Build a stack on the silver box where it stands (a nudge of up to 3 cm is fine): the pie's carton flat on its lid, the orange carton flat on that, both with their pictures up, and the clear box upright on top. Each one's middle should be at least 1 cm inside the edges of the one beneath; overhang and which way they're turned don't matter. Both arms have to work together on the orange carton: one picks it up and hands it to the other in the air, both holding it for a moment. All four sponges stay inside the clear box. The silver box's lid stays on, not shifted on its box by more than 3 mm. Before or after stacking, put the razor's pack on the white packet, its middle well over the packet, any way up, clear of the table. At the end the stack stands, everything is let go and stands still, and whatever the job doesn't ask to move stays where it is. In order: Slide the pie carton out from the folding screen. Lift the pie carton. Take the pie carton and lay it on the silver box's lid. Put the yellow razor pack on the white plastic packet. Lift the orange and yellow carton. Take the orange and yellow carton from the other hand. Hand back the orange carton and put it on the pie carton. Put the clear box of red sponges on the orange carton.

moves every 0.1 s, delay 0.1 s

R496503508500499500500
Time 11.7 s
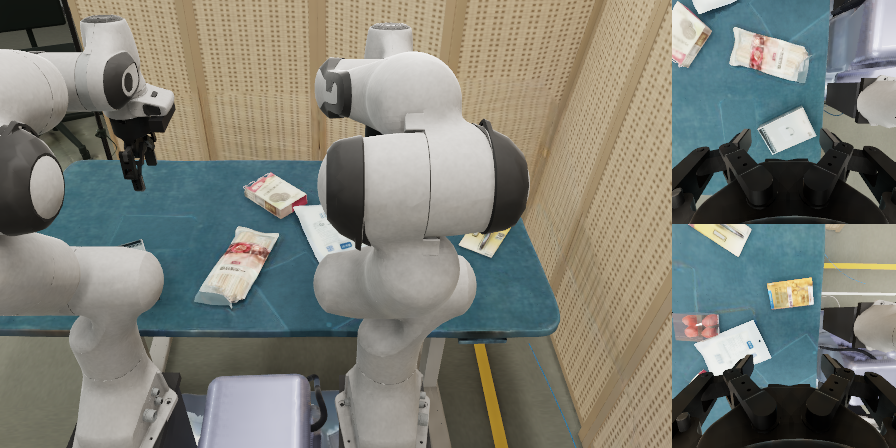C539 R525670489501600498498498400085e524584373 L403667493499600503497503400085e400585373

R491505516500498500500
R480512534500495500500
R474516545500494500500
R470519553499493500500
R470519554499492500500
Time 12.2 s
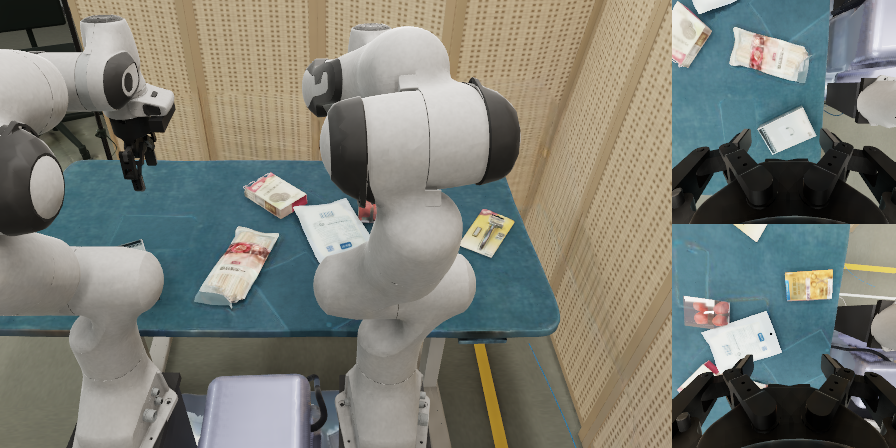C539 R516676504501600498506498400085e524579389 L403667493499600503497503400085e400585373

R468519555500491501500
R466521555500491501500
R466523555500491500500
R465524556500490500500
R464525554500489500500
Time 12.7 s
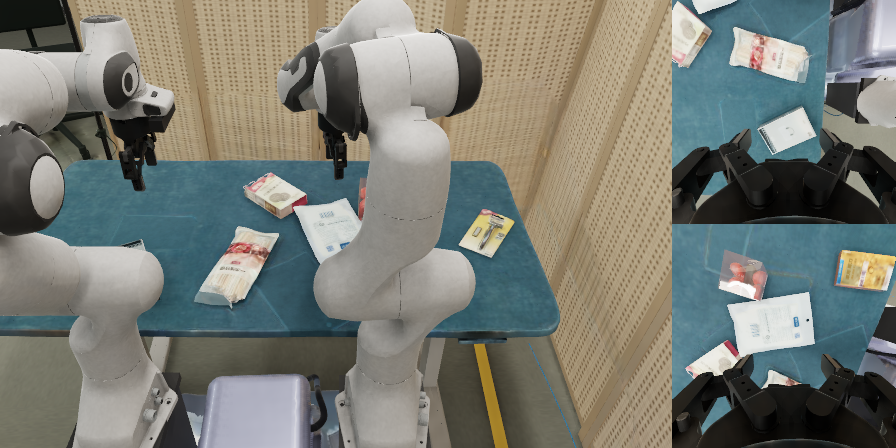C539 R499688532501600498523498403085e521579424 L403667493499600503497503400085e400585373

R464526553500489500500
R462528551500488500500
R461530550500487500500
R461532546500487500500
R461533544500486499500
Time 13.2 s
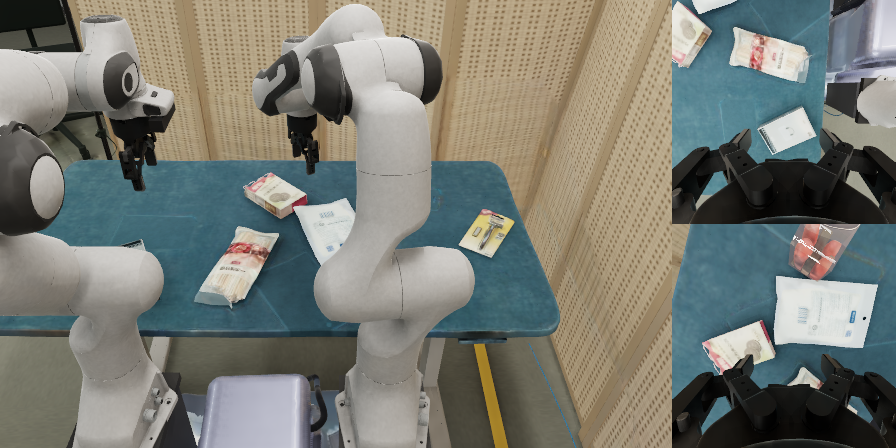C539 R479703558500600499545499411085e515593454 L403667493499600503497503400085e400585373

R462533536499486499500
R464532531500486500500
R470529522500488500500
R474527516500489500500
R482518509500492500500
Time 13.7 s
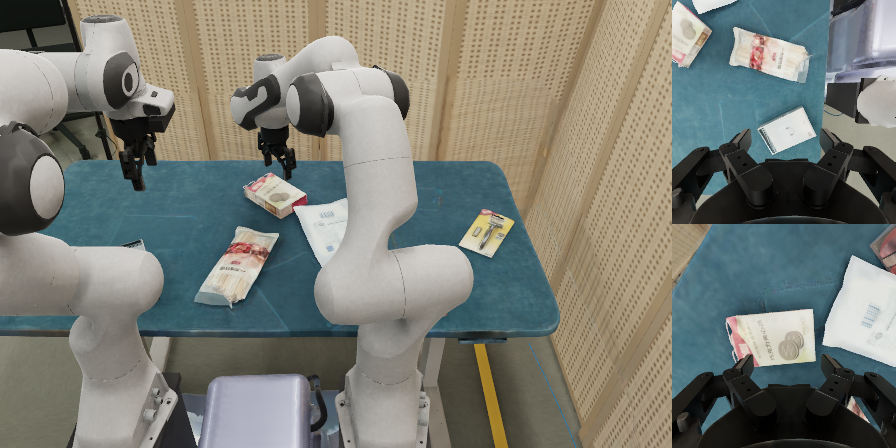C539 R460720574500600499566499425085e507612472 L403667493499600503497503400085e400585373

R488511506500495500500
R497503502
hold
hold
hold
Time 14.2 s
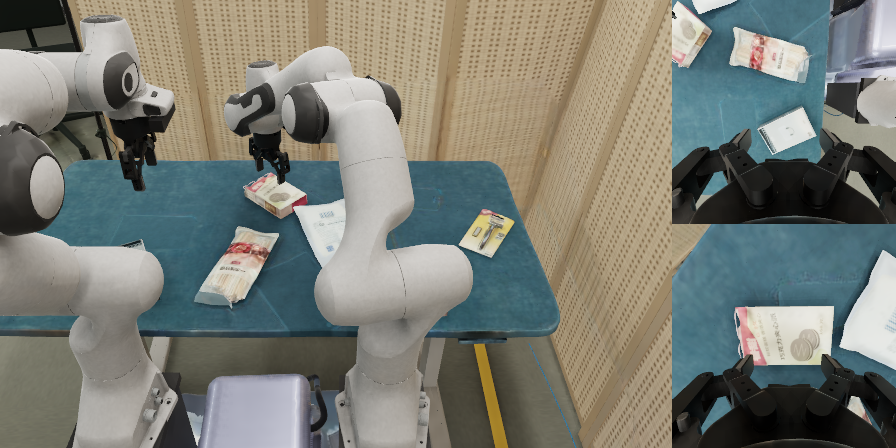C539 R456724575500600500570499429085e505618475 L403667493499600503497503400085e400585373

R505503505 L503505505499497495485
R509505510 L506510511499493491485
R518508520 L512520524498486482488
R523510527 L518526531496481475500
R526511530 L519530535495478473500
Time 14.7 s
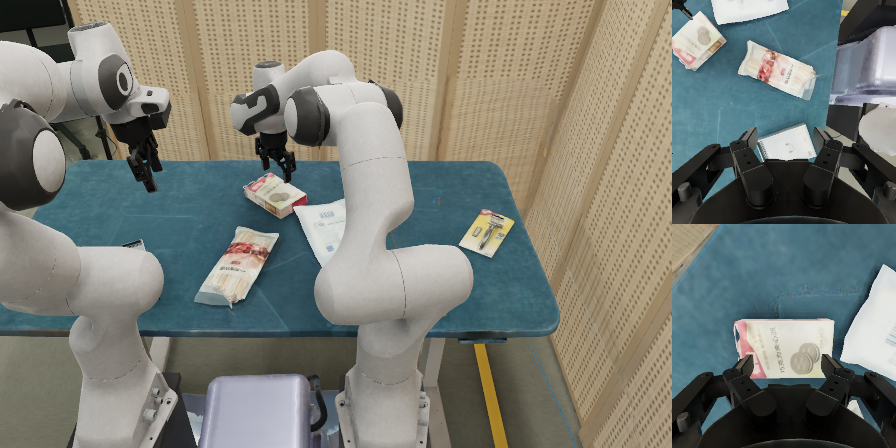C539 R461726581501600500570499429085e506622478 L406673499518598502514500401070e399582381

R525512530 L519529536494477474500
R517515522 L521526535494476476500
R511518516 L519525534493476478500
R503523507 L517525532493476480500
R501524503 L517524531492475481500
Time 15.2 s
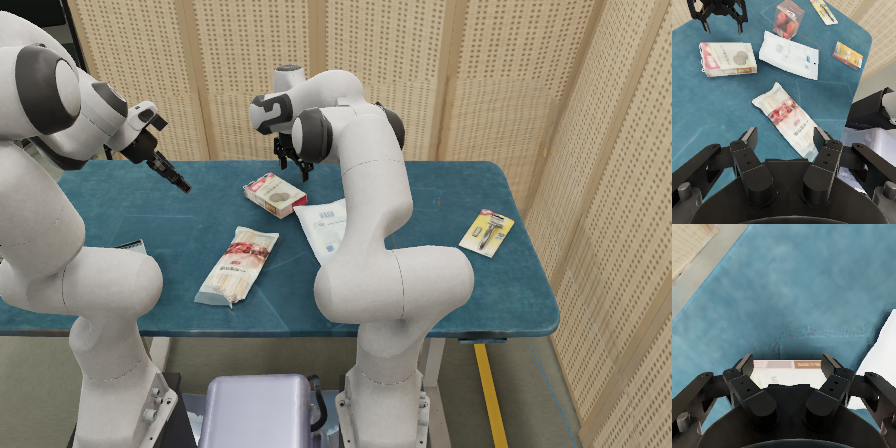C539 R471735592501600499570499429085e508636484 L416688516557581509551473419070e396577409

R499521500 L516524531491475482500
R498517500 L516524531490475483500
R494509496 L516524532489473484500
R491505492 L516524532488472485500
R485501484 L517525532487472486500
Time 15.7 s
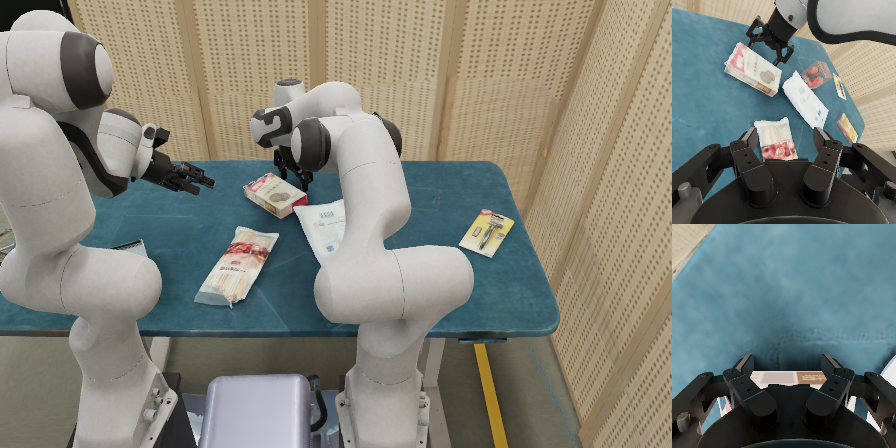C539 R470744591500600499571499429085e507640485 L424701531572563528569440459070e398580431

R483500480 L516526533486471486500
R480499477 L516527533485470487500
R480500477 L516527533484470487500
R482500478 L515524531484472488500
R483500479 L513523529485474490500
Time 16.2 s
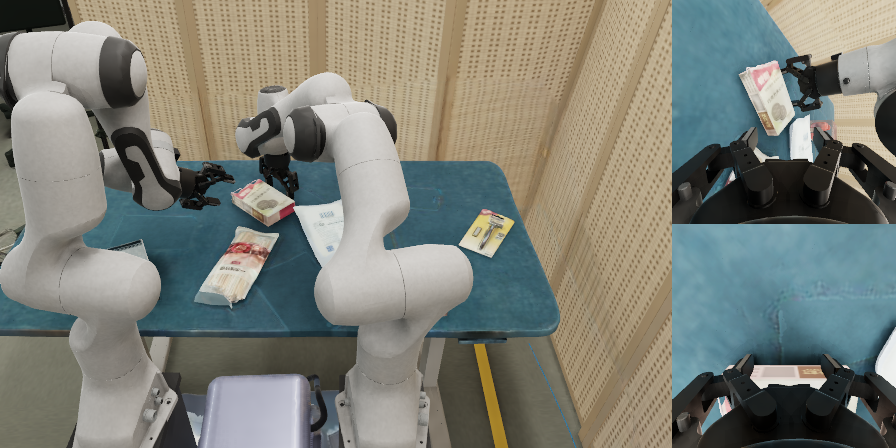C539 R460744581501600499571499429085e504632482 L432715547566556550556419518070e405586447

R489499486 L509516520490482494500
R493497491 L507510513494489496500
R500489498 L501504506497494498500
R503483501 L499501503
R501471499498500501500
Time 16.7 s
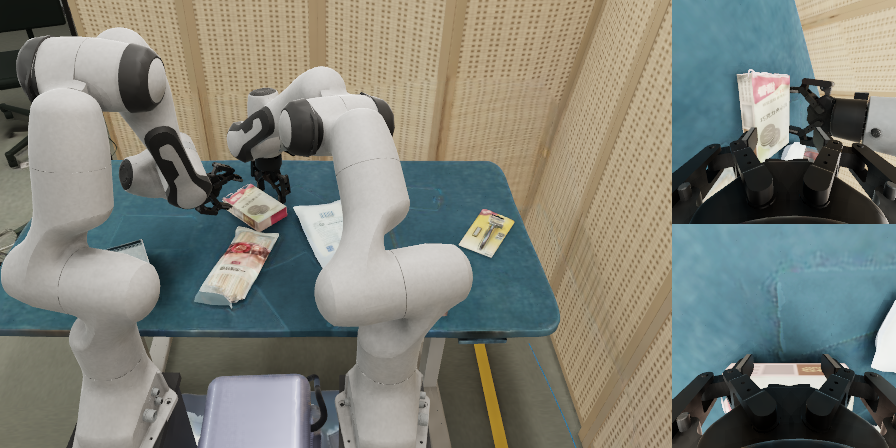C539 R455741576501600500571499429085e503627479 L435721555558558557541419541070e409591454

R497465495496500502500
R491462491494500505460
R489464488493500507460
R493477490494499506460
R496485494496499504460
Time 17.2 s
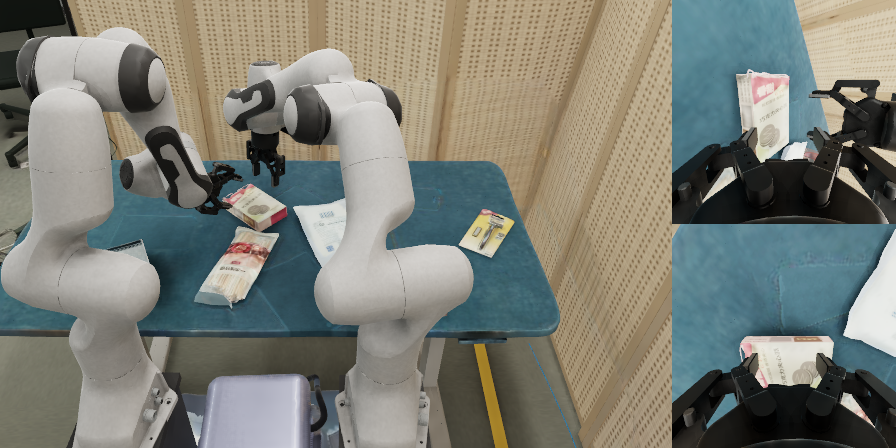C539 R452723573494599491571498429068e506620476 L435721555558559557541419541070e409591454

R496496497498500502460
R498499499499500501460
R500501499500500500460
R500500500500500500464
R500500500500500500473
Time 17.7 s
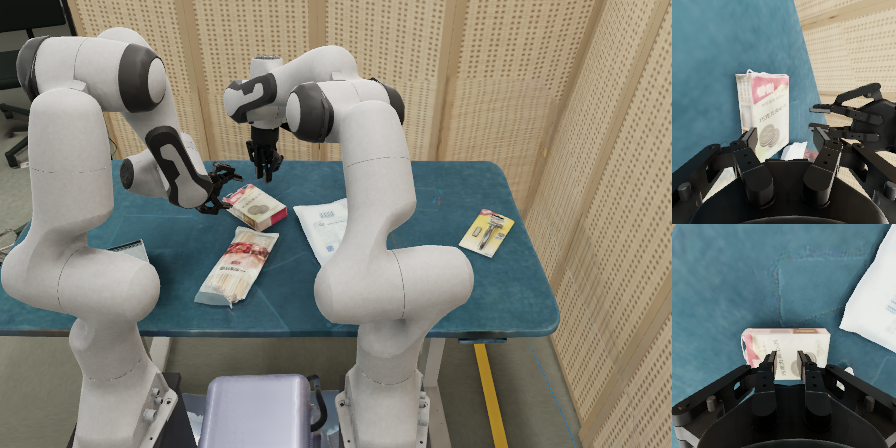C539 R451721571491599489571498430022e507619476 L435721555558559557541419541070e409591454

R500500500500500500483
R500500500500500500492
hold
hold
R500507501
R500514501
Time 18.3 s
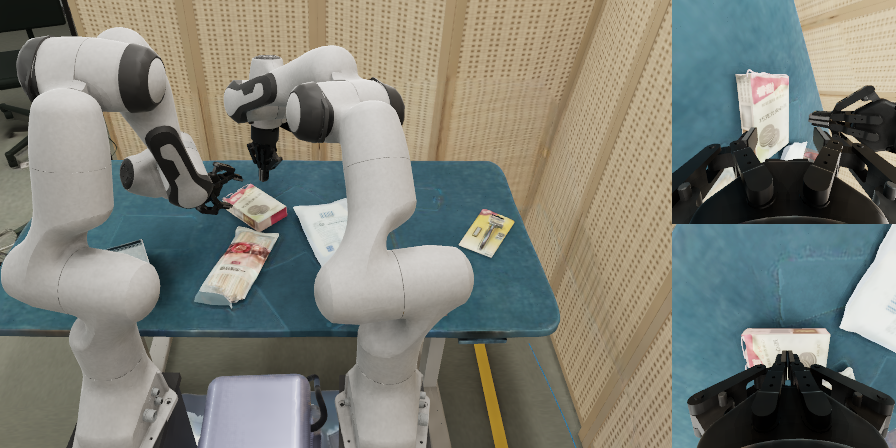C539 R451721571491599489571498430001e507619476 L435721555558559557541419541070e409591454

R500520504
R501519505
R501518505
R500518504
R499515503
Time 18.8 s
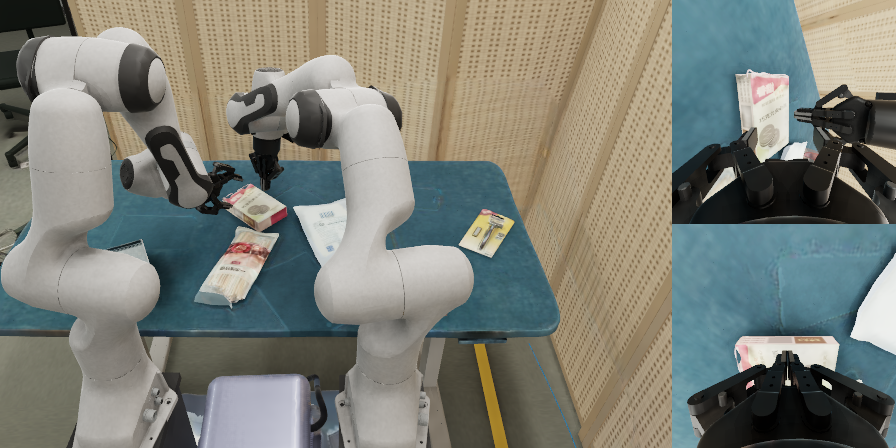C539 R452731572491599488571498429001e506624478 L435721555558559557541419541070e409591454

R500510502
R501507499
R502508497
R502506497
R502503498
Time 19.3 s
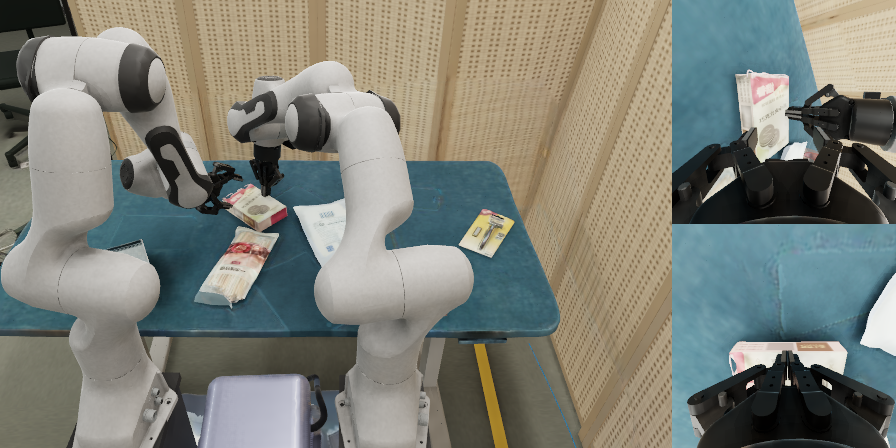C539 R452735572491599489571499429001e506626479 L435721555558559557541419541070e409591454

R502504498
R502504498
R502503498
R502503498
R502503498
R502503498
R502503498
R502503498
R502503498
R502503498
R502503498
R504506498499500499499
R507509498
R509509500498500500499
R509509501497500500499
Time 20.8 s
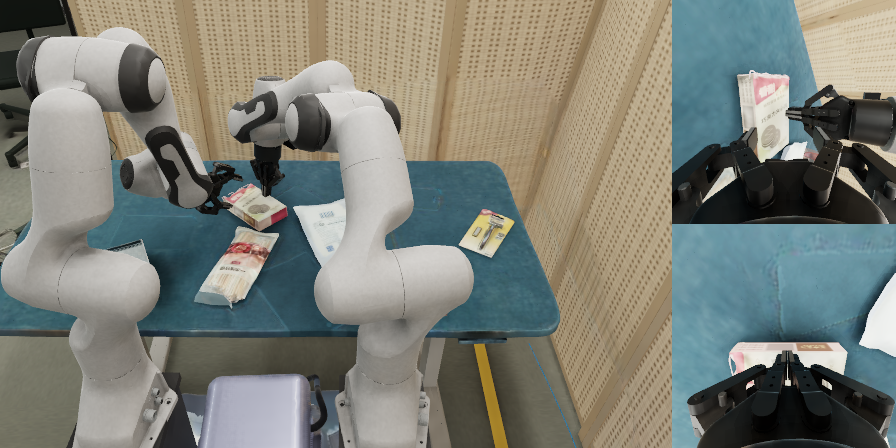C539 R452735573491599489571499429001e506627480 L435721555558559557541419541070e409591454

R507509501493500504499
R506509501491500507499
R506509502490500509499
R505509501490500509499
R503510501490499508499
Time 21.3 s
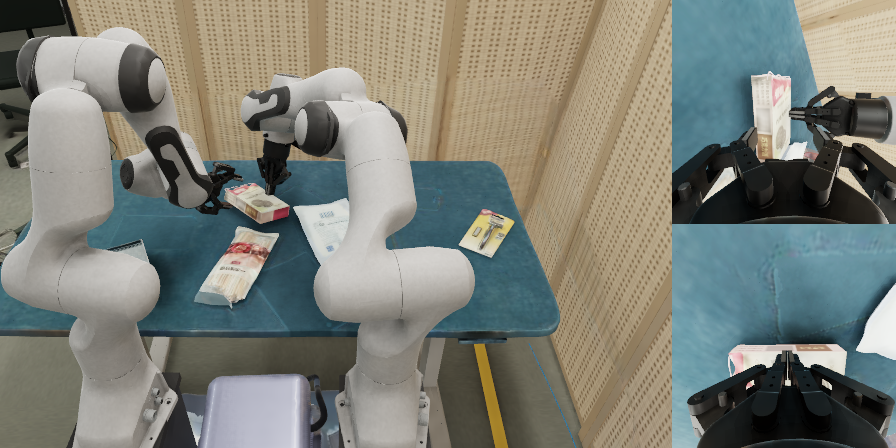C539 R454735574480595477570498429001e510634483 L435721555558559557541419541070e409591454

R502510501491499508499
R501510501492499506499
R501510500494500505499
R500510500495500504499
R500510500496500504499
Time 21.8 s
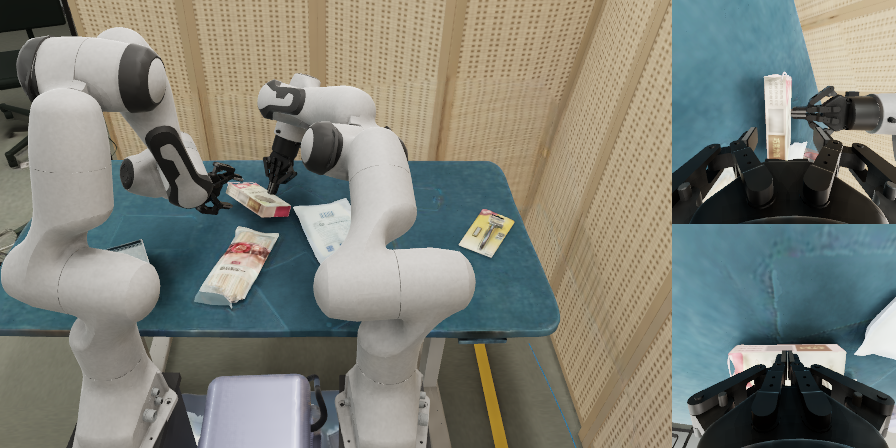C539 R456735575468588464571497430001e511649487 L435721555558559557541419541070e409591454

R500510500496499503499
R499510500497499502499
R499509499e493525499
R499509499e498507499
R499509499
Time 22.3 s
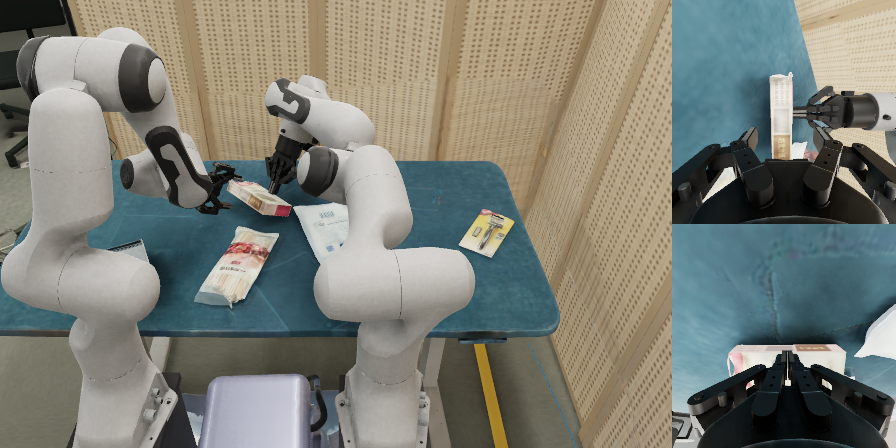C539 R456736575464584460572497430001e509663487 L435721555558559557541419541070e409591455

R499509499
R499509499
R499509499
R499509499
R499509499
R499509499
R499509499
R499509499
R499509499
R499509499
R499509499 L503503503
R499509499 L505505506
R499509499 L511509511
R499509499 L514512515
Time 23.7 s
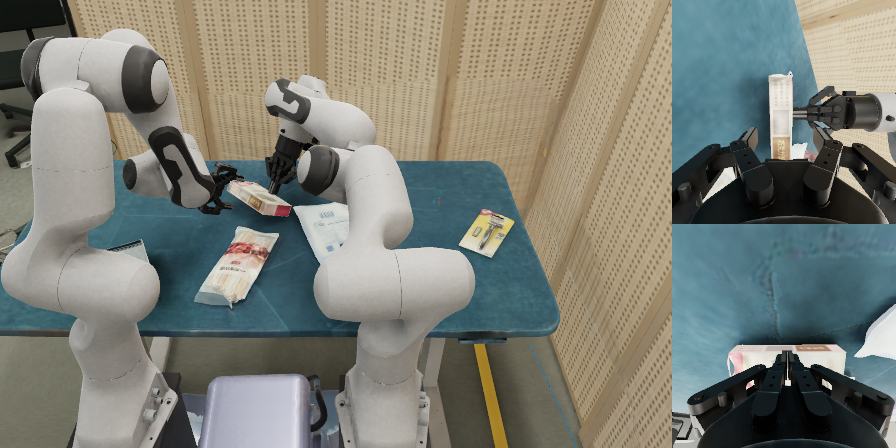C539 R456736575464584460572497430001e509662487 L437722557558558557541419541070e410593456

R499509499 L514513516
R499509499 L512513514
R499509499 L508508509500500500460
R498509499 L505505506500500500460
R499509499 L502501503500500500460
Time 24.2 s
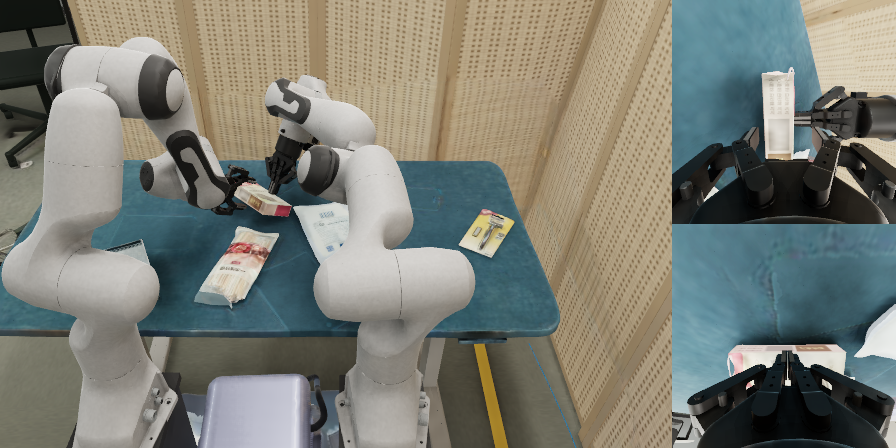C539 R456736575464584460572497430001e509662487 L443728563558559557542419541062e413598463

R499509499e501500500 L500500501500500500460
R498509499e501499500 L500500499500500500460
R498509498e501499500 L501499500500500499460
R498509498e500498500 L502497502500500499469
R497507498 L502497502500500499473
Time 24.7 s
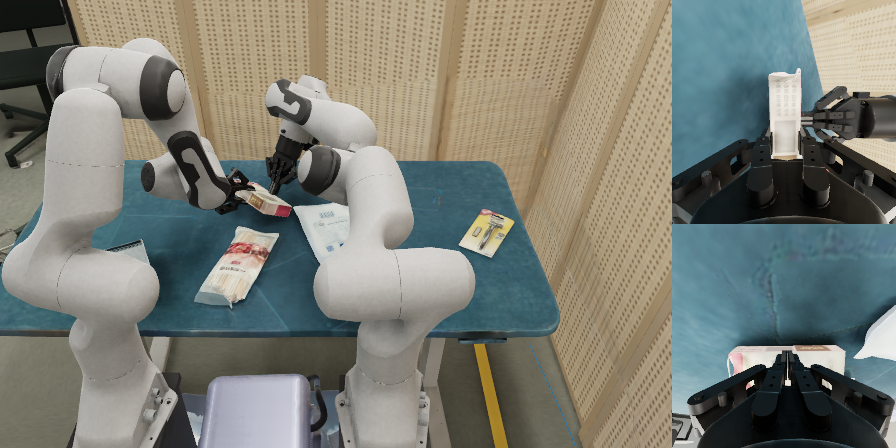C539 R456736576465585460572497430001e509663487 L443729563557559557542419541027e413599463

R497508498 L501497502500500499473
R497507498 L501497502500500499473
R497507497e500498500 L501498502
R497508497e500498500 L501498501
R497508497 L501498501
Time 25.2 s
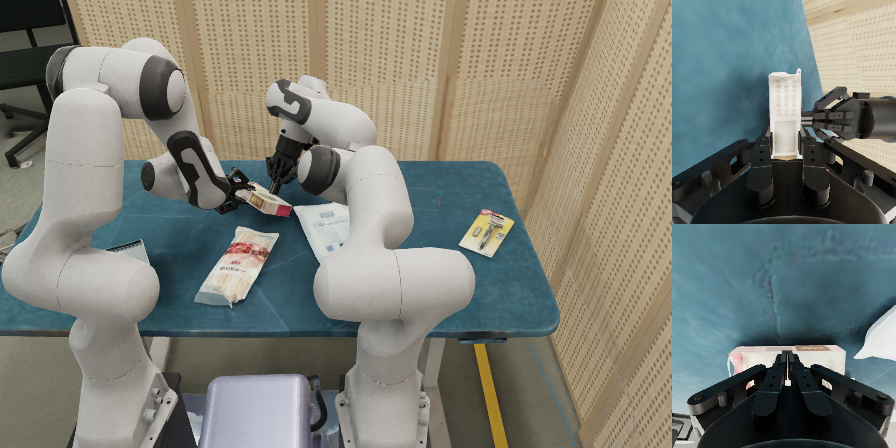C539 R456736576465585460571497430001e509663487 L443729563558559556542419542027e413599463

R497508497 L501498501
R497508497 L501498501
R497508497 L501498501
R497508497 L501498501
R497508497 L501498501
R497508497 L500498501
R497508497
R497508497
R498504498
R499500499
R502493501501500499499 L499494500
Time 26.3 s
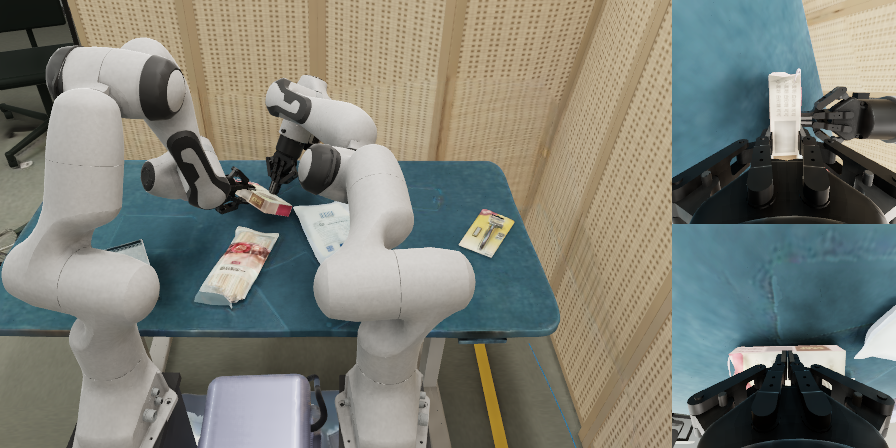C539 R457736576465585461571497430001e510661487 L443728563558559557541419542027e413598463

R503488502502500498499 L498492497
R504486502503500496499e508464501 L493484492
R504488502504500494499e505466499 L488480486
R508487504507500492499 L477477476499504501490
R511484504508500492499 L470475469500507500490
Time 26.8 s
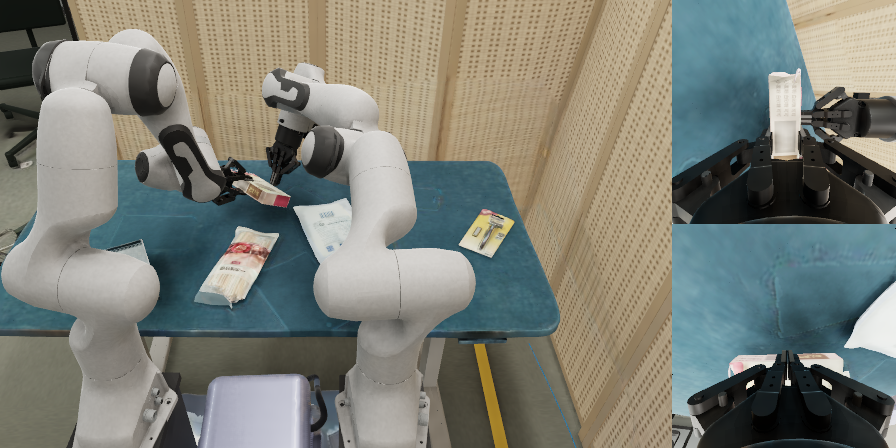C539 R458728578470589466571497430001e512648487 L441718562559557557541418540027e410593457

R526479502507499493499 L458482456499511501490
R541476503507499494499 L454489449498514501490
R558480501505498496540 L453496446498515500490
R565483498504498497540 L450502448499514500490
R567484497503498497540 L451508446499515500490
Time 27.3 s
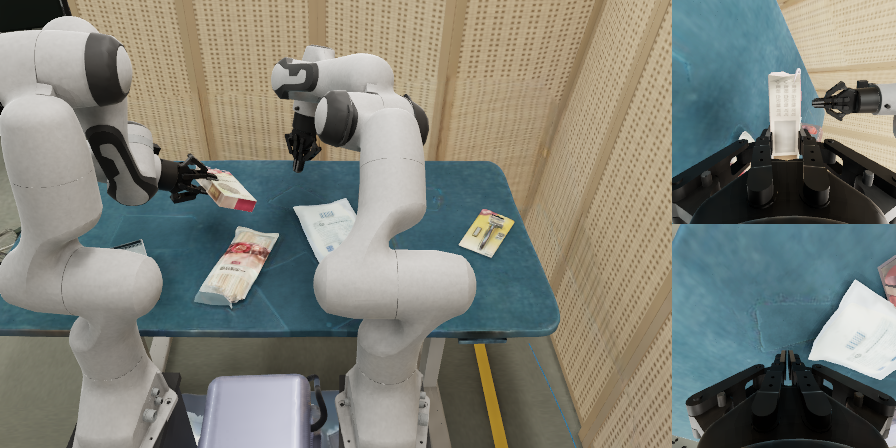C539 R479718579481595476573497431008e521627482 L420707542571555544547416528027e399583441

R564484497504497498540 L452508447499515500490
R563487494503497498540 L452506447498515500490
R565490493504498497534 L452506447499515500490
R566495491504497497525 L454506449499515500490
R564498489504497497516 L455507452499514500490
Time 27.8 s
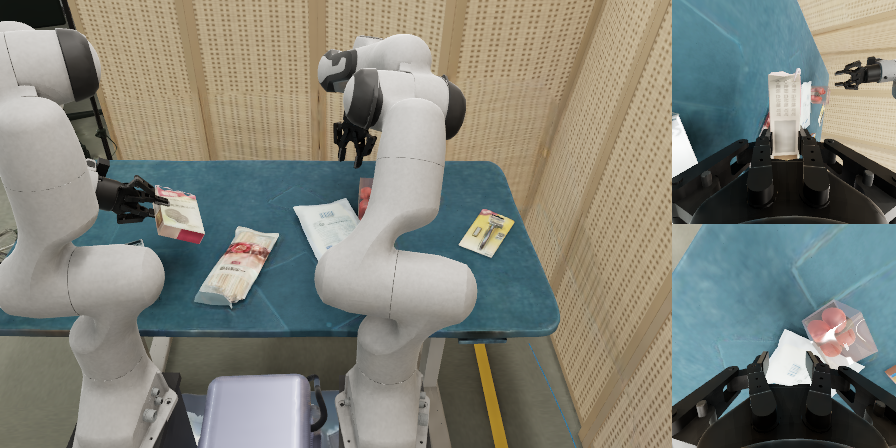C539 R515712577487597481575497434052e534614475 L395707516581553524552415514027e389583437

R564500487503498498508 L461507457498513500490
R565500487504498498500 L464507461498512499490
R565501486504497498500 L470508467499510500490
R564504484504497497500 L474510471499509500490
R562509482504497497500 L485516479499506500490
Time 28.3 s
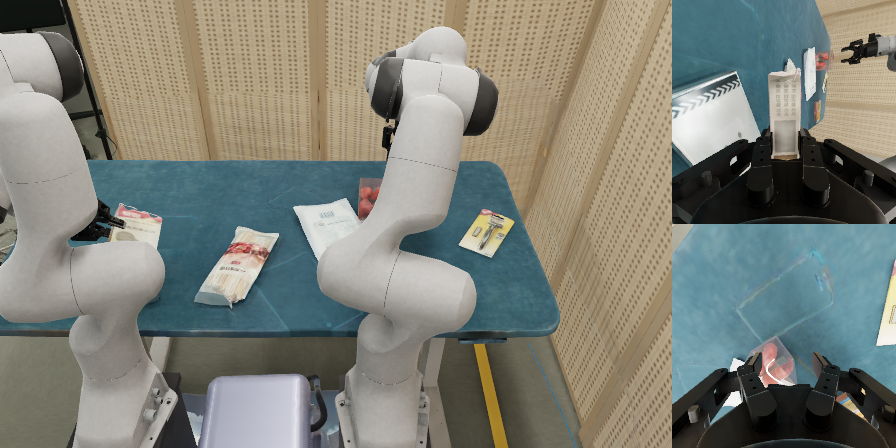C539 R551713570492599487578498438064e544607467 L376707498585552506552415503027e382585441

R561512481504497497500 L490521486498504500490
R561514480504498498500 L497525492
R561515480504498498500 L499523495
R559515478504497498500 L500517497
R556514477504497498500 L499513496
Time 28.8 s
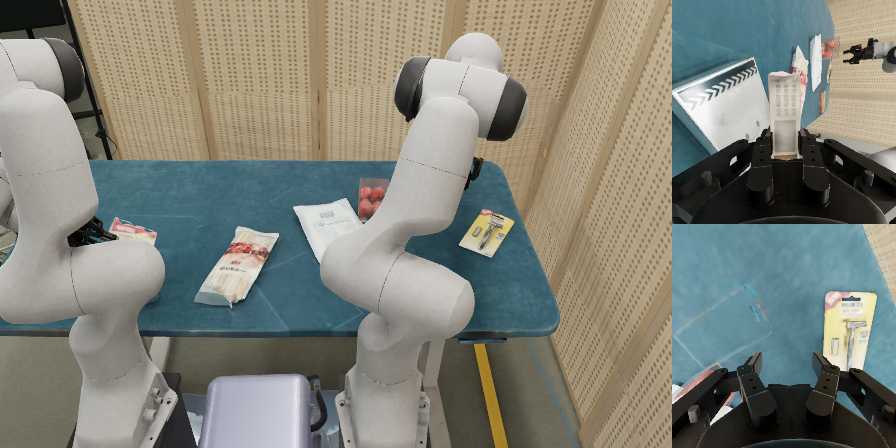C539 R584720559496600493581499441064e554605461 L372714494585552502552415501027e379589447

R551513479503498498500 L500508496
R547512480503498498500 L500507496
R538510484503498498500 L500507495
R533509485503499498500 L500507495
R522505490 L500507495
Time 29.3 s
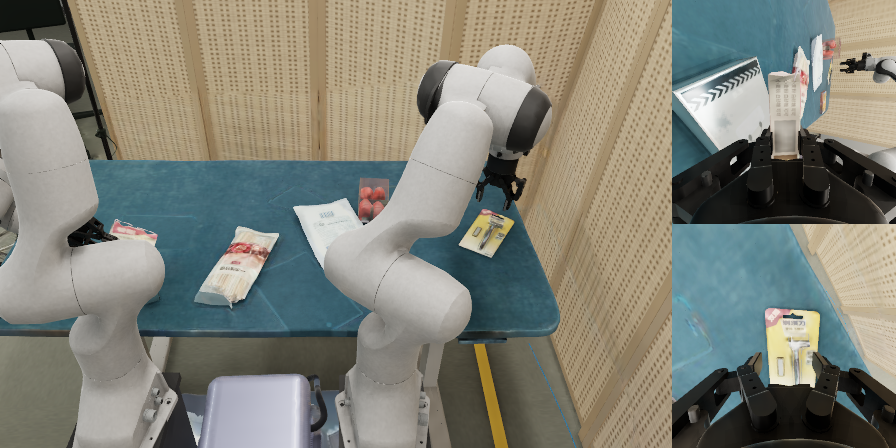C539 R610727547500600498583499444064e562606457 L372715494585552502552415501027e379590448

R514503495 L500507495
R504500500 L500504497
R502499502 L500501498
R501499502
hold
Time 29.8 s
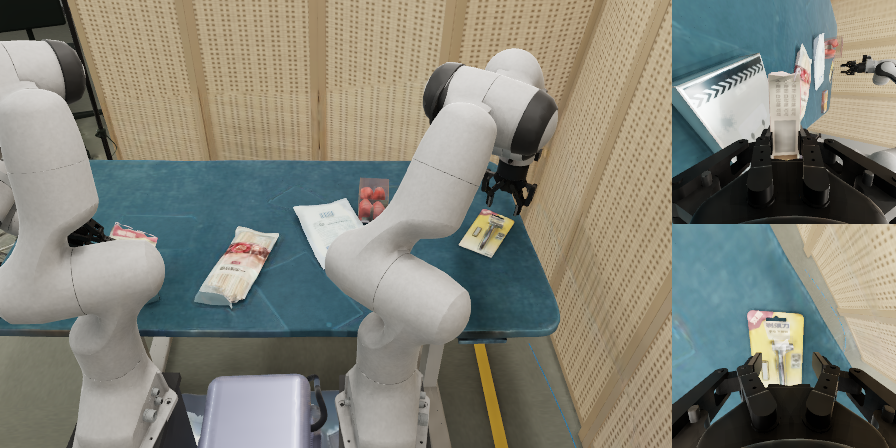C539 R615728545501600499583499444064e564606456 L372717493585552501552415501027e379590449

hold
hold
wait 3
L500500500500500500540
L500500500500500500540
L498501500500500500540
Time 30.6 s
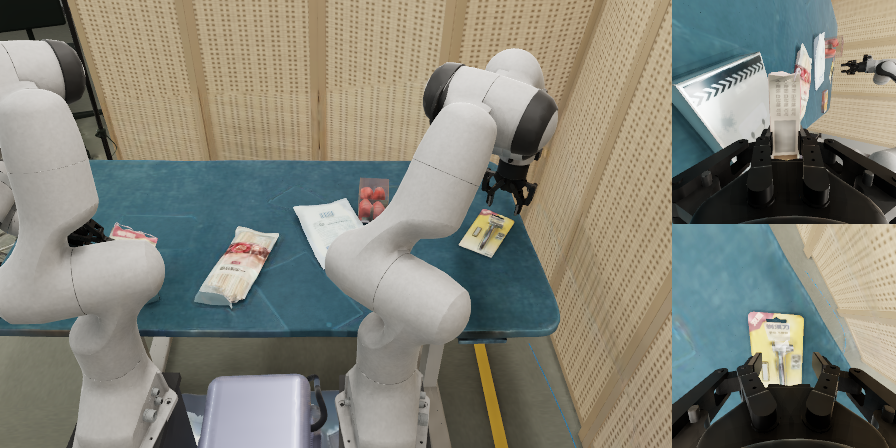C539 R615728545501600499583499444064e564606456 L372717493585552501552415501031e379590449

L497501500500500500535
L493504500500500500527
L489506500500500500518
L486508500500500499510
L485507500
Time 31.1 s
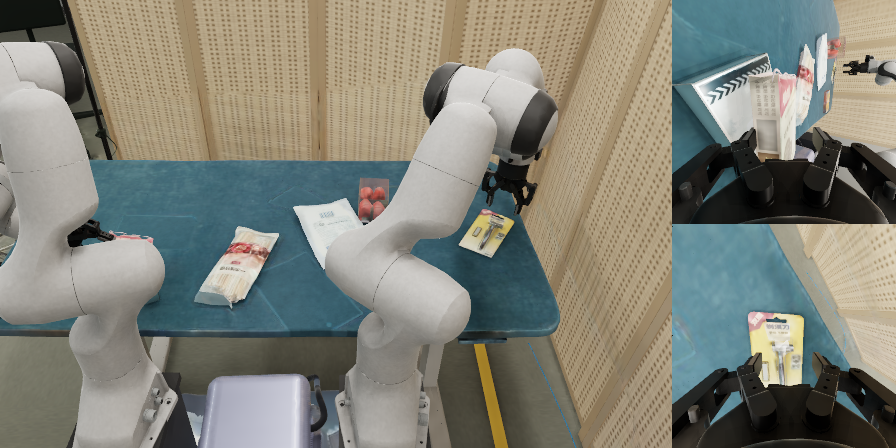C539 R615728545501600499583499444064e564606456 L369719492585553502553415502069e377592450

L483506500
L481505500
L480497500
L479490499
L480478499
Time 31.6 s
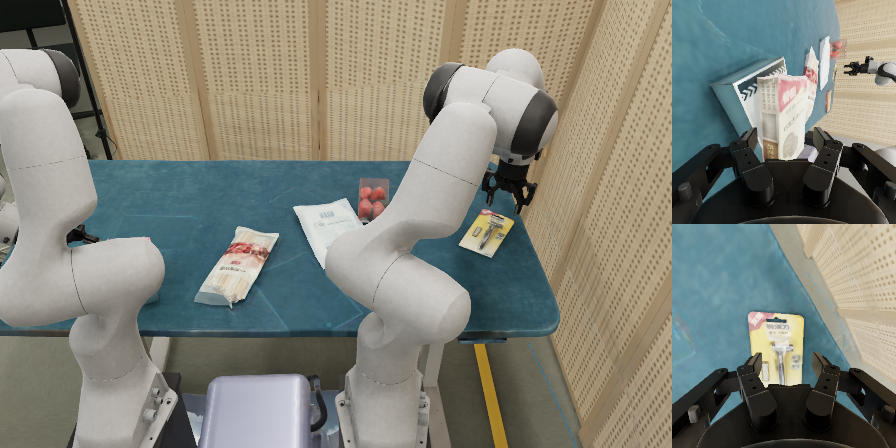C539 R615728545501600499583499444064e564606456 L360720492585553502553415502070e373595453

L482471499
L489474500
L493482500
L498495500
hold
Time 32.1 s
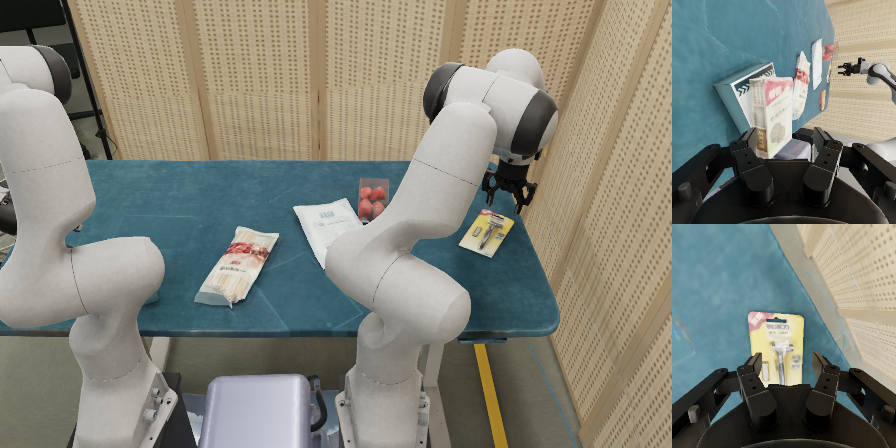C539 R615728545501600499583499444064e564606456 L353708492585552502552415502070e373592449

hold
hold
R499505500500499500500
R498509501
R498518502
R499523503
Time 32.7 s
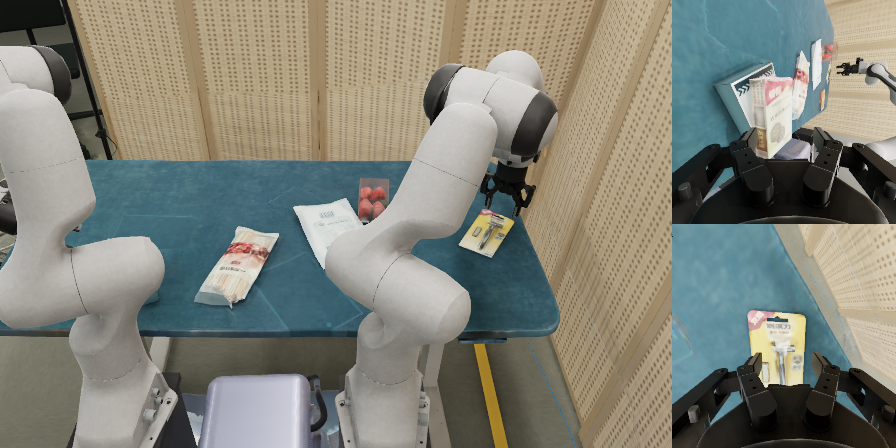C539 R614731545500600499583499445064e565608457 L353708492585552502552415502070e373593449

R500524502
R501522501
R501514500
R501509501
R501504501501500499460
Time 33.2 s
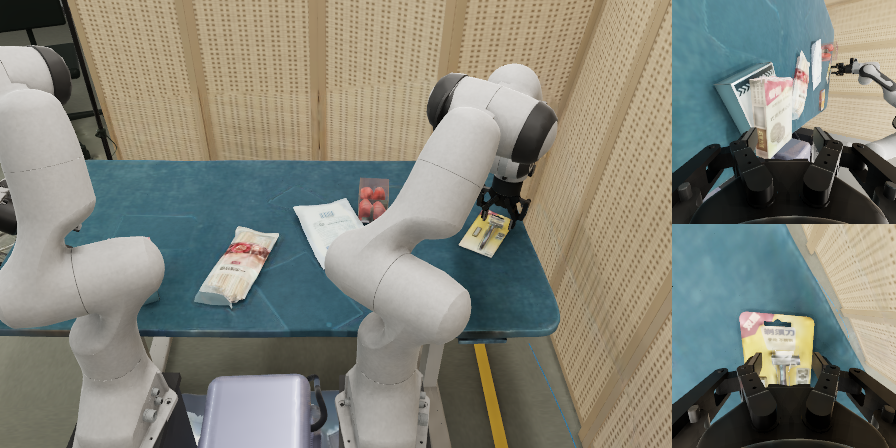C539 R614742545500600499583499445064e567613460 L353708492585552502552415502070e373593449

R501502501501500499460
R501501499500500500460
R501500499500500500460
R501500499500500500460
R500501500500500500461
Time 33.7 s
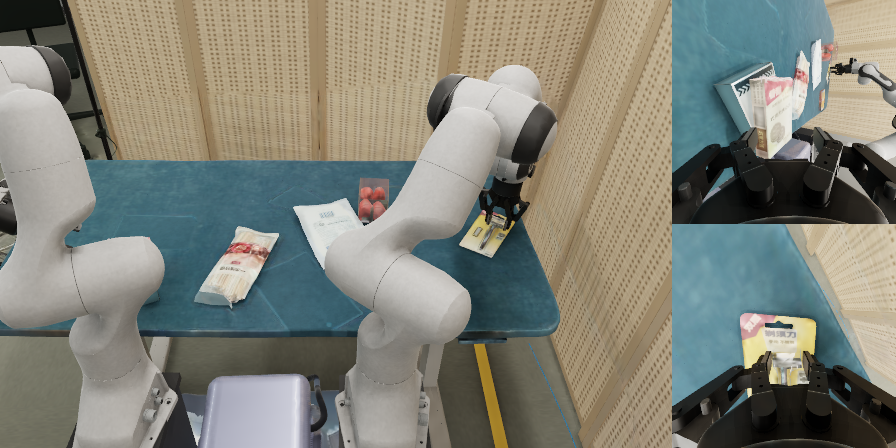C539 R614742546501600499583499445039e567613461 L353708492585552502552415502070e373593449

R500500500500500500461
R500500500500500500461
R500496500
R500491500
R494480499500502500490
R488471497500505500490
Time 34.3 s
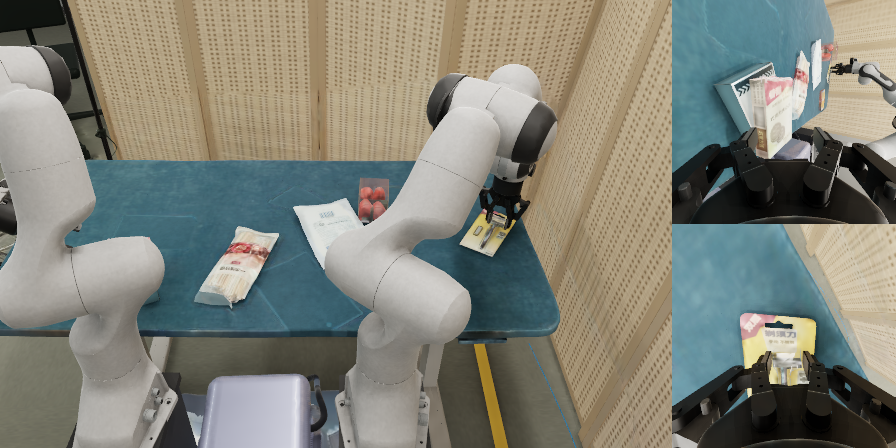C539 R614740546501600499583499444039e566612460 L353708492585552502552415502070e373593449

R471466495500513500490
R460467493500519500490
R451467491500521500490
R450466491500523500490
R450466490500524500490
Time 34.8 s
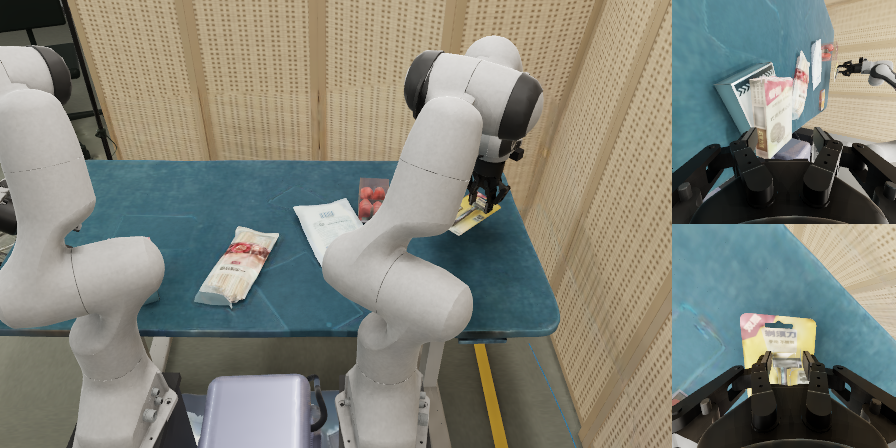C539 R596723544500600500562499422039e554598453 L353708492585552502552415502070e373593449

R449468490499524500490
R448474490500525500490
R447480490500526500490
R444490489500527499490
R442496490500528499490
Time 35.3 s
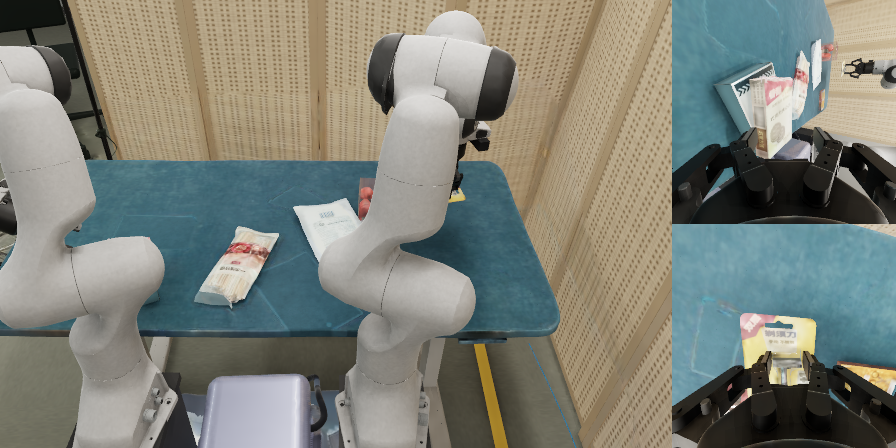C539 R568710540500600499518499402039e539586443 L353708492585552502552415502070e373593449

R442499490500528499490
R445499490500527500490
R446499491500526500490
R446500492500526500490
R450501492501524499490
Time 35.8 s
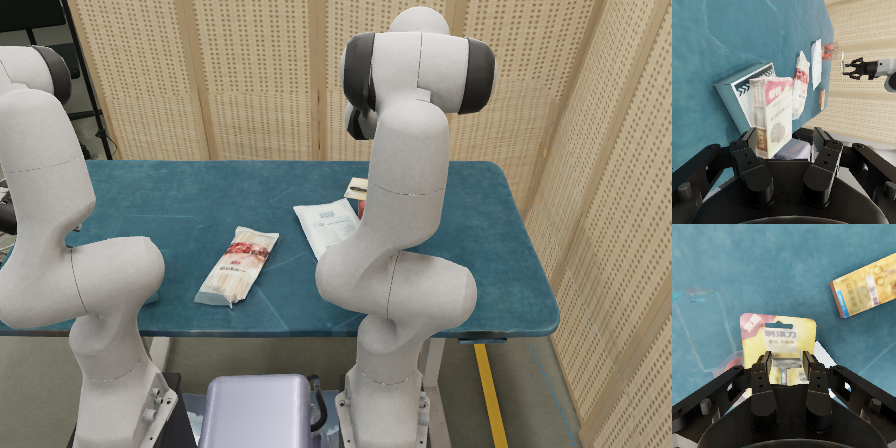C539 R537710536499600498466498406039e530583437 L353708492585552502552415502070e373593449

R455501492501522499490
R462502493500520499490
R465503495500517500490
R472505496500514500490
R475507496500512500490
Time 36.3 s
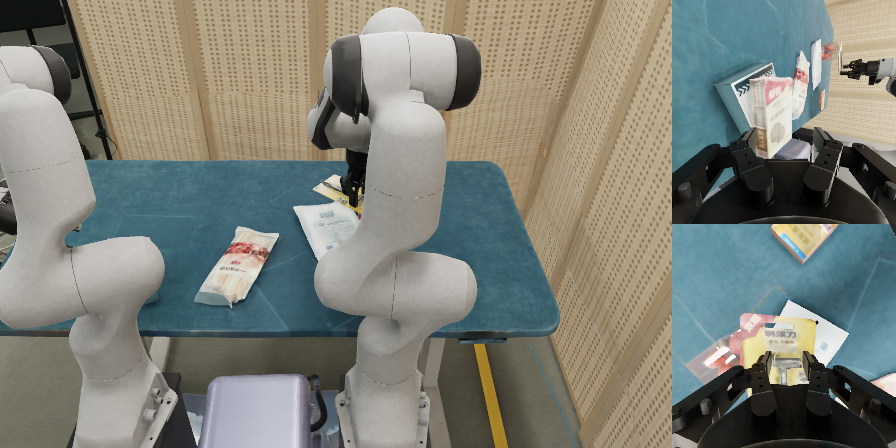C539 R516711533499600499433499425039e525582435 L353708492585552502552415502070e373593449

R483512498500508500490
R489516499501505499490
R497524499
R500528500
R501528501
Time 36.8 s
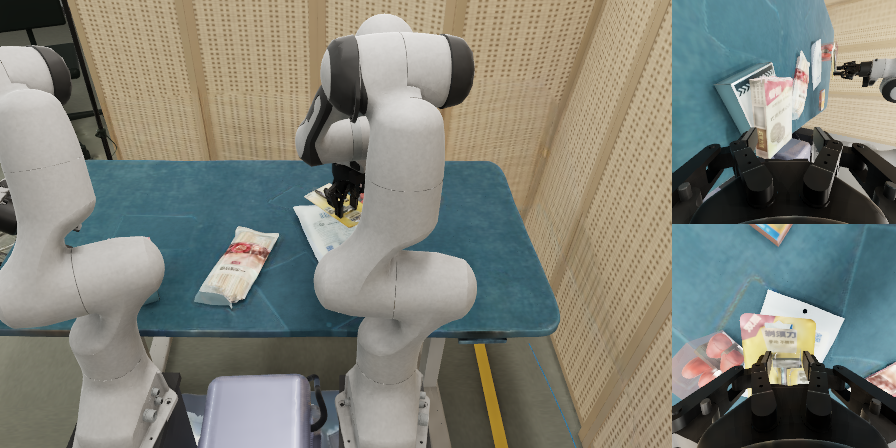C539 R509720532500600499425499434039e524584440 L353708492585552502552415502070e373593449

R501526502
R499522501
R499521501
R500516501
R500513502
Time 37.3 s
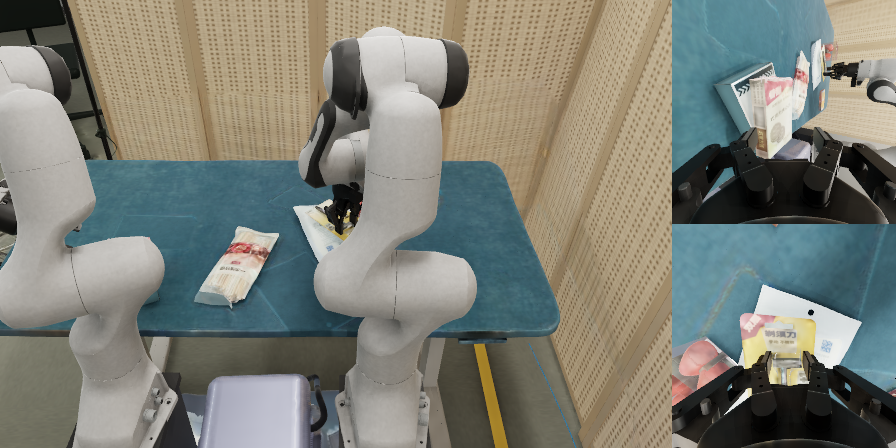C539 R509733532500600499425499434039e525588449 L353708492585552502552415502070e373593449

R500507502
R500504501
R500501500500500500525
R500500500500500500525
R500500500500500500525
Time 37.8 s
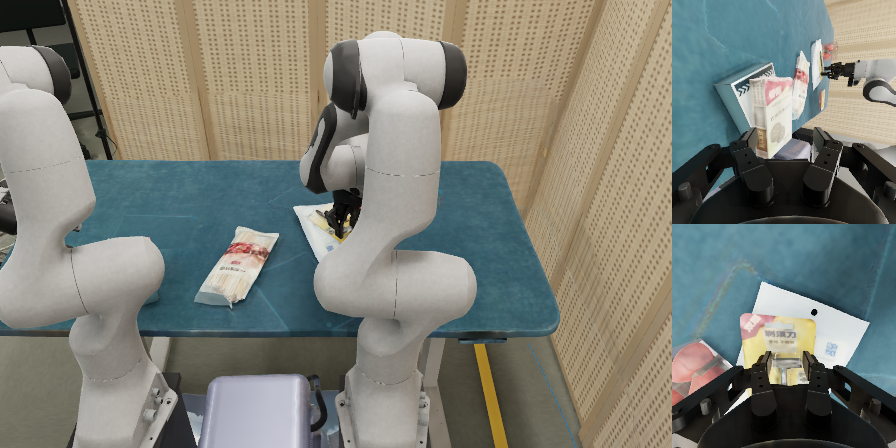C539 R509736532500600500425499434042e525590452 L353708492585552502552415502070e373593449

R500500500500500500518
R500500500500500500510
hold
hold
hold
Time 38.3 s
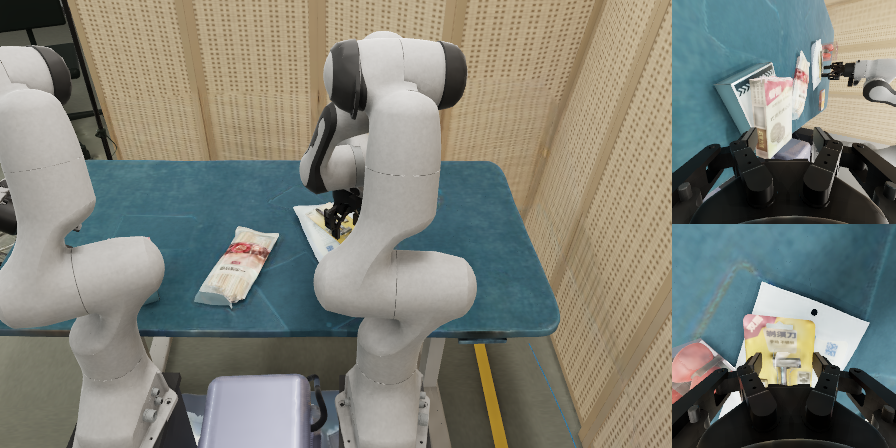C539 R509736532500600500425499434064e525590451 L353708492585552502552415502070e374592448

R500494500 L509497499499502502500
R500489500 L518495498498505503500
R504478496497502500500 L539493497496510507460
R508471491495503501500 L553494496494514510460
R523473480489507504491 L564498495494516513460
R535480471484511507491 L565501494495516514460
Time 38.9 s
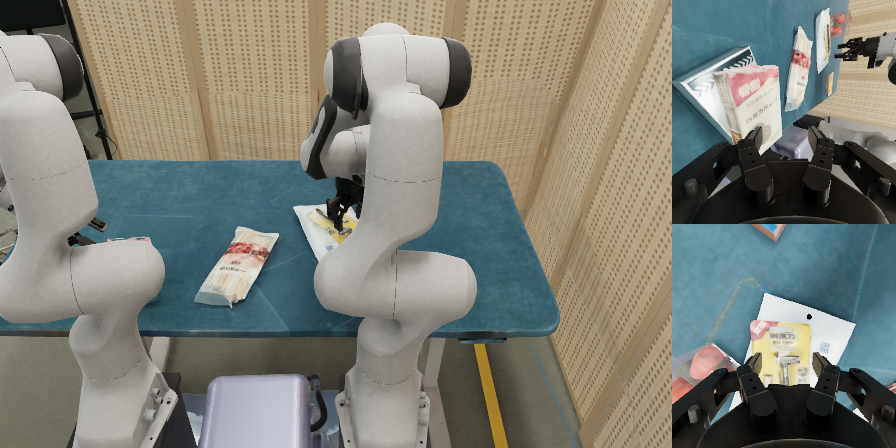C539 R512727529499600494422495437063e526587446 L371706491578560484561421497053e382586441

R547489463481514512493 L564504493497516514460
R549492462481516515500 L565504494498516513460
R549496459484516519500 L565506495499516513469
R548499462488516522500 L563507495501516513478
R546502463492516524500 L563508495503516513487
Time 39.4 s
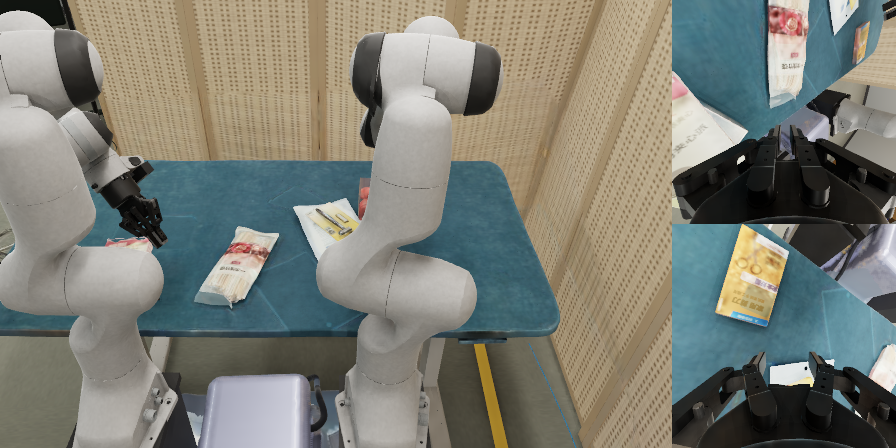C539 R538723509468589468415458469055e536585442 L406708489553575460574436478009e395579429

R546501465495515524500 L563507496504515512500
R541500470500514523500 L563508496505515512500
R537499473503514521500 L563509497506515511500
R530501478504512517500 L563508497508515509500
R526502481505510515500 L563509498509515508499
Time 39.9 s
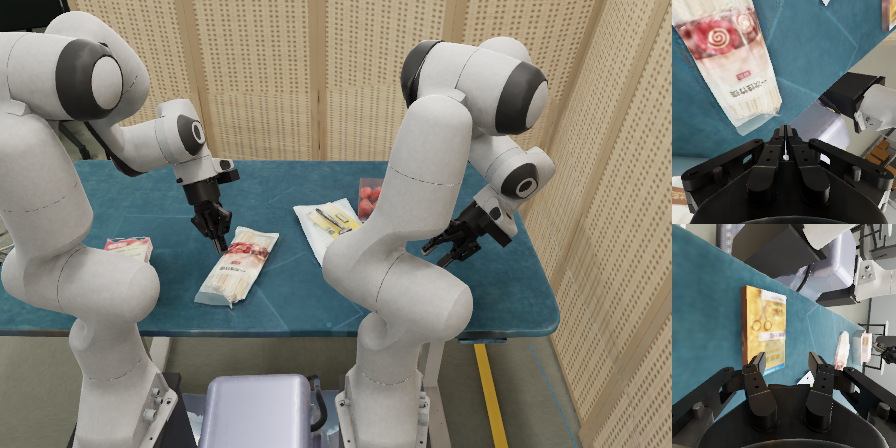C539 R561724491427566480434425493055e553591443 L441712486523587456574455450001e405579426

R516503490504507510500 L562508499509514507499
R511503494503505506500 L564508499509514506499
L564508500510514505499
R498498502 L564508499511514504499
R498498501 L564508499512514501499
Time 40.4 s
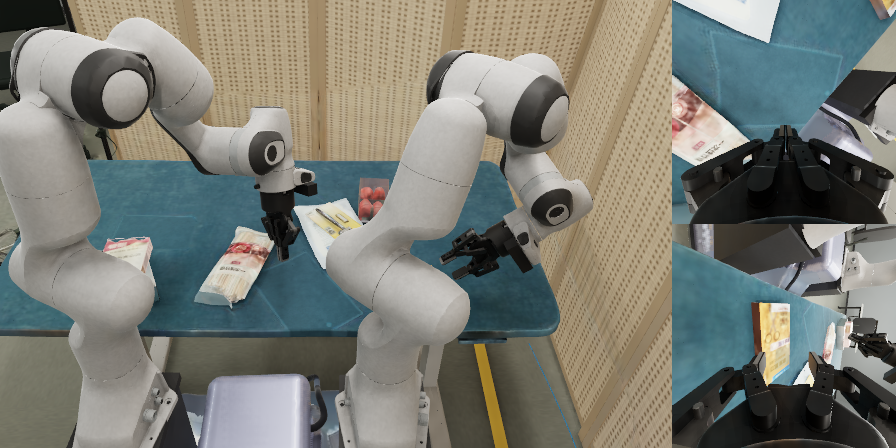C539 R568725486418557491443418495055e561595443 L476716485502595469560474424001e416582431

R499499501 L563508500512514500499
L563508500511514499499
L565508500511514498499
L565508500510513496499
L562508500509513495499
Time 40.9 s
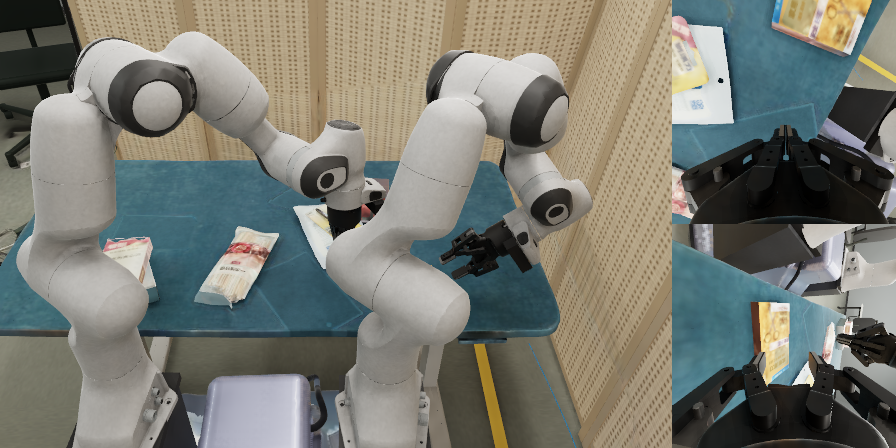C539 R568725486418557491444418495055e561595443 L511720483500599489536490407001e430588438

L557506500508512494499
L553505501507511494499
L544505500506509495499
L539505500505508495499
L525503501503506496499
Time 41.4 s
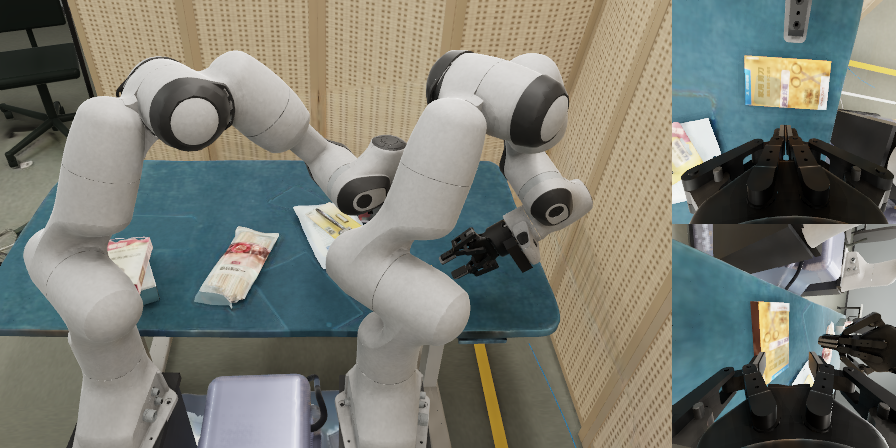C539 R568725486418557491444418495055e561595443 L539723482509600501515499401001e442597443

L515501501502504498499
L505499501
L503499500
hold
hold
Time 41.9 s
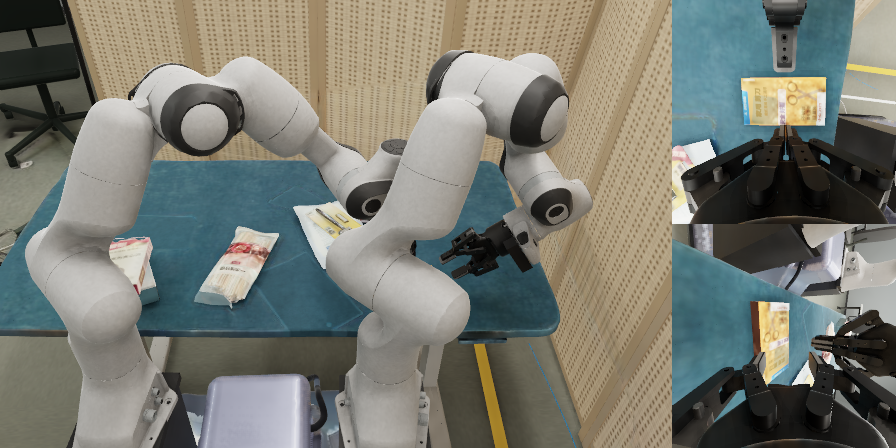C539 R568725486418557491444418495055e561595443 L544724482512599502510501401001e445600444

hold
L501506500
L501513501
L502519501
L502519502
L502517502
L502517501
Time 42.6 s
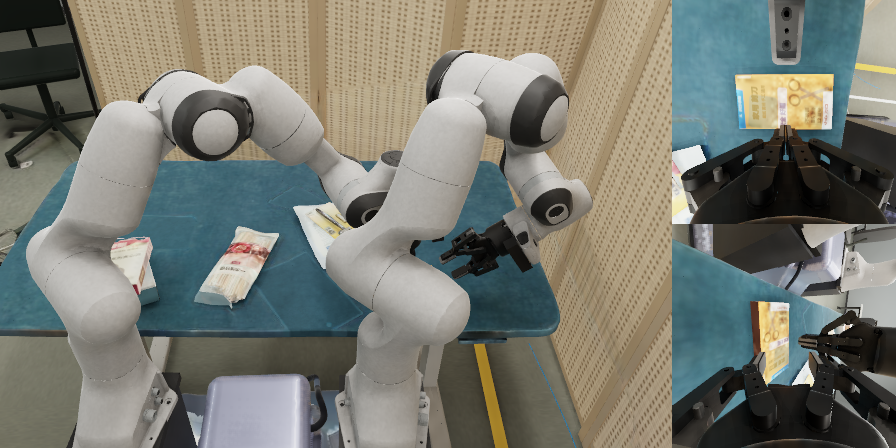C539 R568725486418557491444418495055e561595443 L545731483512599502510501401001e448603446

L502514501
L502510500
L498507499
L495508498
L496505498
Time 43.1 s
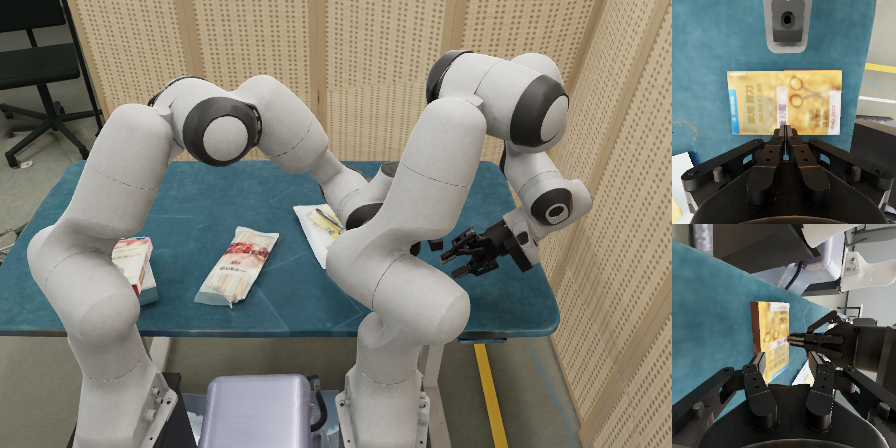C539 R568725486418557491444418495055e561595443 L545737483512599502510501401001e450606447

L497504499
L497504499
L497504499
L497504499
L497504499
L497504499
L497504499
L497504499
L497504499
L497503499
L497503499
L497504499
L494506498499500502499
L492508497
L490508497
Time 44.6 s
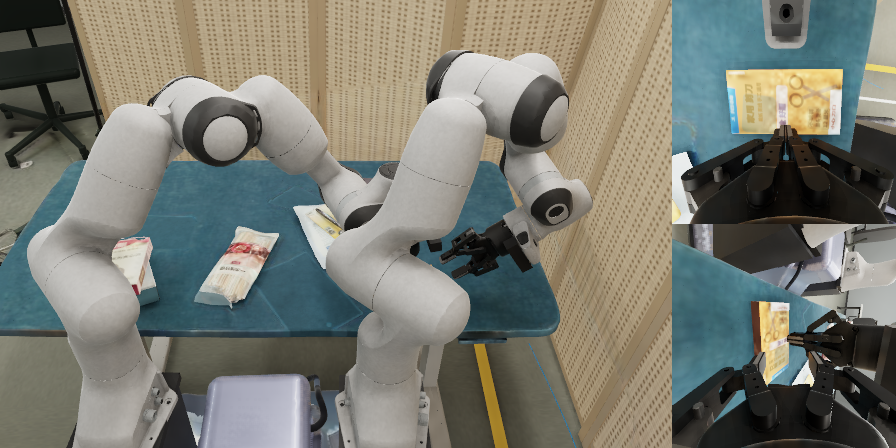C539 R568725486418557491444418495055e561595443 L544738483512599503510501401001e450606447

L489508497499500500499
L489508497500500496499
L490508497500500492499
L490509496500500490499
L490509496500500490499
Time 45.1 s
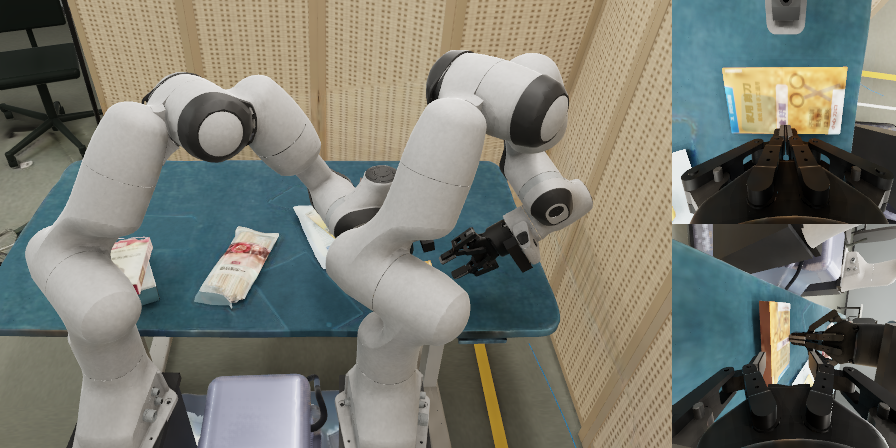C539 R568725486418557491444418495055e561595443 L543738482521598504511502401001e448605448

L491509496500500490499
L491510496500501489499
L492510496499501489499
L492510496499500490499
L493510496500500491499
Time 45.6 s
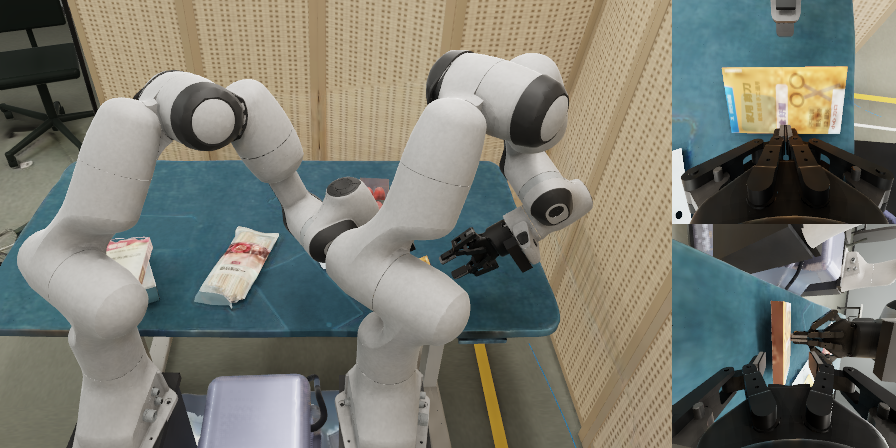C539 R568725486418557491444418495055e561595443 L541738482542591506511501401001e443605454

L494510496500501492499
L495509496499501496499
L496509496
L496509496
L496509496
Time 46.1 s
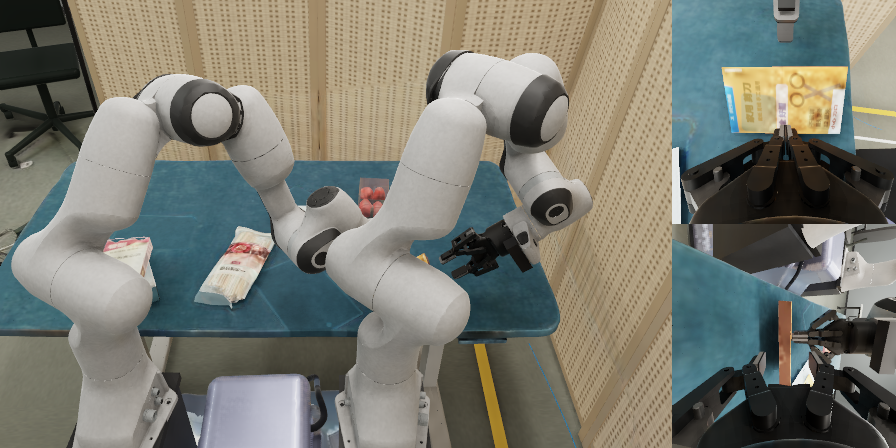C539 R568725486418557491444418495055e561595443 L541738482552585507511501401001e441608459

L496509496
L496508496
L496508496
L496509496
L496509496
L496508496
L496508496
L496509496
L496508496
R496502499 L496508496
R492505499 L496508496
R484511499 L496508496
R480515499500499500500 L496508496
R479516498 L496508496
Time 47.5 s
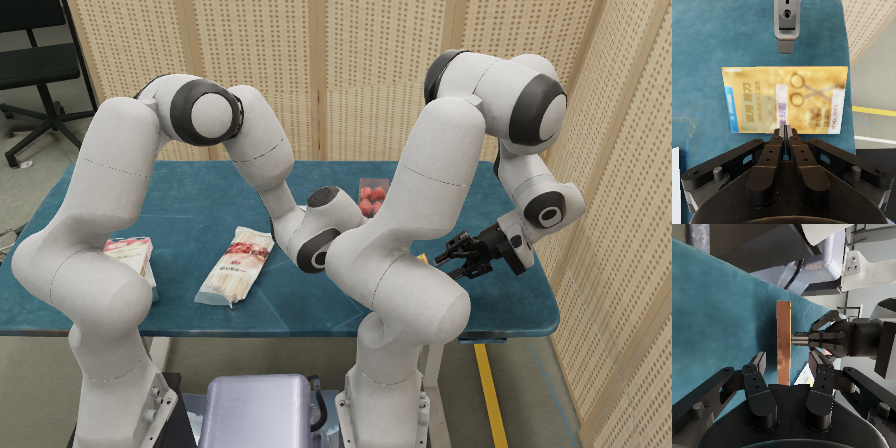C539 R563728485418556491444417495055e561595444 L541738482552585507511501401001e441608459

R483515499 L496508496
R489510500500500499460 L496509496
R492507500500500500460 L496508496
R496503501500500500460 L496508496
R499502500500500500460 L496508496
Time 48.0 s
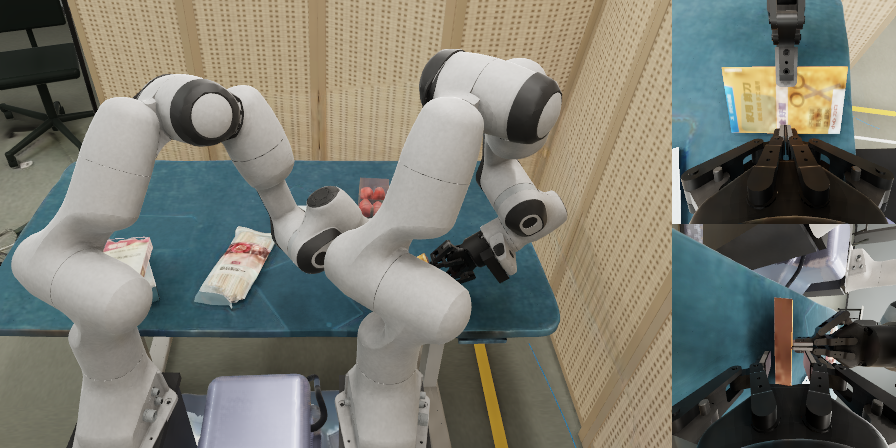C539 R556733485418556490444417495038e560595446 L541738482552585507511501401001e441608459

R501502501501500500467 L496508496
R500501500500500500476 L496508496
R499500501500500500483 L497507497
R500500501500500500483 L498507497
R500500501500500500483 L498507497
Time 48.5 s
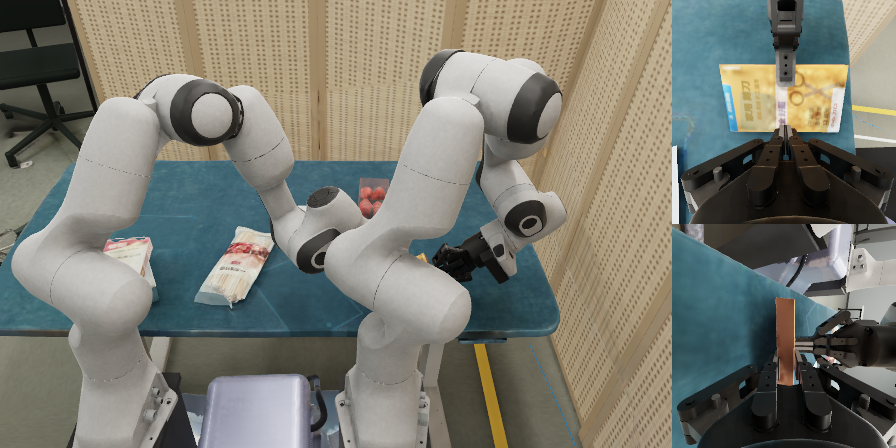C539 R556733485418557490444418494017e560595446 L540739482551586506511501401001e440607459

L498506497
L498506497
L498506497
L498506497
L498506497
L498506497
L498506497
L498506497
L496502498
L495498498
L487486498500500500499
L483474499
R503496497 L469470503500498503540
R504492497 L459475505497496507540
R504481499 L447485511493492512540
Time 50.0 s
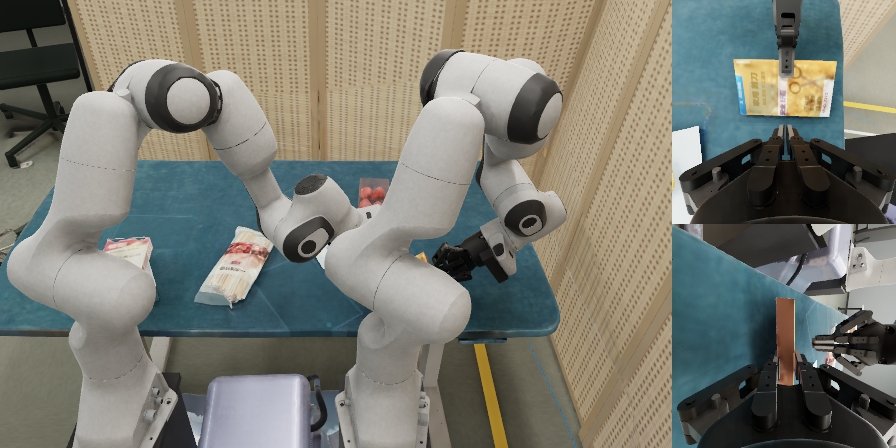C539 R556732485418557490444418494017e559595445 L530730482548588506514500401008e431600456

R505474500 L439493515490489515540
R488473501499500503490 L435496514487488516540
R472477501499501506490 L437494509485488515531
R449484503499501508490 L435492503483488513523
R439485505499501508490 L435490501481487511515
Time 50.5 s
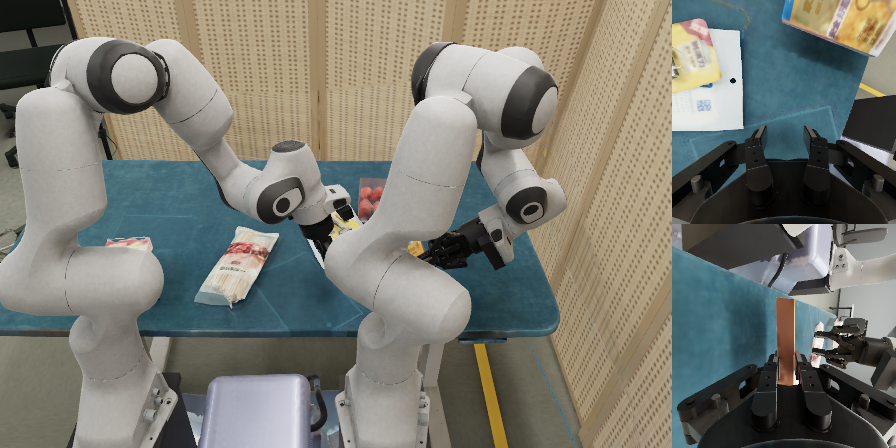C539 R549721486414551491449414496017e555590441 L497728488522597492537484409051e414588449

R433484505499501509490 L435487494478485506506
R435485505499501509490 L437483492477484503500
R437485504499502510490 L441481488476483498500
R436485505500502510490 L444480486475482494500
R435485505500502509490 L451482487476480487500
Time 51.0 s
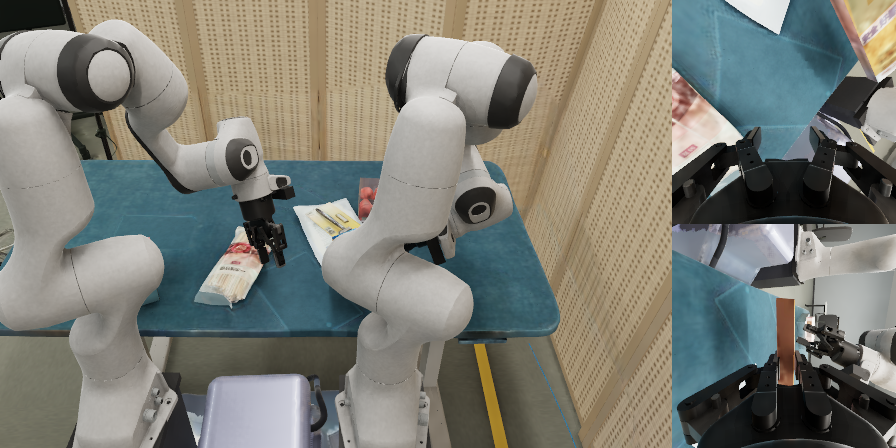C539 R514713489406534491466406498017e546587440 L463720485523587458564453439061e404583439

R435485505500501509490 L453485490478478483500
R436484505499501509490 L461485494482476479500
R437485505499502509490 L466483499485476476500
R438486505500502509490 L470480506491475473500
R439487504500502509490 L471478511495475472500
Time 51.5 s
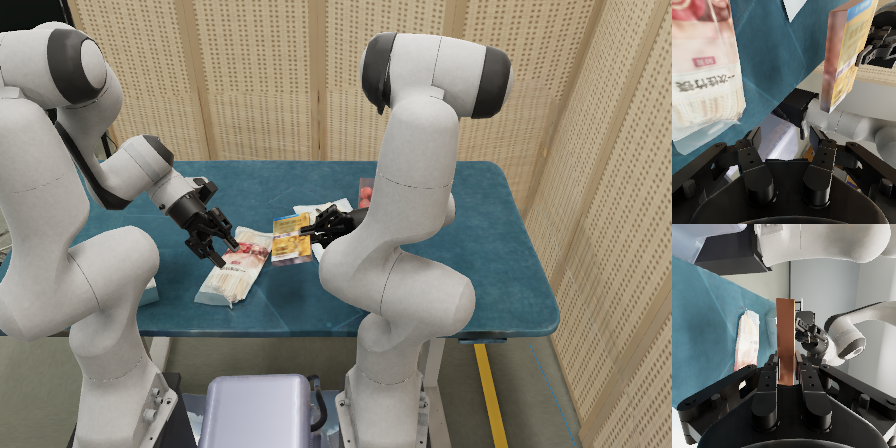C539 R480704492402516493483401500017e537586443 L441711482571552452554417491061e390583439

R445488505500502509490 L471477515500475473500
R450490505500501508490 L471476519504475474500
R459491504500501506490 L472478519506477478500
R464492504500501505490 L474480517507481481500
R477496502500501503490 L484486513505488488500
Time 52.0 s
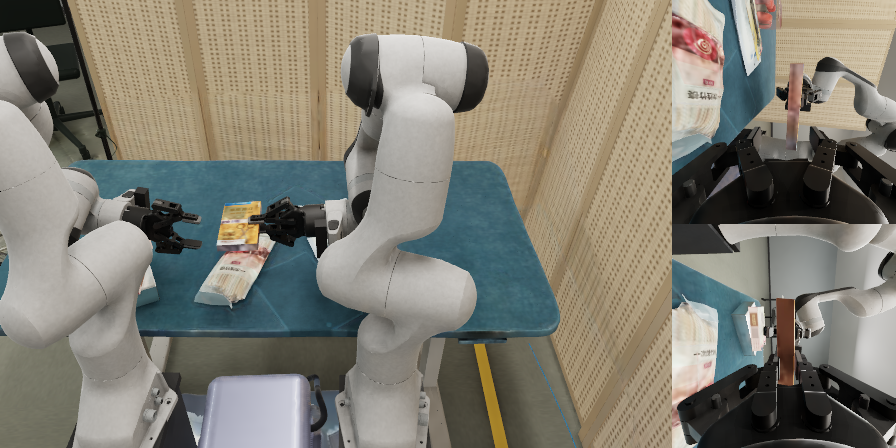C539 R453698494400502495498400501017e531587447 L425700490599510493510401503061e372588439

R485499502500501502490 L490492509503492493500
R495500502 L502496505502497498500
L509498502
L521499501
L528499502
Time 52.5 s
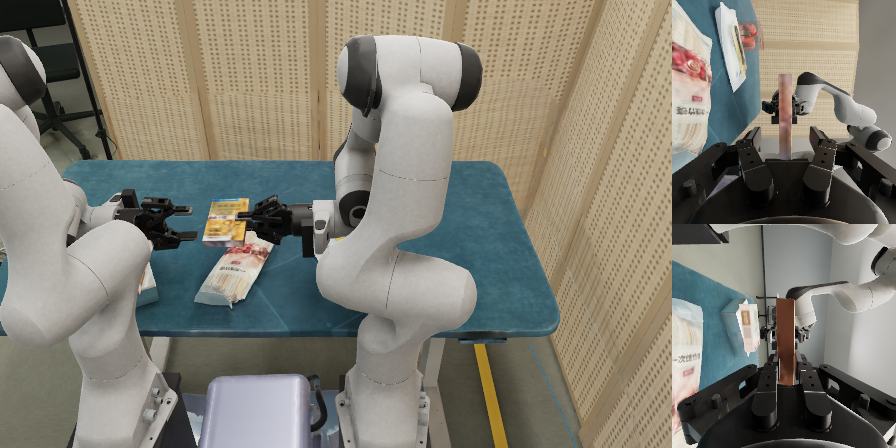C539 R447697495400499496501400502017e530588449 L424697493600501502501400500061e368590439

L529500502
L524500503
L514500502501499500460
L509499501501499500460
L503500501501499501460
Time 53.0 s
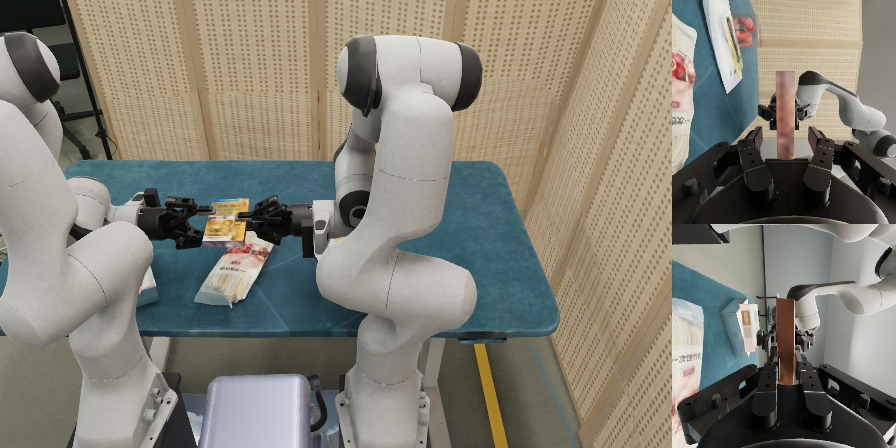C539 R447697495400499496501400501017e530588449 L435697493600501502501400500053e372588441

L501500501501500501460
L500499501501500500460
L500499501500500500469
L500499501500500500478
L500500501500500500483
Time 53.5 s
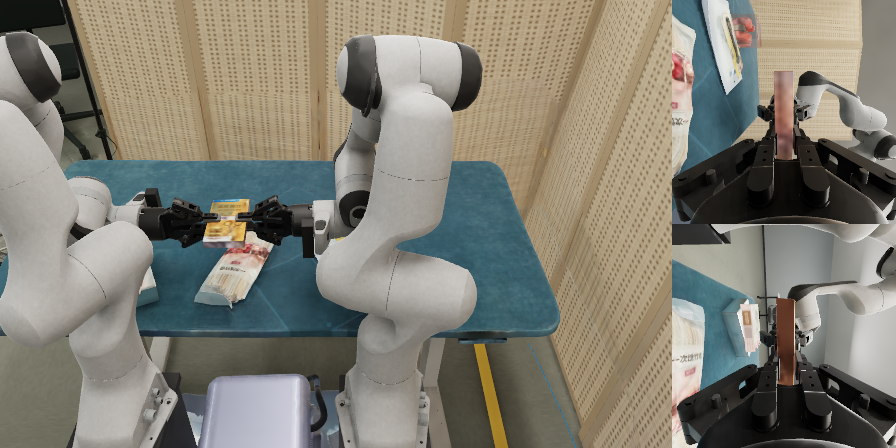C539 R447697495400499496501400501017e530588449 L436697493600501502501400499017e373588441

L500500501500500500483
L500500501500500500483
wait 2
R500500499500499500540
R500500499500499500540
R502500499500500500540
R504502502500501500532
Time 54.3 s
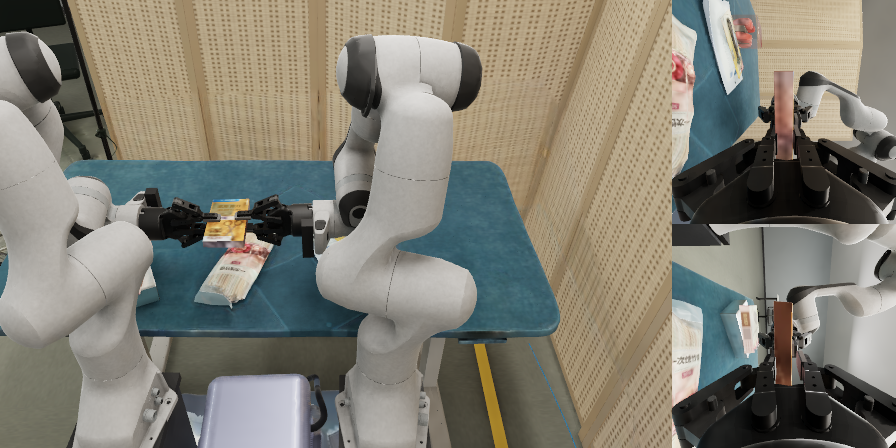C539 R447697494400499495501400501030e530588448 L436697494600501502501400500017e373588441

R515501502500500500523 L497499499
R524501501501500500514 L493499499500499500490
R537502507507497497505 L476501498500496504490
R540503511513494495500 L462503497500493508490
R538504522522489492528 L444504495498488513490
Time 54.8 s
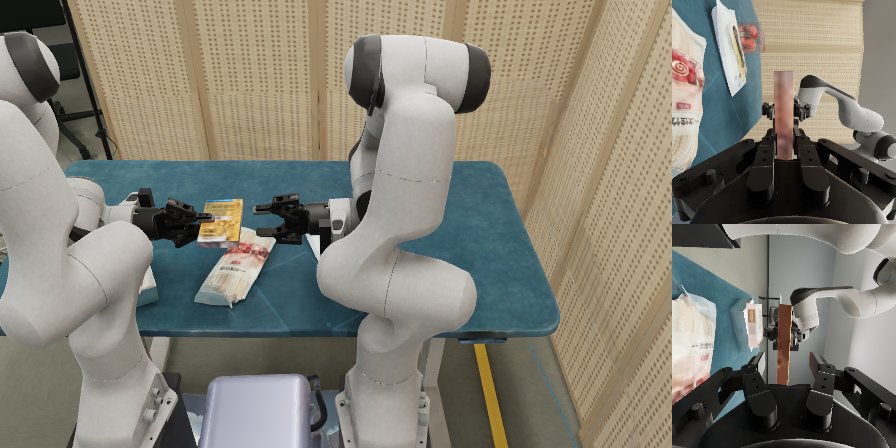C539 R459697496400502493498400494057e533588448 L429698494600505507505400500017e374587438

R535507527529486491528 L437506494497485516490
R532509530532484490525 L433507494496483517490
R532510530533483491516 L436506495495484516490
R533511530533482492508 L443507496495486514490
R533511531532481492500 L447506496495487513490
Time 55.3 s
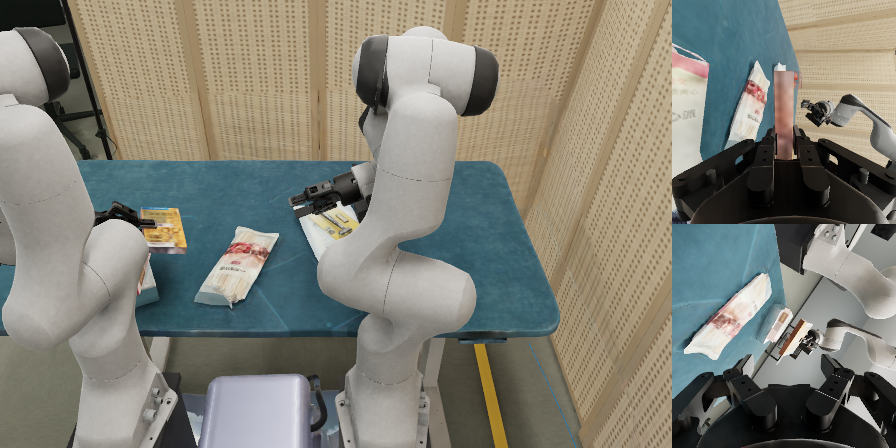C539 R477699510407528475493422438085e536589449 L395701493588534533532406512017e385580425

R532511530532480492500 L455506496495488511490
R531510530532479492500 L461506496495490510490
R531509530530478493500 L475511497496494506490
R532510531530478493500 L484516498497496504490
R533511531529476493500 L493519499
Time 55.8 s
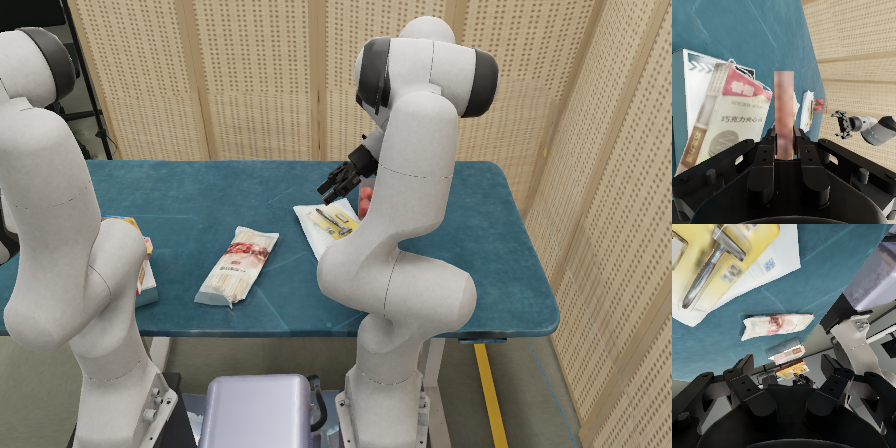C539 R493703526425558468518471406085e537591452 L375706492573552544544414527017e388578421

R532510530529476492500 L497519499
R531509531528474492500 L500512500
R531509530527474492500 L499507500
R532510530525473491500
R532510531525472491500
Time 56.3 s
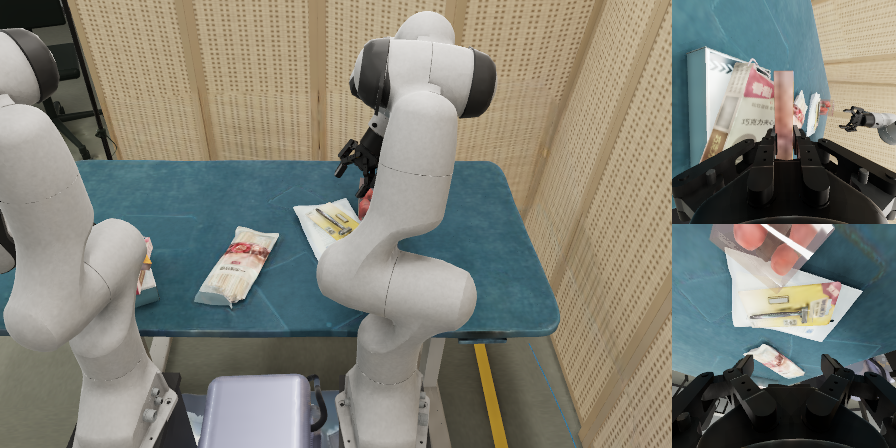C539 R510707541450583475562514423085e536592454 L374712491573552544545415528017e382580423

R531510531524471491500
R531510531523471490500
R529511529521473489500
R526511527519475490500
R518510518513482493500
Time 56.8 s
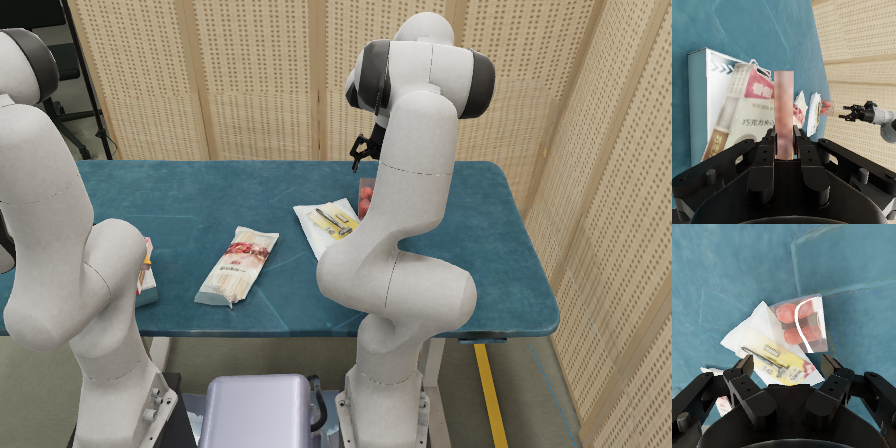C539 R526711556476597495594522475085e537593455 L374712491573552544545415527017e382580423

R513508512508489495500
R507504506503495498500
R502502504
R501501502
R501501502
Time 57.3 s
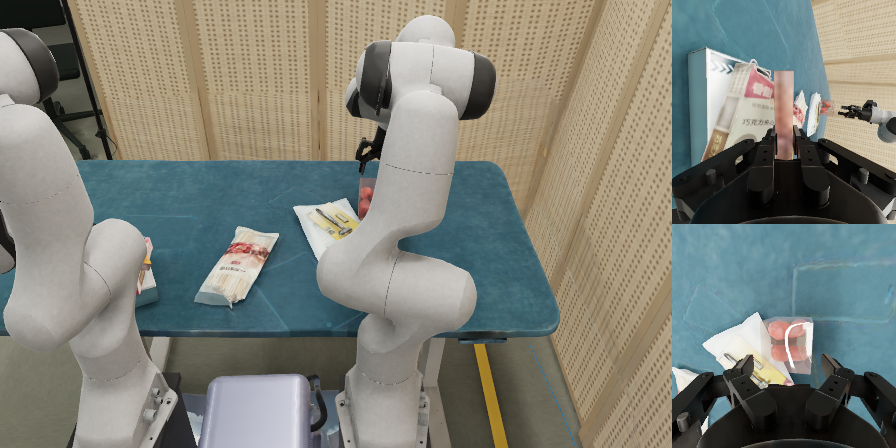C539 R531714560482598501598518491085e537594456 L374713491573552544545415527017e382580423

hold
hold
hold
hold
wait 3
L500500500500500500538
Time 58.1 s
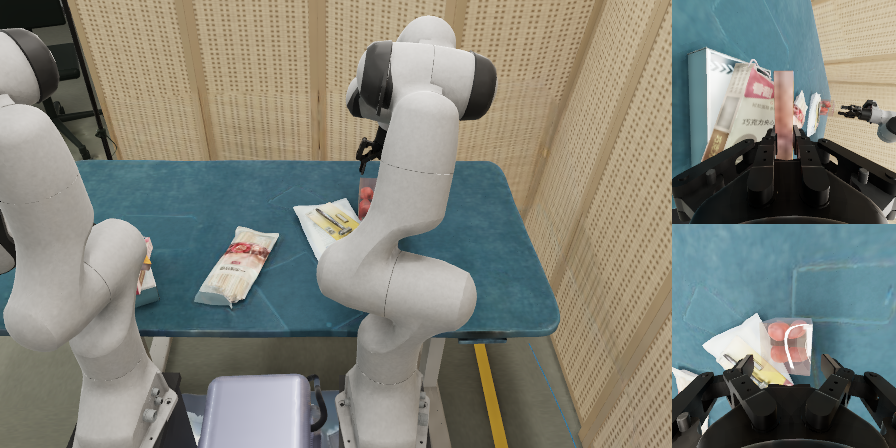C539 R531714560482598501598518491085e538594456 L374713491573552544545415527017e382580423

L500500500500500500538
L499500499500500500538
L498500499500500500529
L494501496500500500521
L491501494500500500512
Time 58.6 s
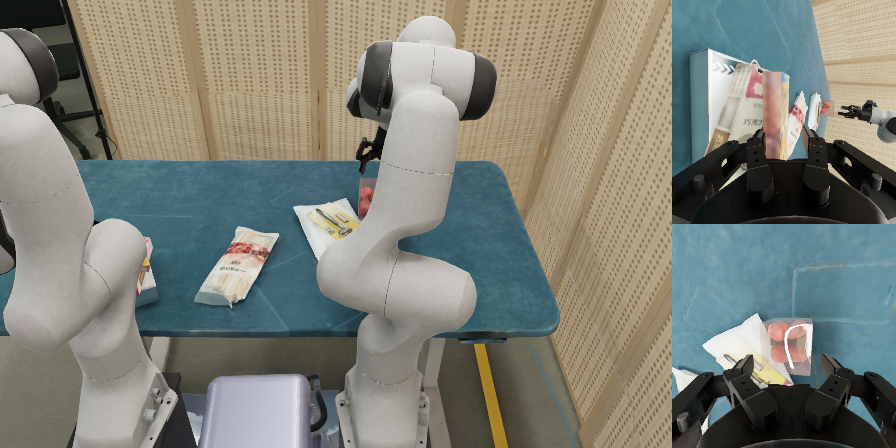C539 R531714560482598501598518491085e538594456 L373713491572553545545415528047e381580423

L487502492
L486502491
L485501490
L484500490
L483494489
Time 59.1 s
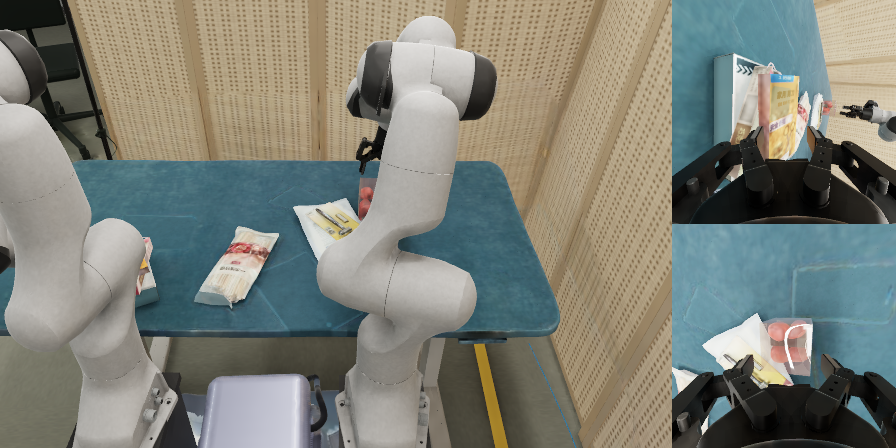C539 R531714560482598501598518491085e538594456 L367714487572553545545415528055e378581422

L482488489
L484477489
L486469490
L492473493
L495482495
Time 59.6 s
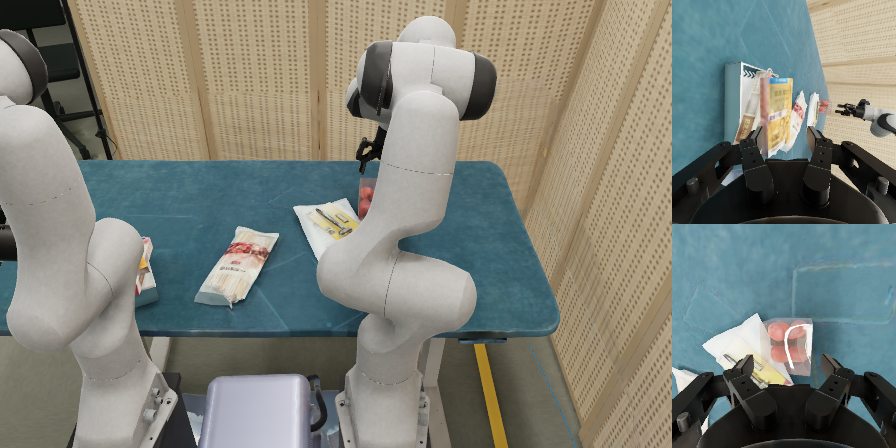C539 R531714560482598501598518491085e538594456 L359704482572553545545415527055e381580419

L499494497
L499498498
hold
hold
hold
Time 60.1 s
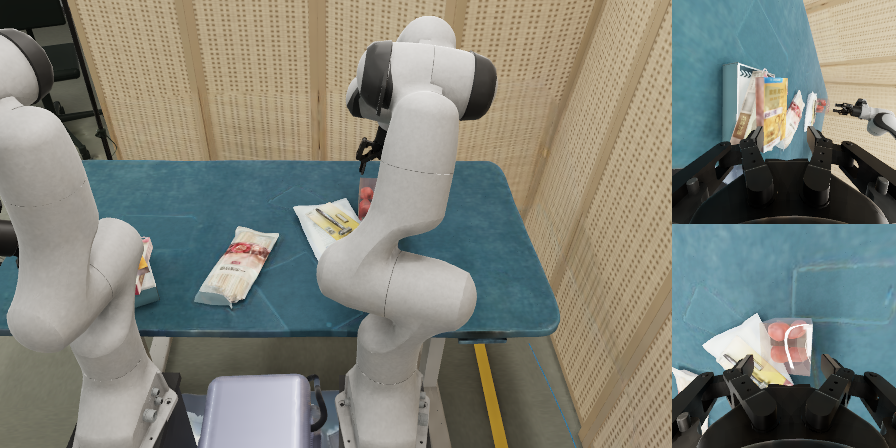C539 R531714560482598501598518491085e538595456 L358702481572552545545415527055e384579418

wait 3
R498502503
R496505505
R497509504
R500512502
R501514501
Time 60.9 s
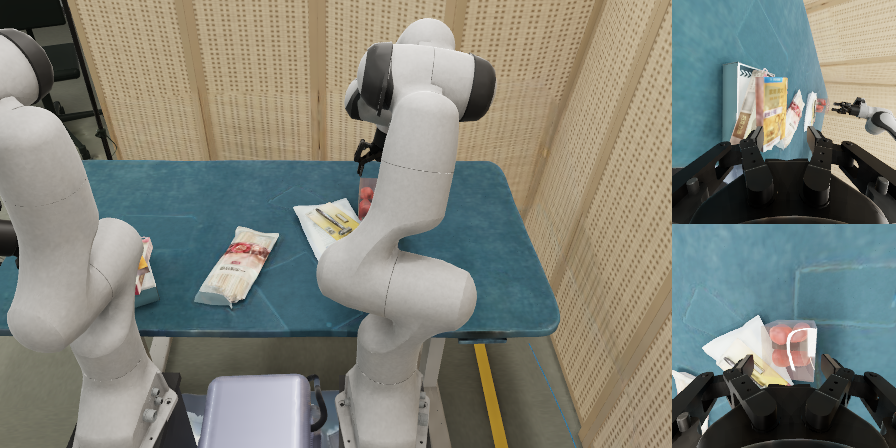C539 R530717561481598501598519491085e538596458 L358701481572552545545415527055e384579418

R501516500
R499512500
R498506500
R494501501
R492500501
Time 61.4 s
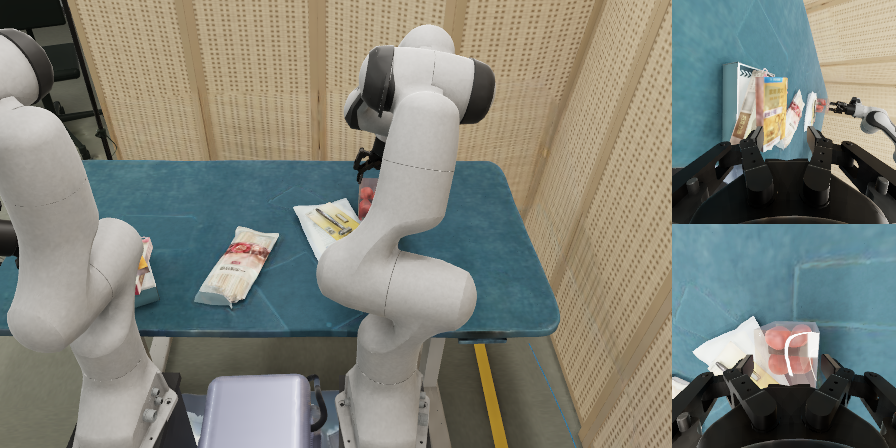C539 R529722561481598501598519491085e538598461 L358701481572552545545415527055e384579418

R494501501500500496500
R499503500500500494500
R501505500500500491500
R501506500499500491500
R502510500499501491500
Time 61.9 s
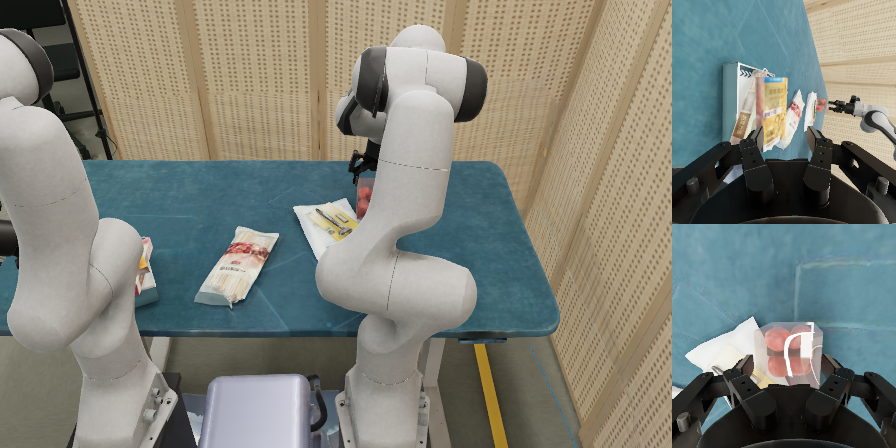C539 R527724562490599501599510492085e536598462 L358701481572552545545415527055e384579418

R504514500499501491500
R506512501500500493500
R504506501500500496500
R504500501500500498460
R503499500500500499460
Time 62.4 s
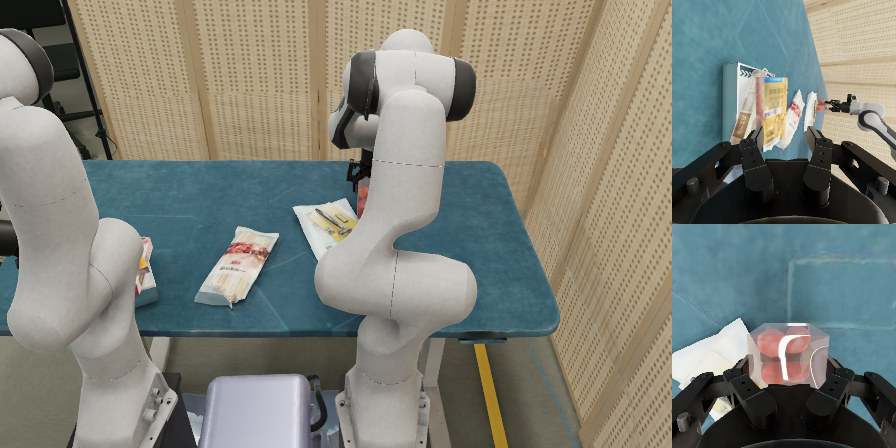C539 R529729562500600500600500491083e532600464 L358701481572552545545415527055e384579418

R500499500500500499460
R500499500500500500460
R500499500500500500460
R500499500500501500460
hold
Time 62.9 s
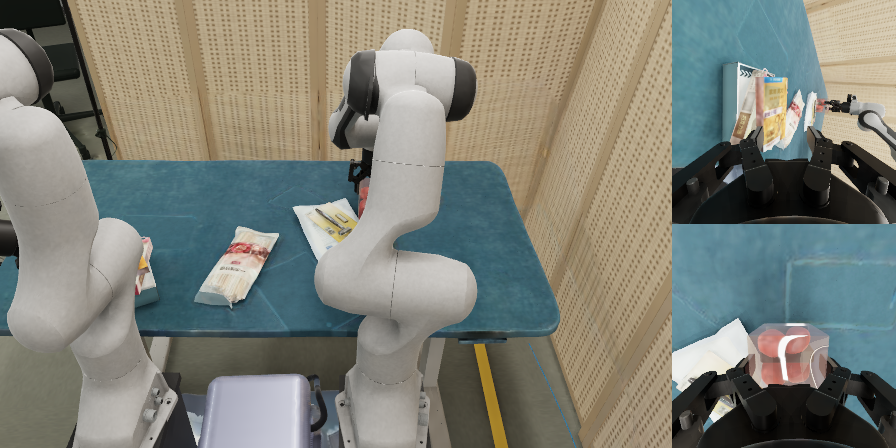C539 R529729562501600500600499491080e532600464 L358701481572552545545415527055e384579418

hold
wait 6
R500496500 L496494497497500503500
R500491500 L493488494494500505500
R500480499 L485473489488498511500
R500472499 L482466485484496515500
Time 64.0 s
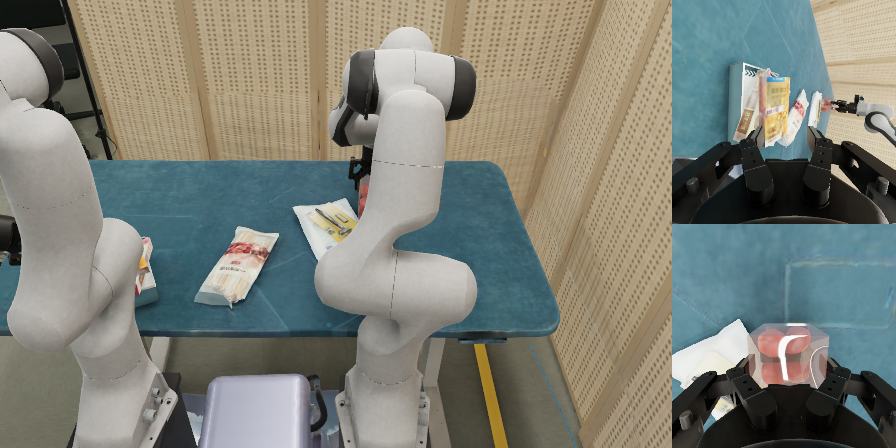C539 R529726562501600501600499490080e532599462 L355698479569560541549420534055e392578416

R494467497 L479459482483493519500
R490468495 L480461482485491519500
R474476487 L480466483488490518500
R461484481 L482468485490490516500
R448491476 L488479490494493511500
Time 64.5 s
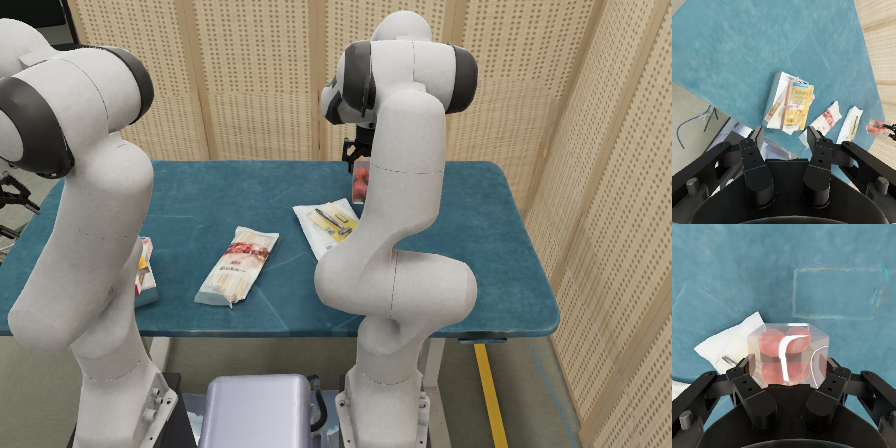C539 R522711558501600500600499491080e529592454 L344677470538588529564452561055e422580408

R447493476 L492487494497496507500
R448493476 L496497498499498503500
R448494476 L498499500
R447494476
R447494476
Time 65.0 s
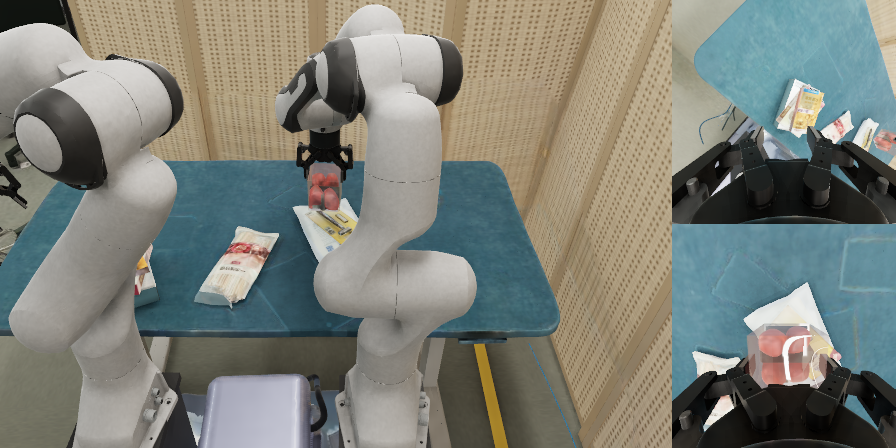C539 R493706545501600500600499491080e521586445 L341672468528592527564461566055e431583406

R447493476
R447493477
R447493476
R448494476
R447493477
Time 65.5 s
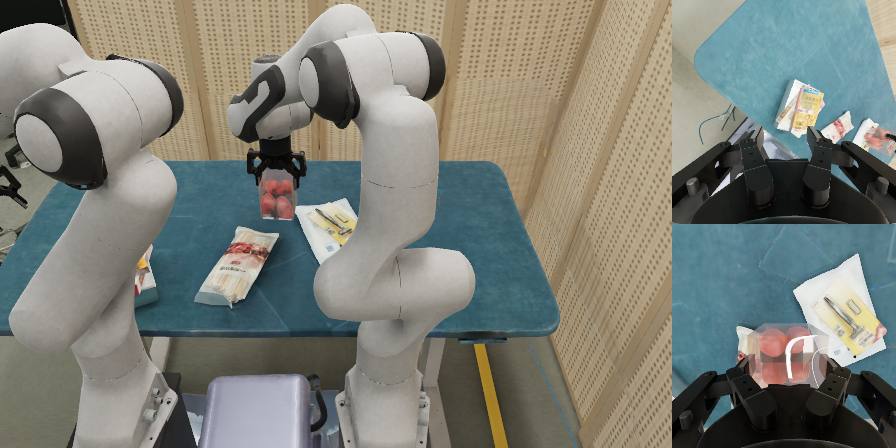C539 R463703532500600500600500491080e515584440 L341672468528592527564461566055e431583406

R448493478
R447493478
R446494478
R446494478
R447494479
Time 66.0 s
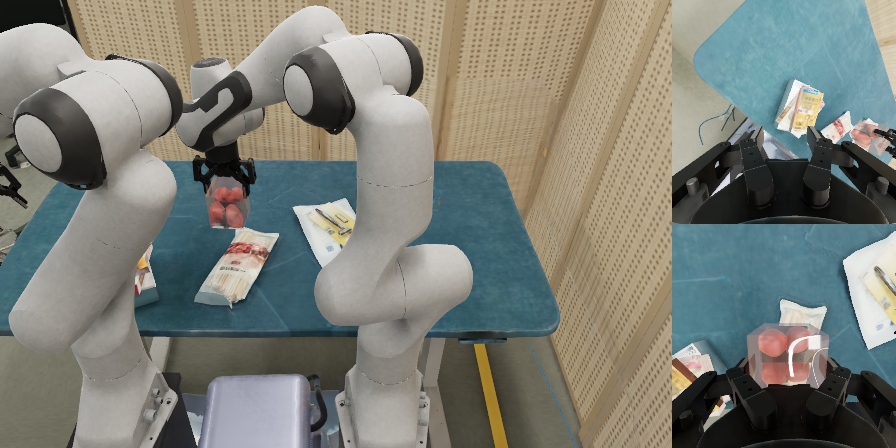C539 R434699518501600500600500491080e508585439 L341672468528592527564461566055e431583406

R447494479
R446494479
R445495479
R446496479
R447498480
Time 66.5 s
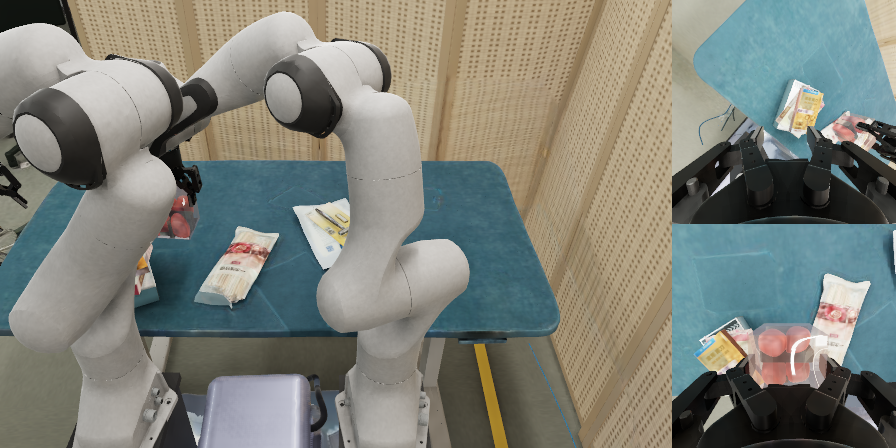C539 R405696505501600500600499491080e499590442 L341672468528592527564461566055e431583406

R448498480
R453499482
R457499484
R467503490
R474507493
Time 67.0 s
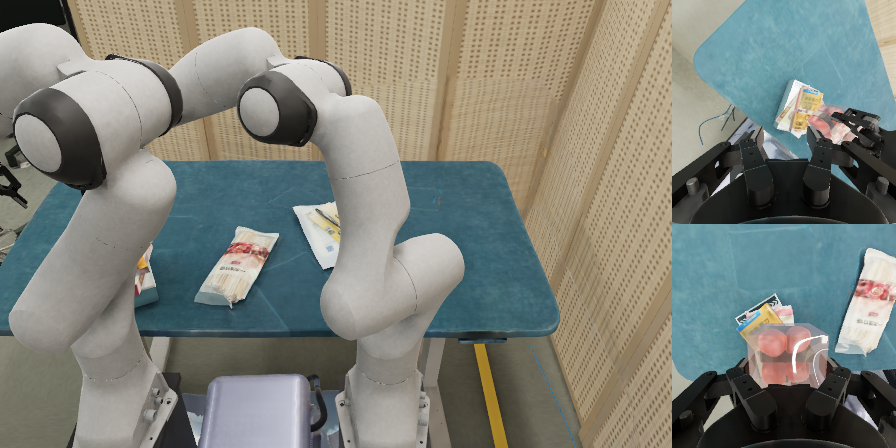C539 R381695493501600500600499491080e487598446 L341672468528592527564461566055e431583406

R486514498
R493518501
R498516503
R499513503
R499508501
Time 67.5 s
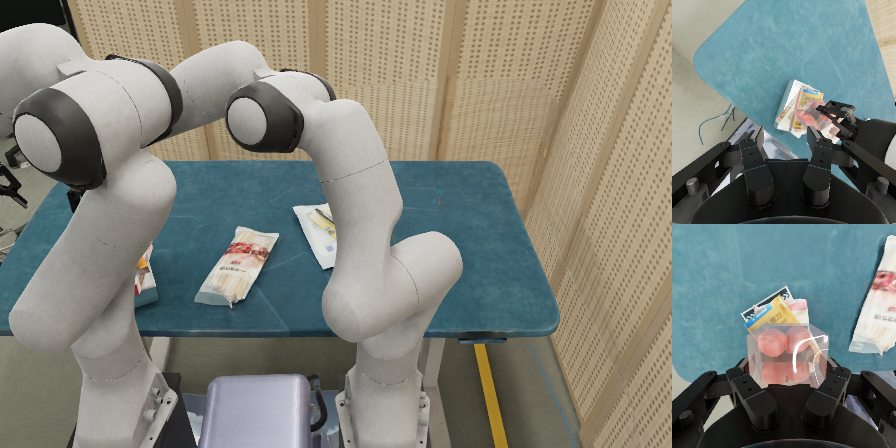C539 R375702492501600500600499491080e482603449 L341672468528592527564461566055e431583406

R498505501
R499503502
R499503502
R499503502
R499503502
R499502502
R499502502
R499502501
R499502501
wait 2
R500501500500499500514
R500501500499499500505
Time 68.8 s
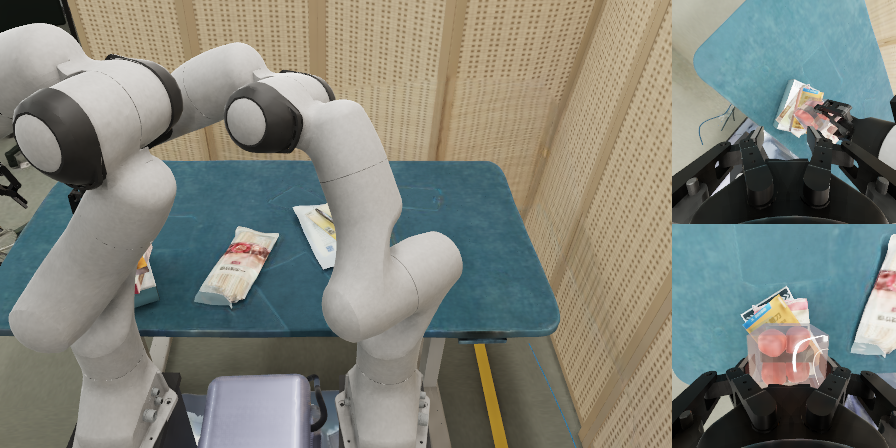C539 R375704492501600501600499491080e481604449 L341672468528592527564461566055e431583406

R500501500499500500505
hold
R499493499
R500491498
R502487499
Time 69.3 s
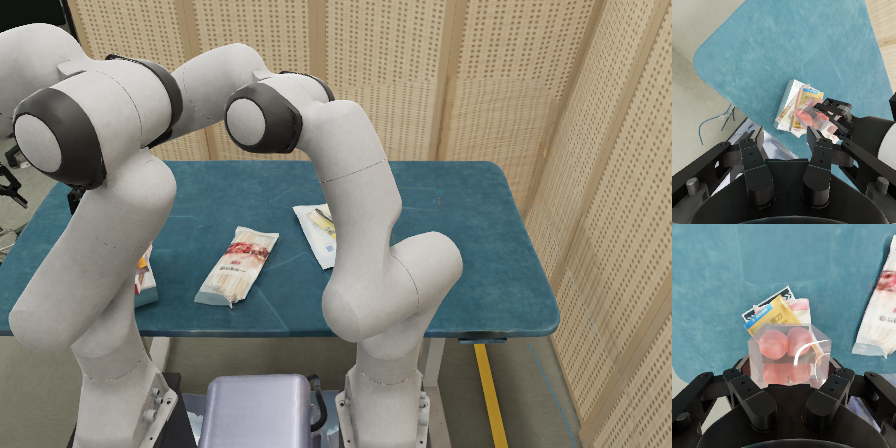C539 R375703492501600500600499491085e481604449 L341672468528592527564461566055e431583406

R502484500
R504478498
R507475496
R513473493
R518471491
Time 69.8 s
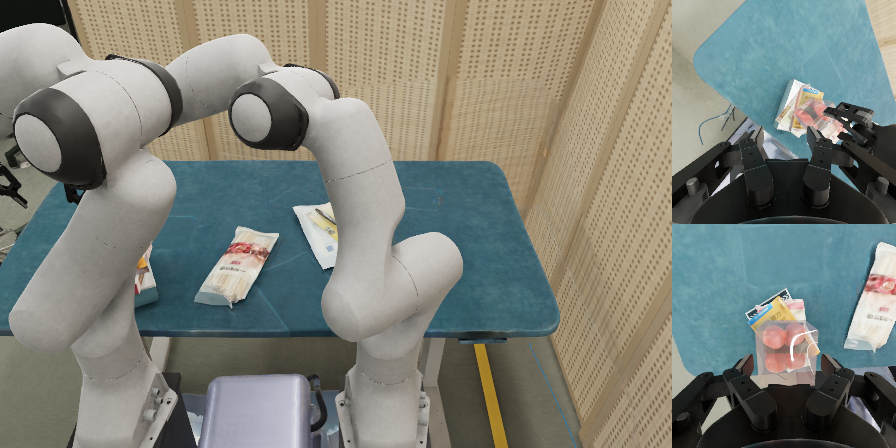C539 R376693491501600500600499491085e484600447 L341672468528592527564461566055e431583406

R516478491
R511485493
R505496496
R503500499
hold
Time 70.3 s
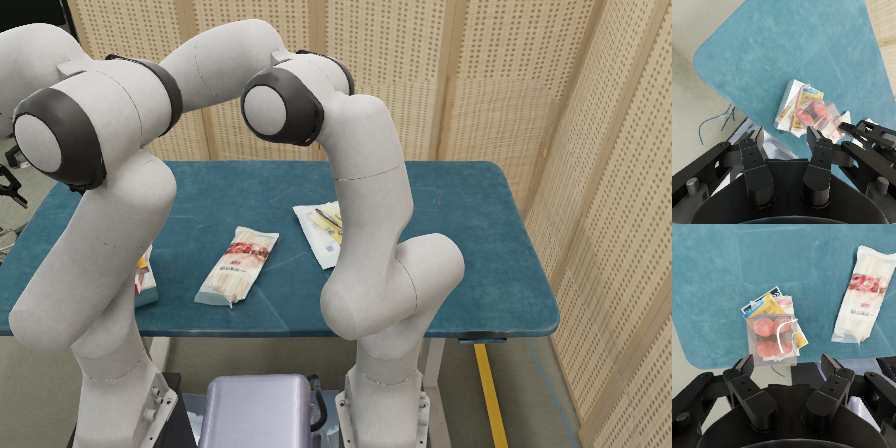C539 R381685488501600500600499491085e489594443 L341672468528592527564461566055e431583406

hold
hold
hold
hold
hold
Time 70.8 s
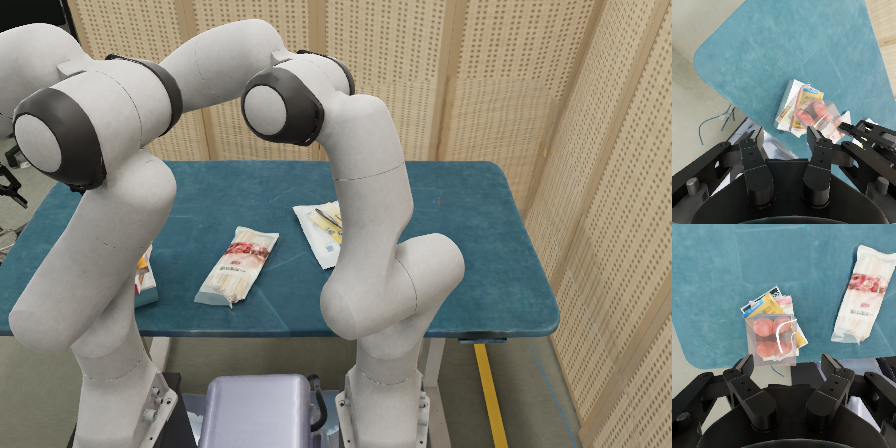C539 R381685488501600500600499491085e489594443 L341672468528592527564461566055e431583406

hold
hold
hold
hold
hold
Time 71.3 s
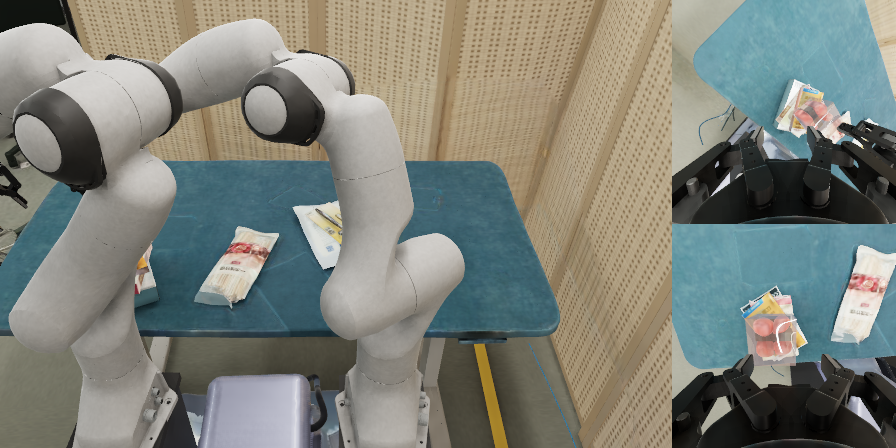C539 R381685488501600500600499491085e489594442 L341672468528592527564461566055e431583406

hold
hold
hold
hold
hold
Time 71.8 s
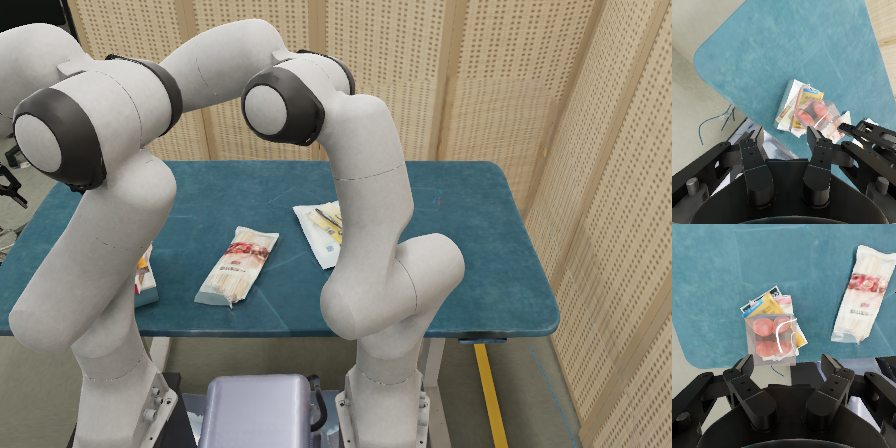C539 R381685488501600500600499491085e489594442 L341672468528592527564461566055e431583406

done
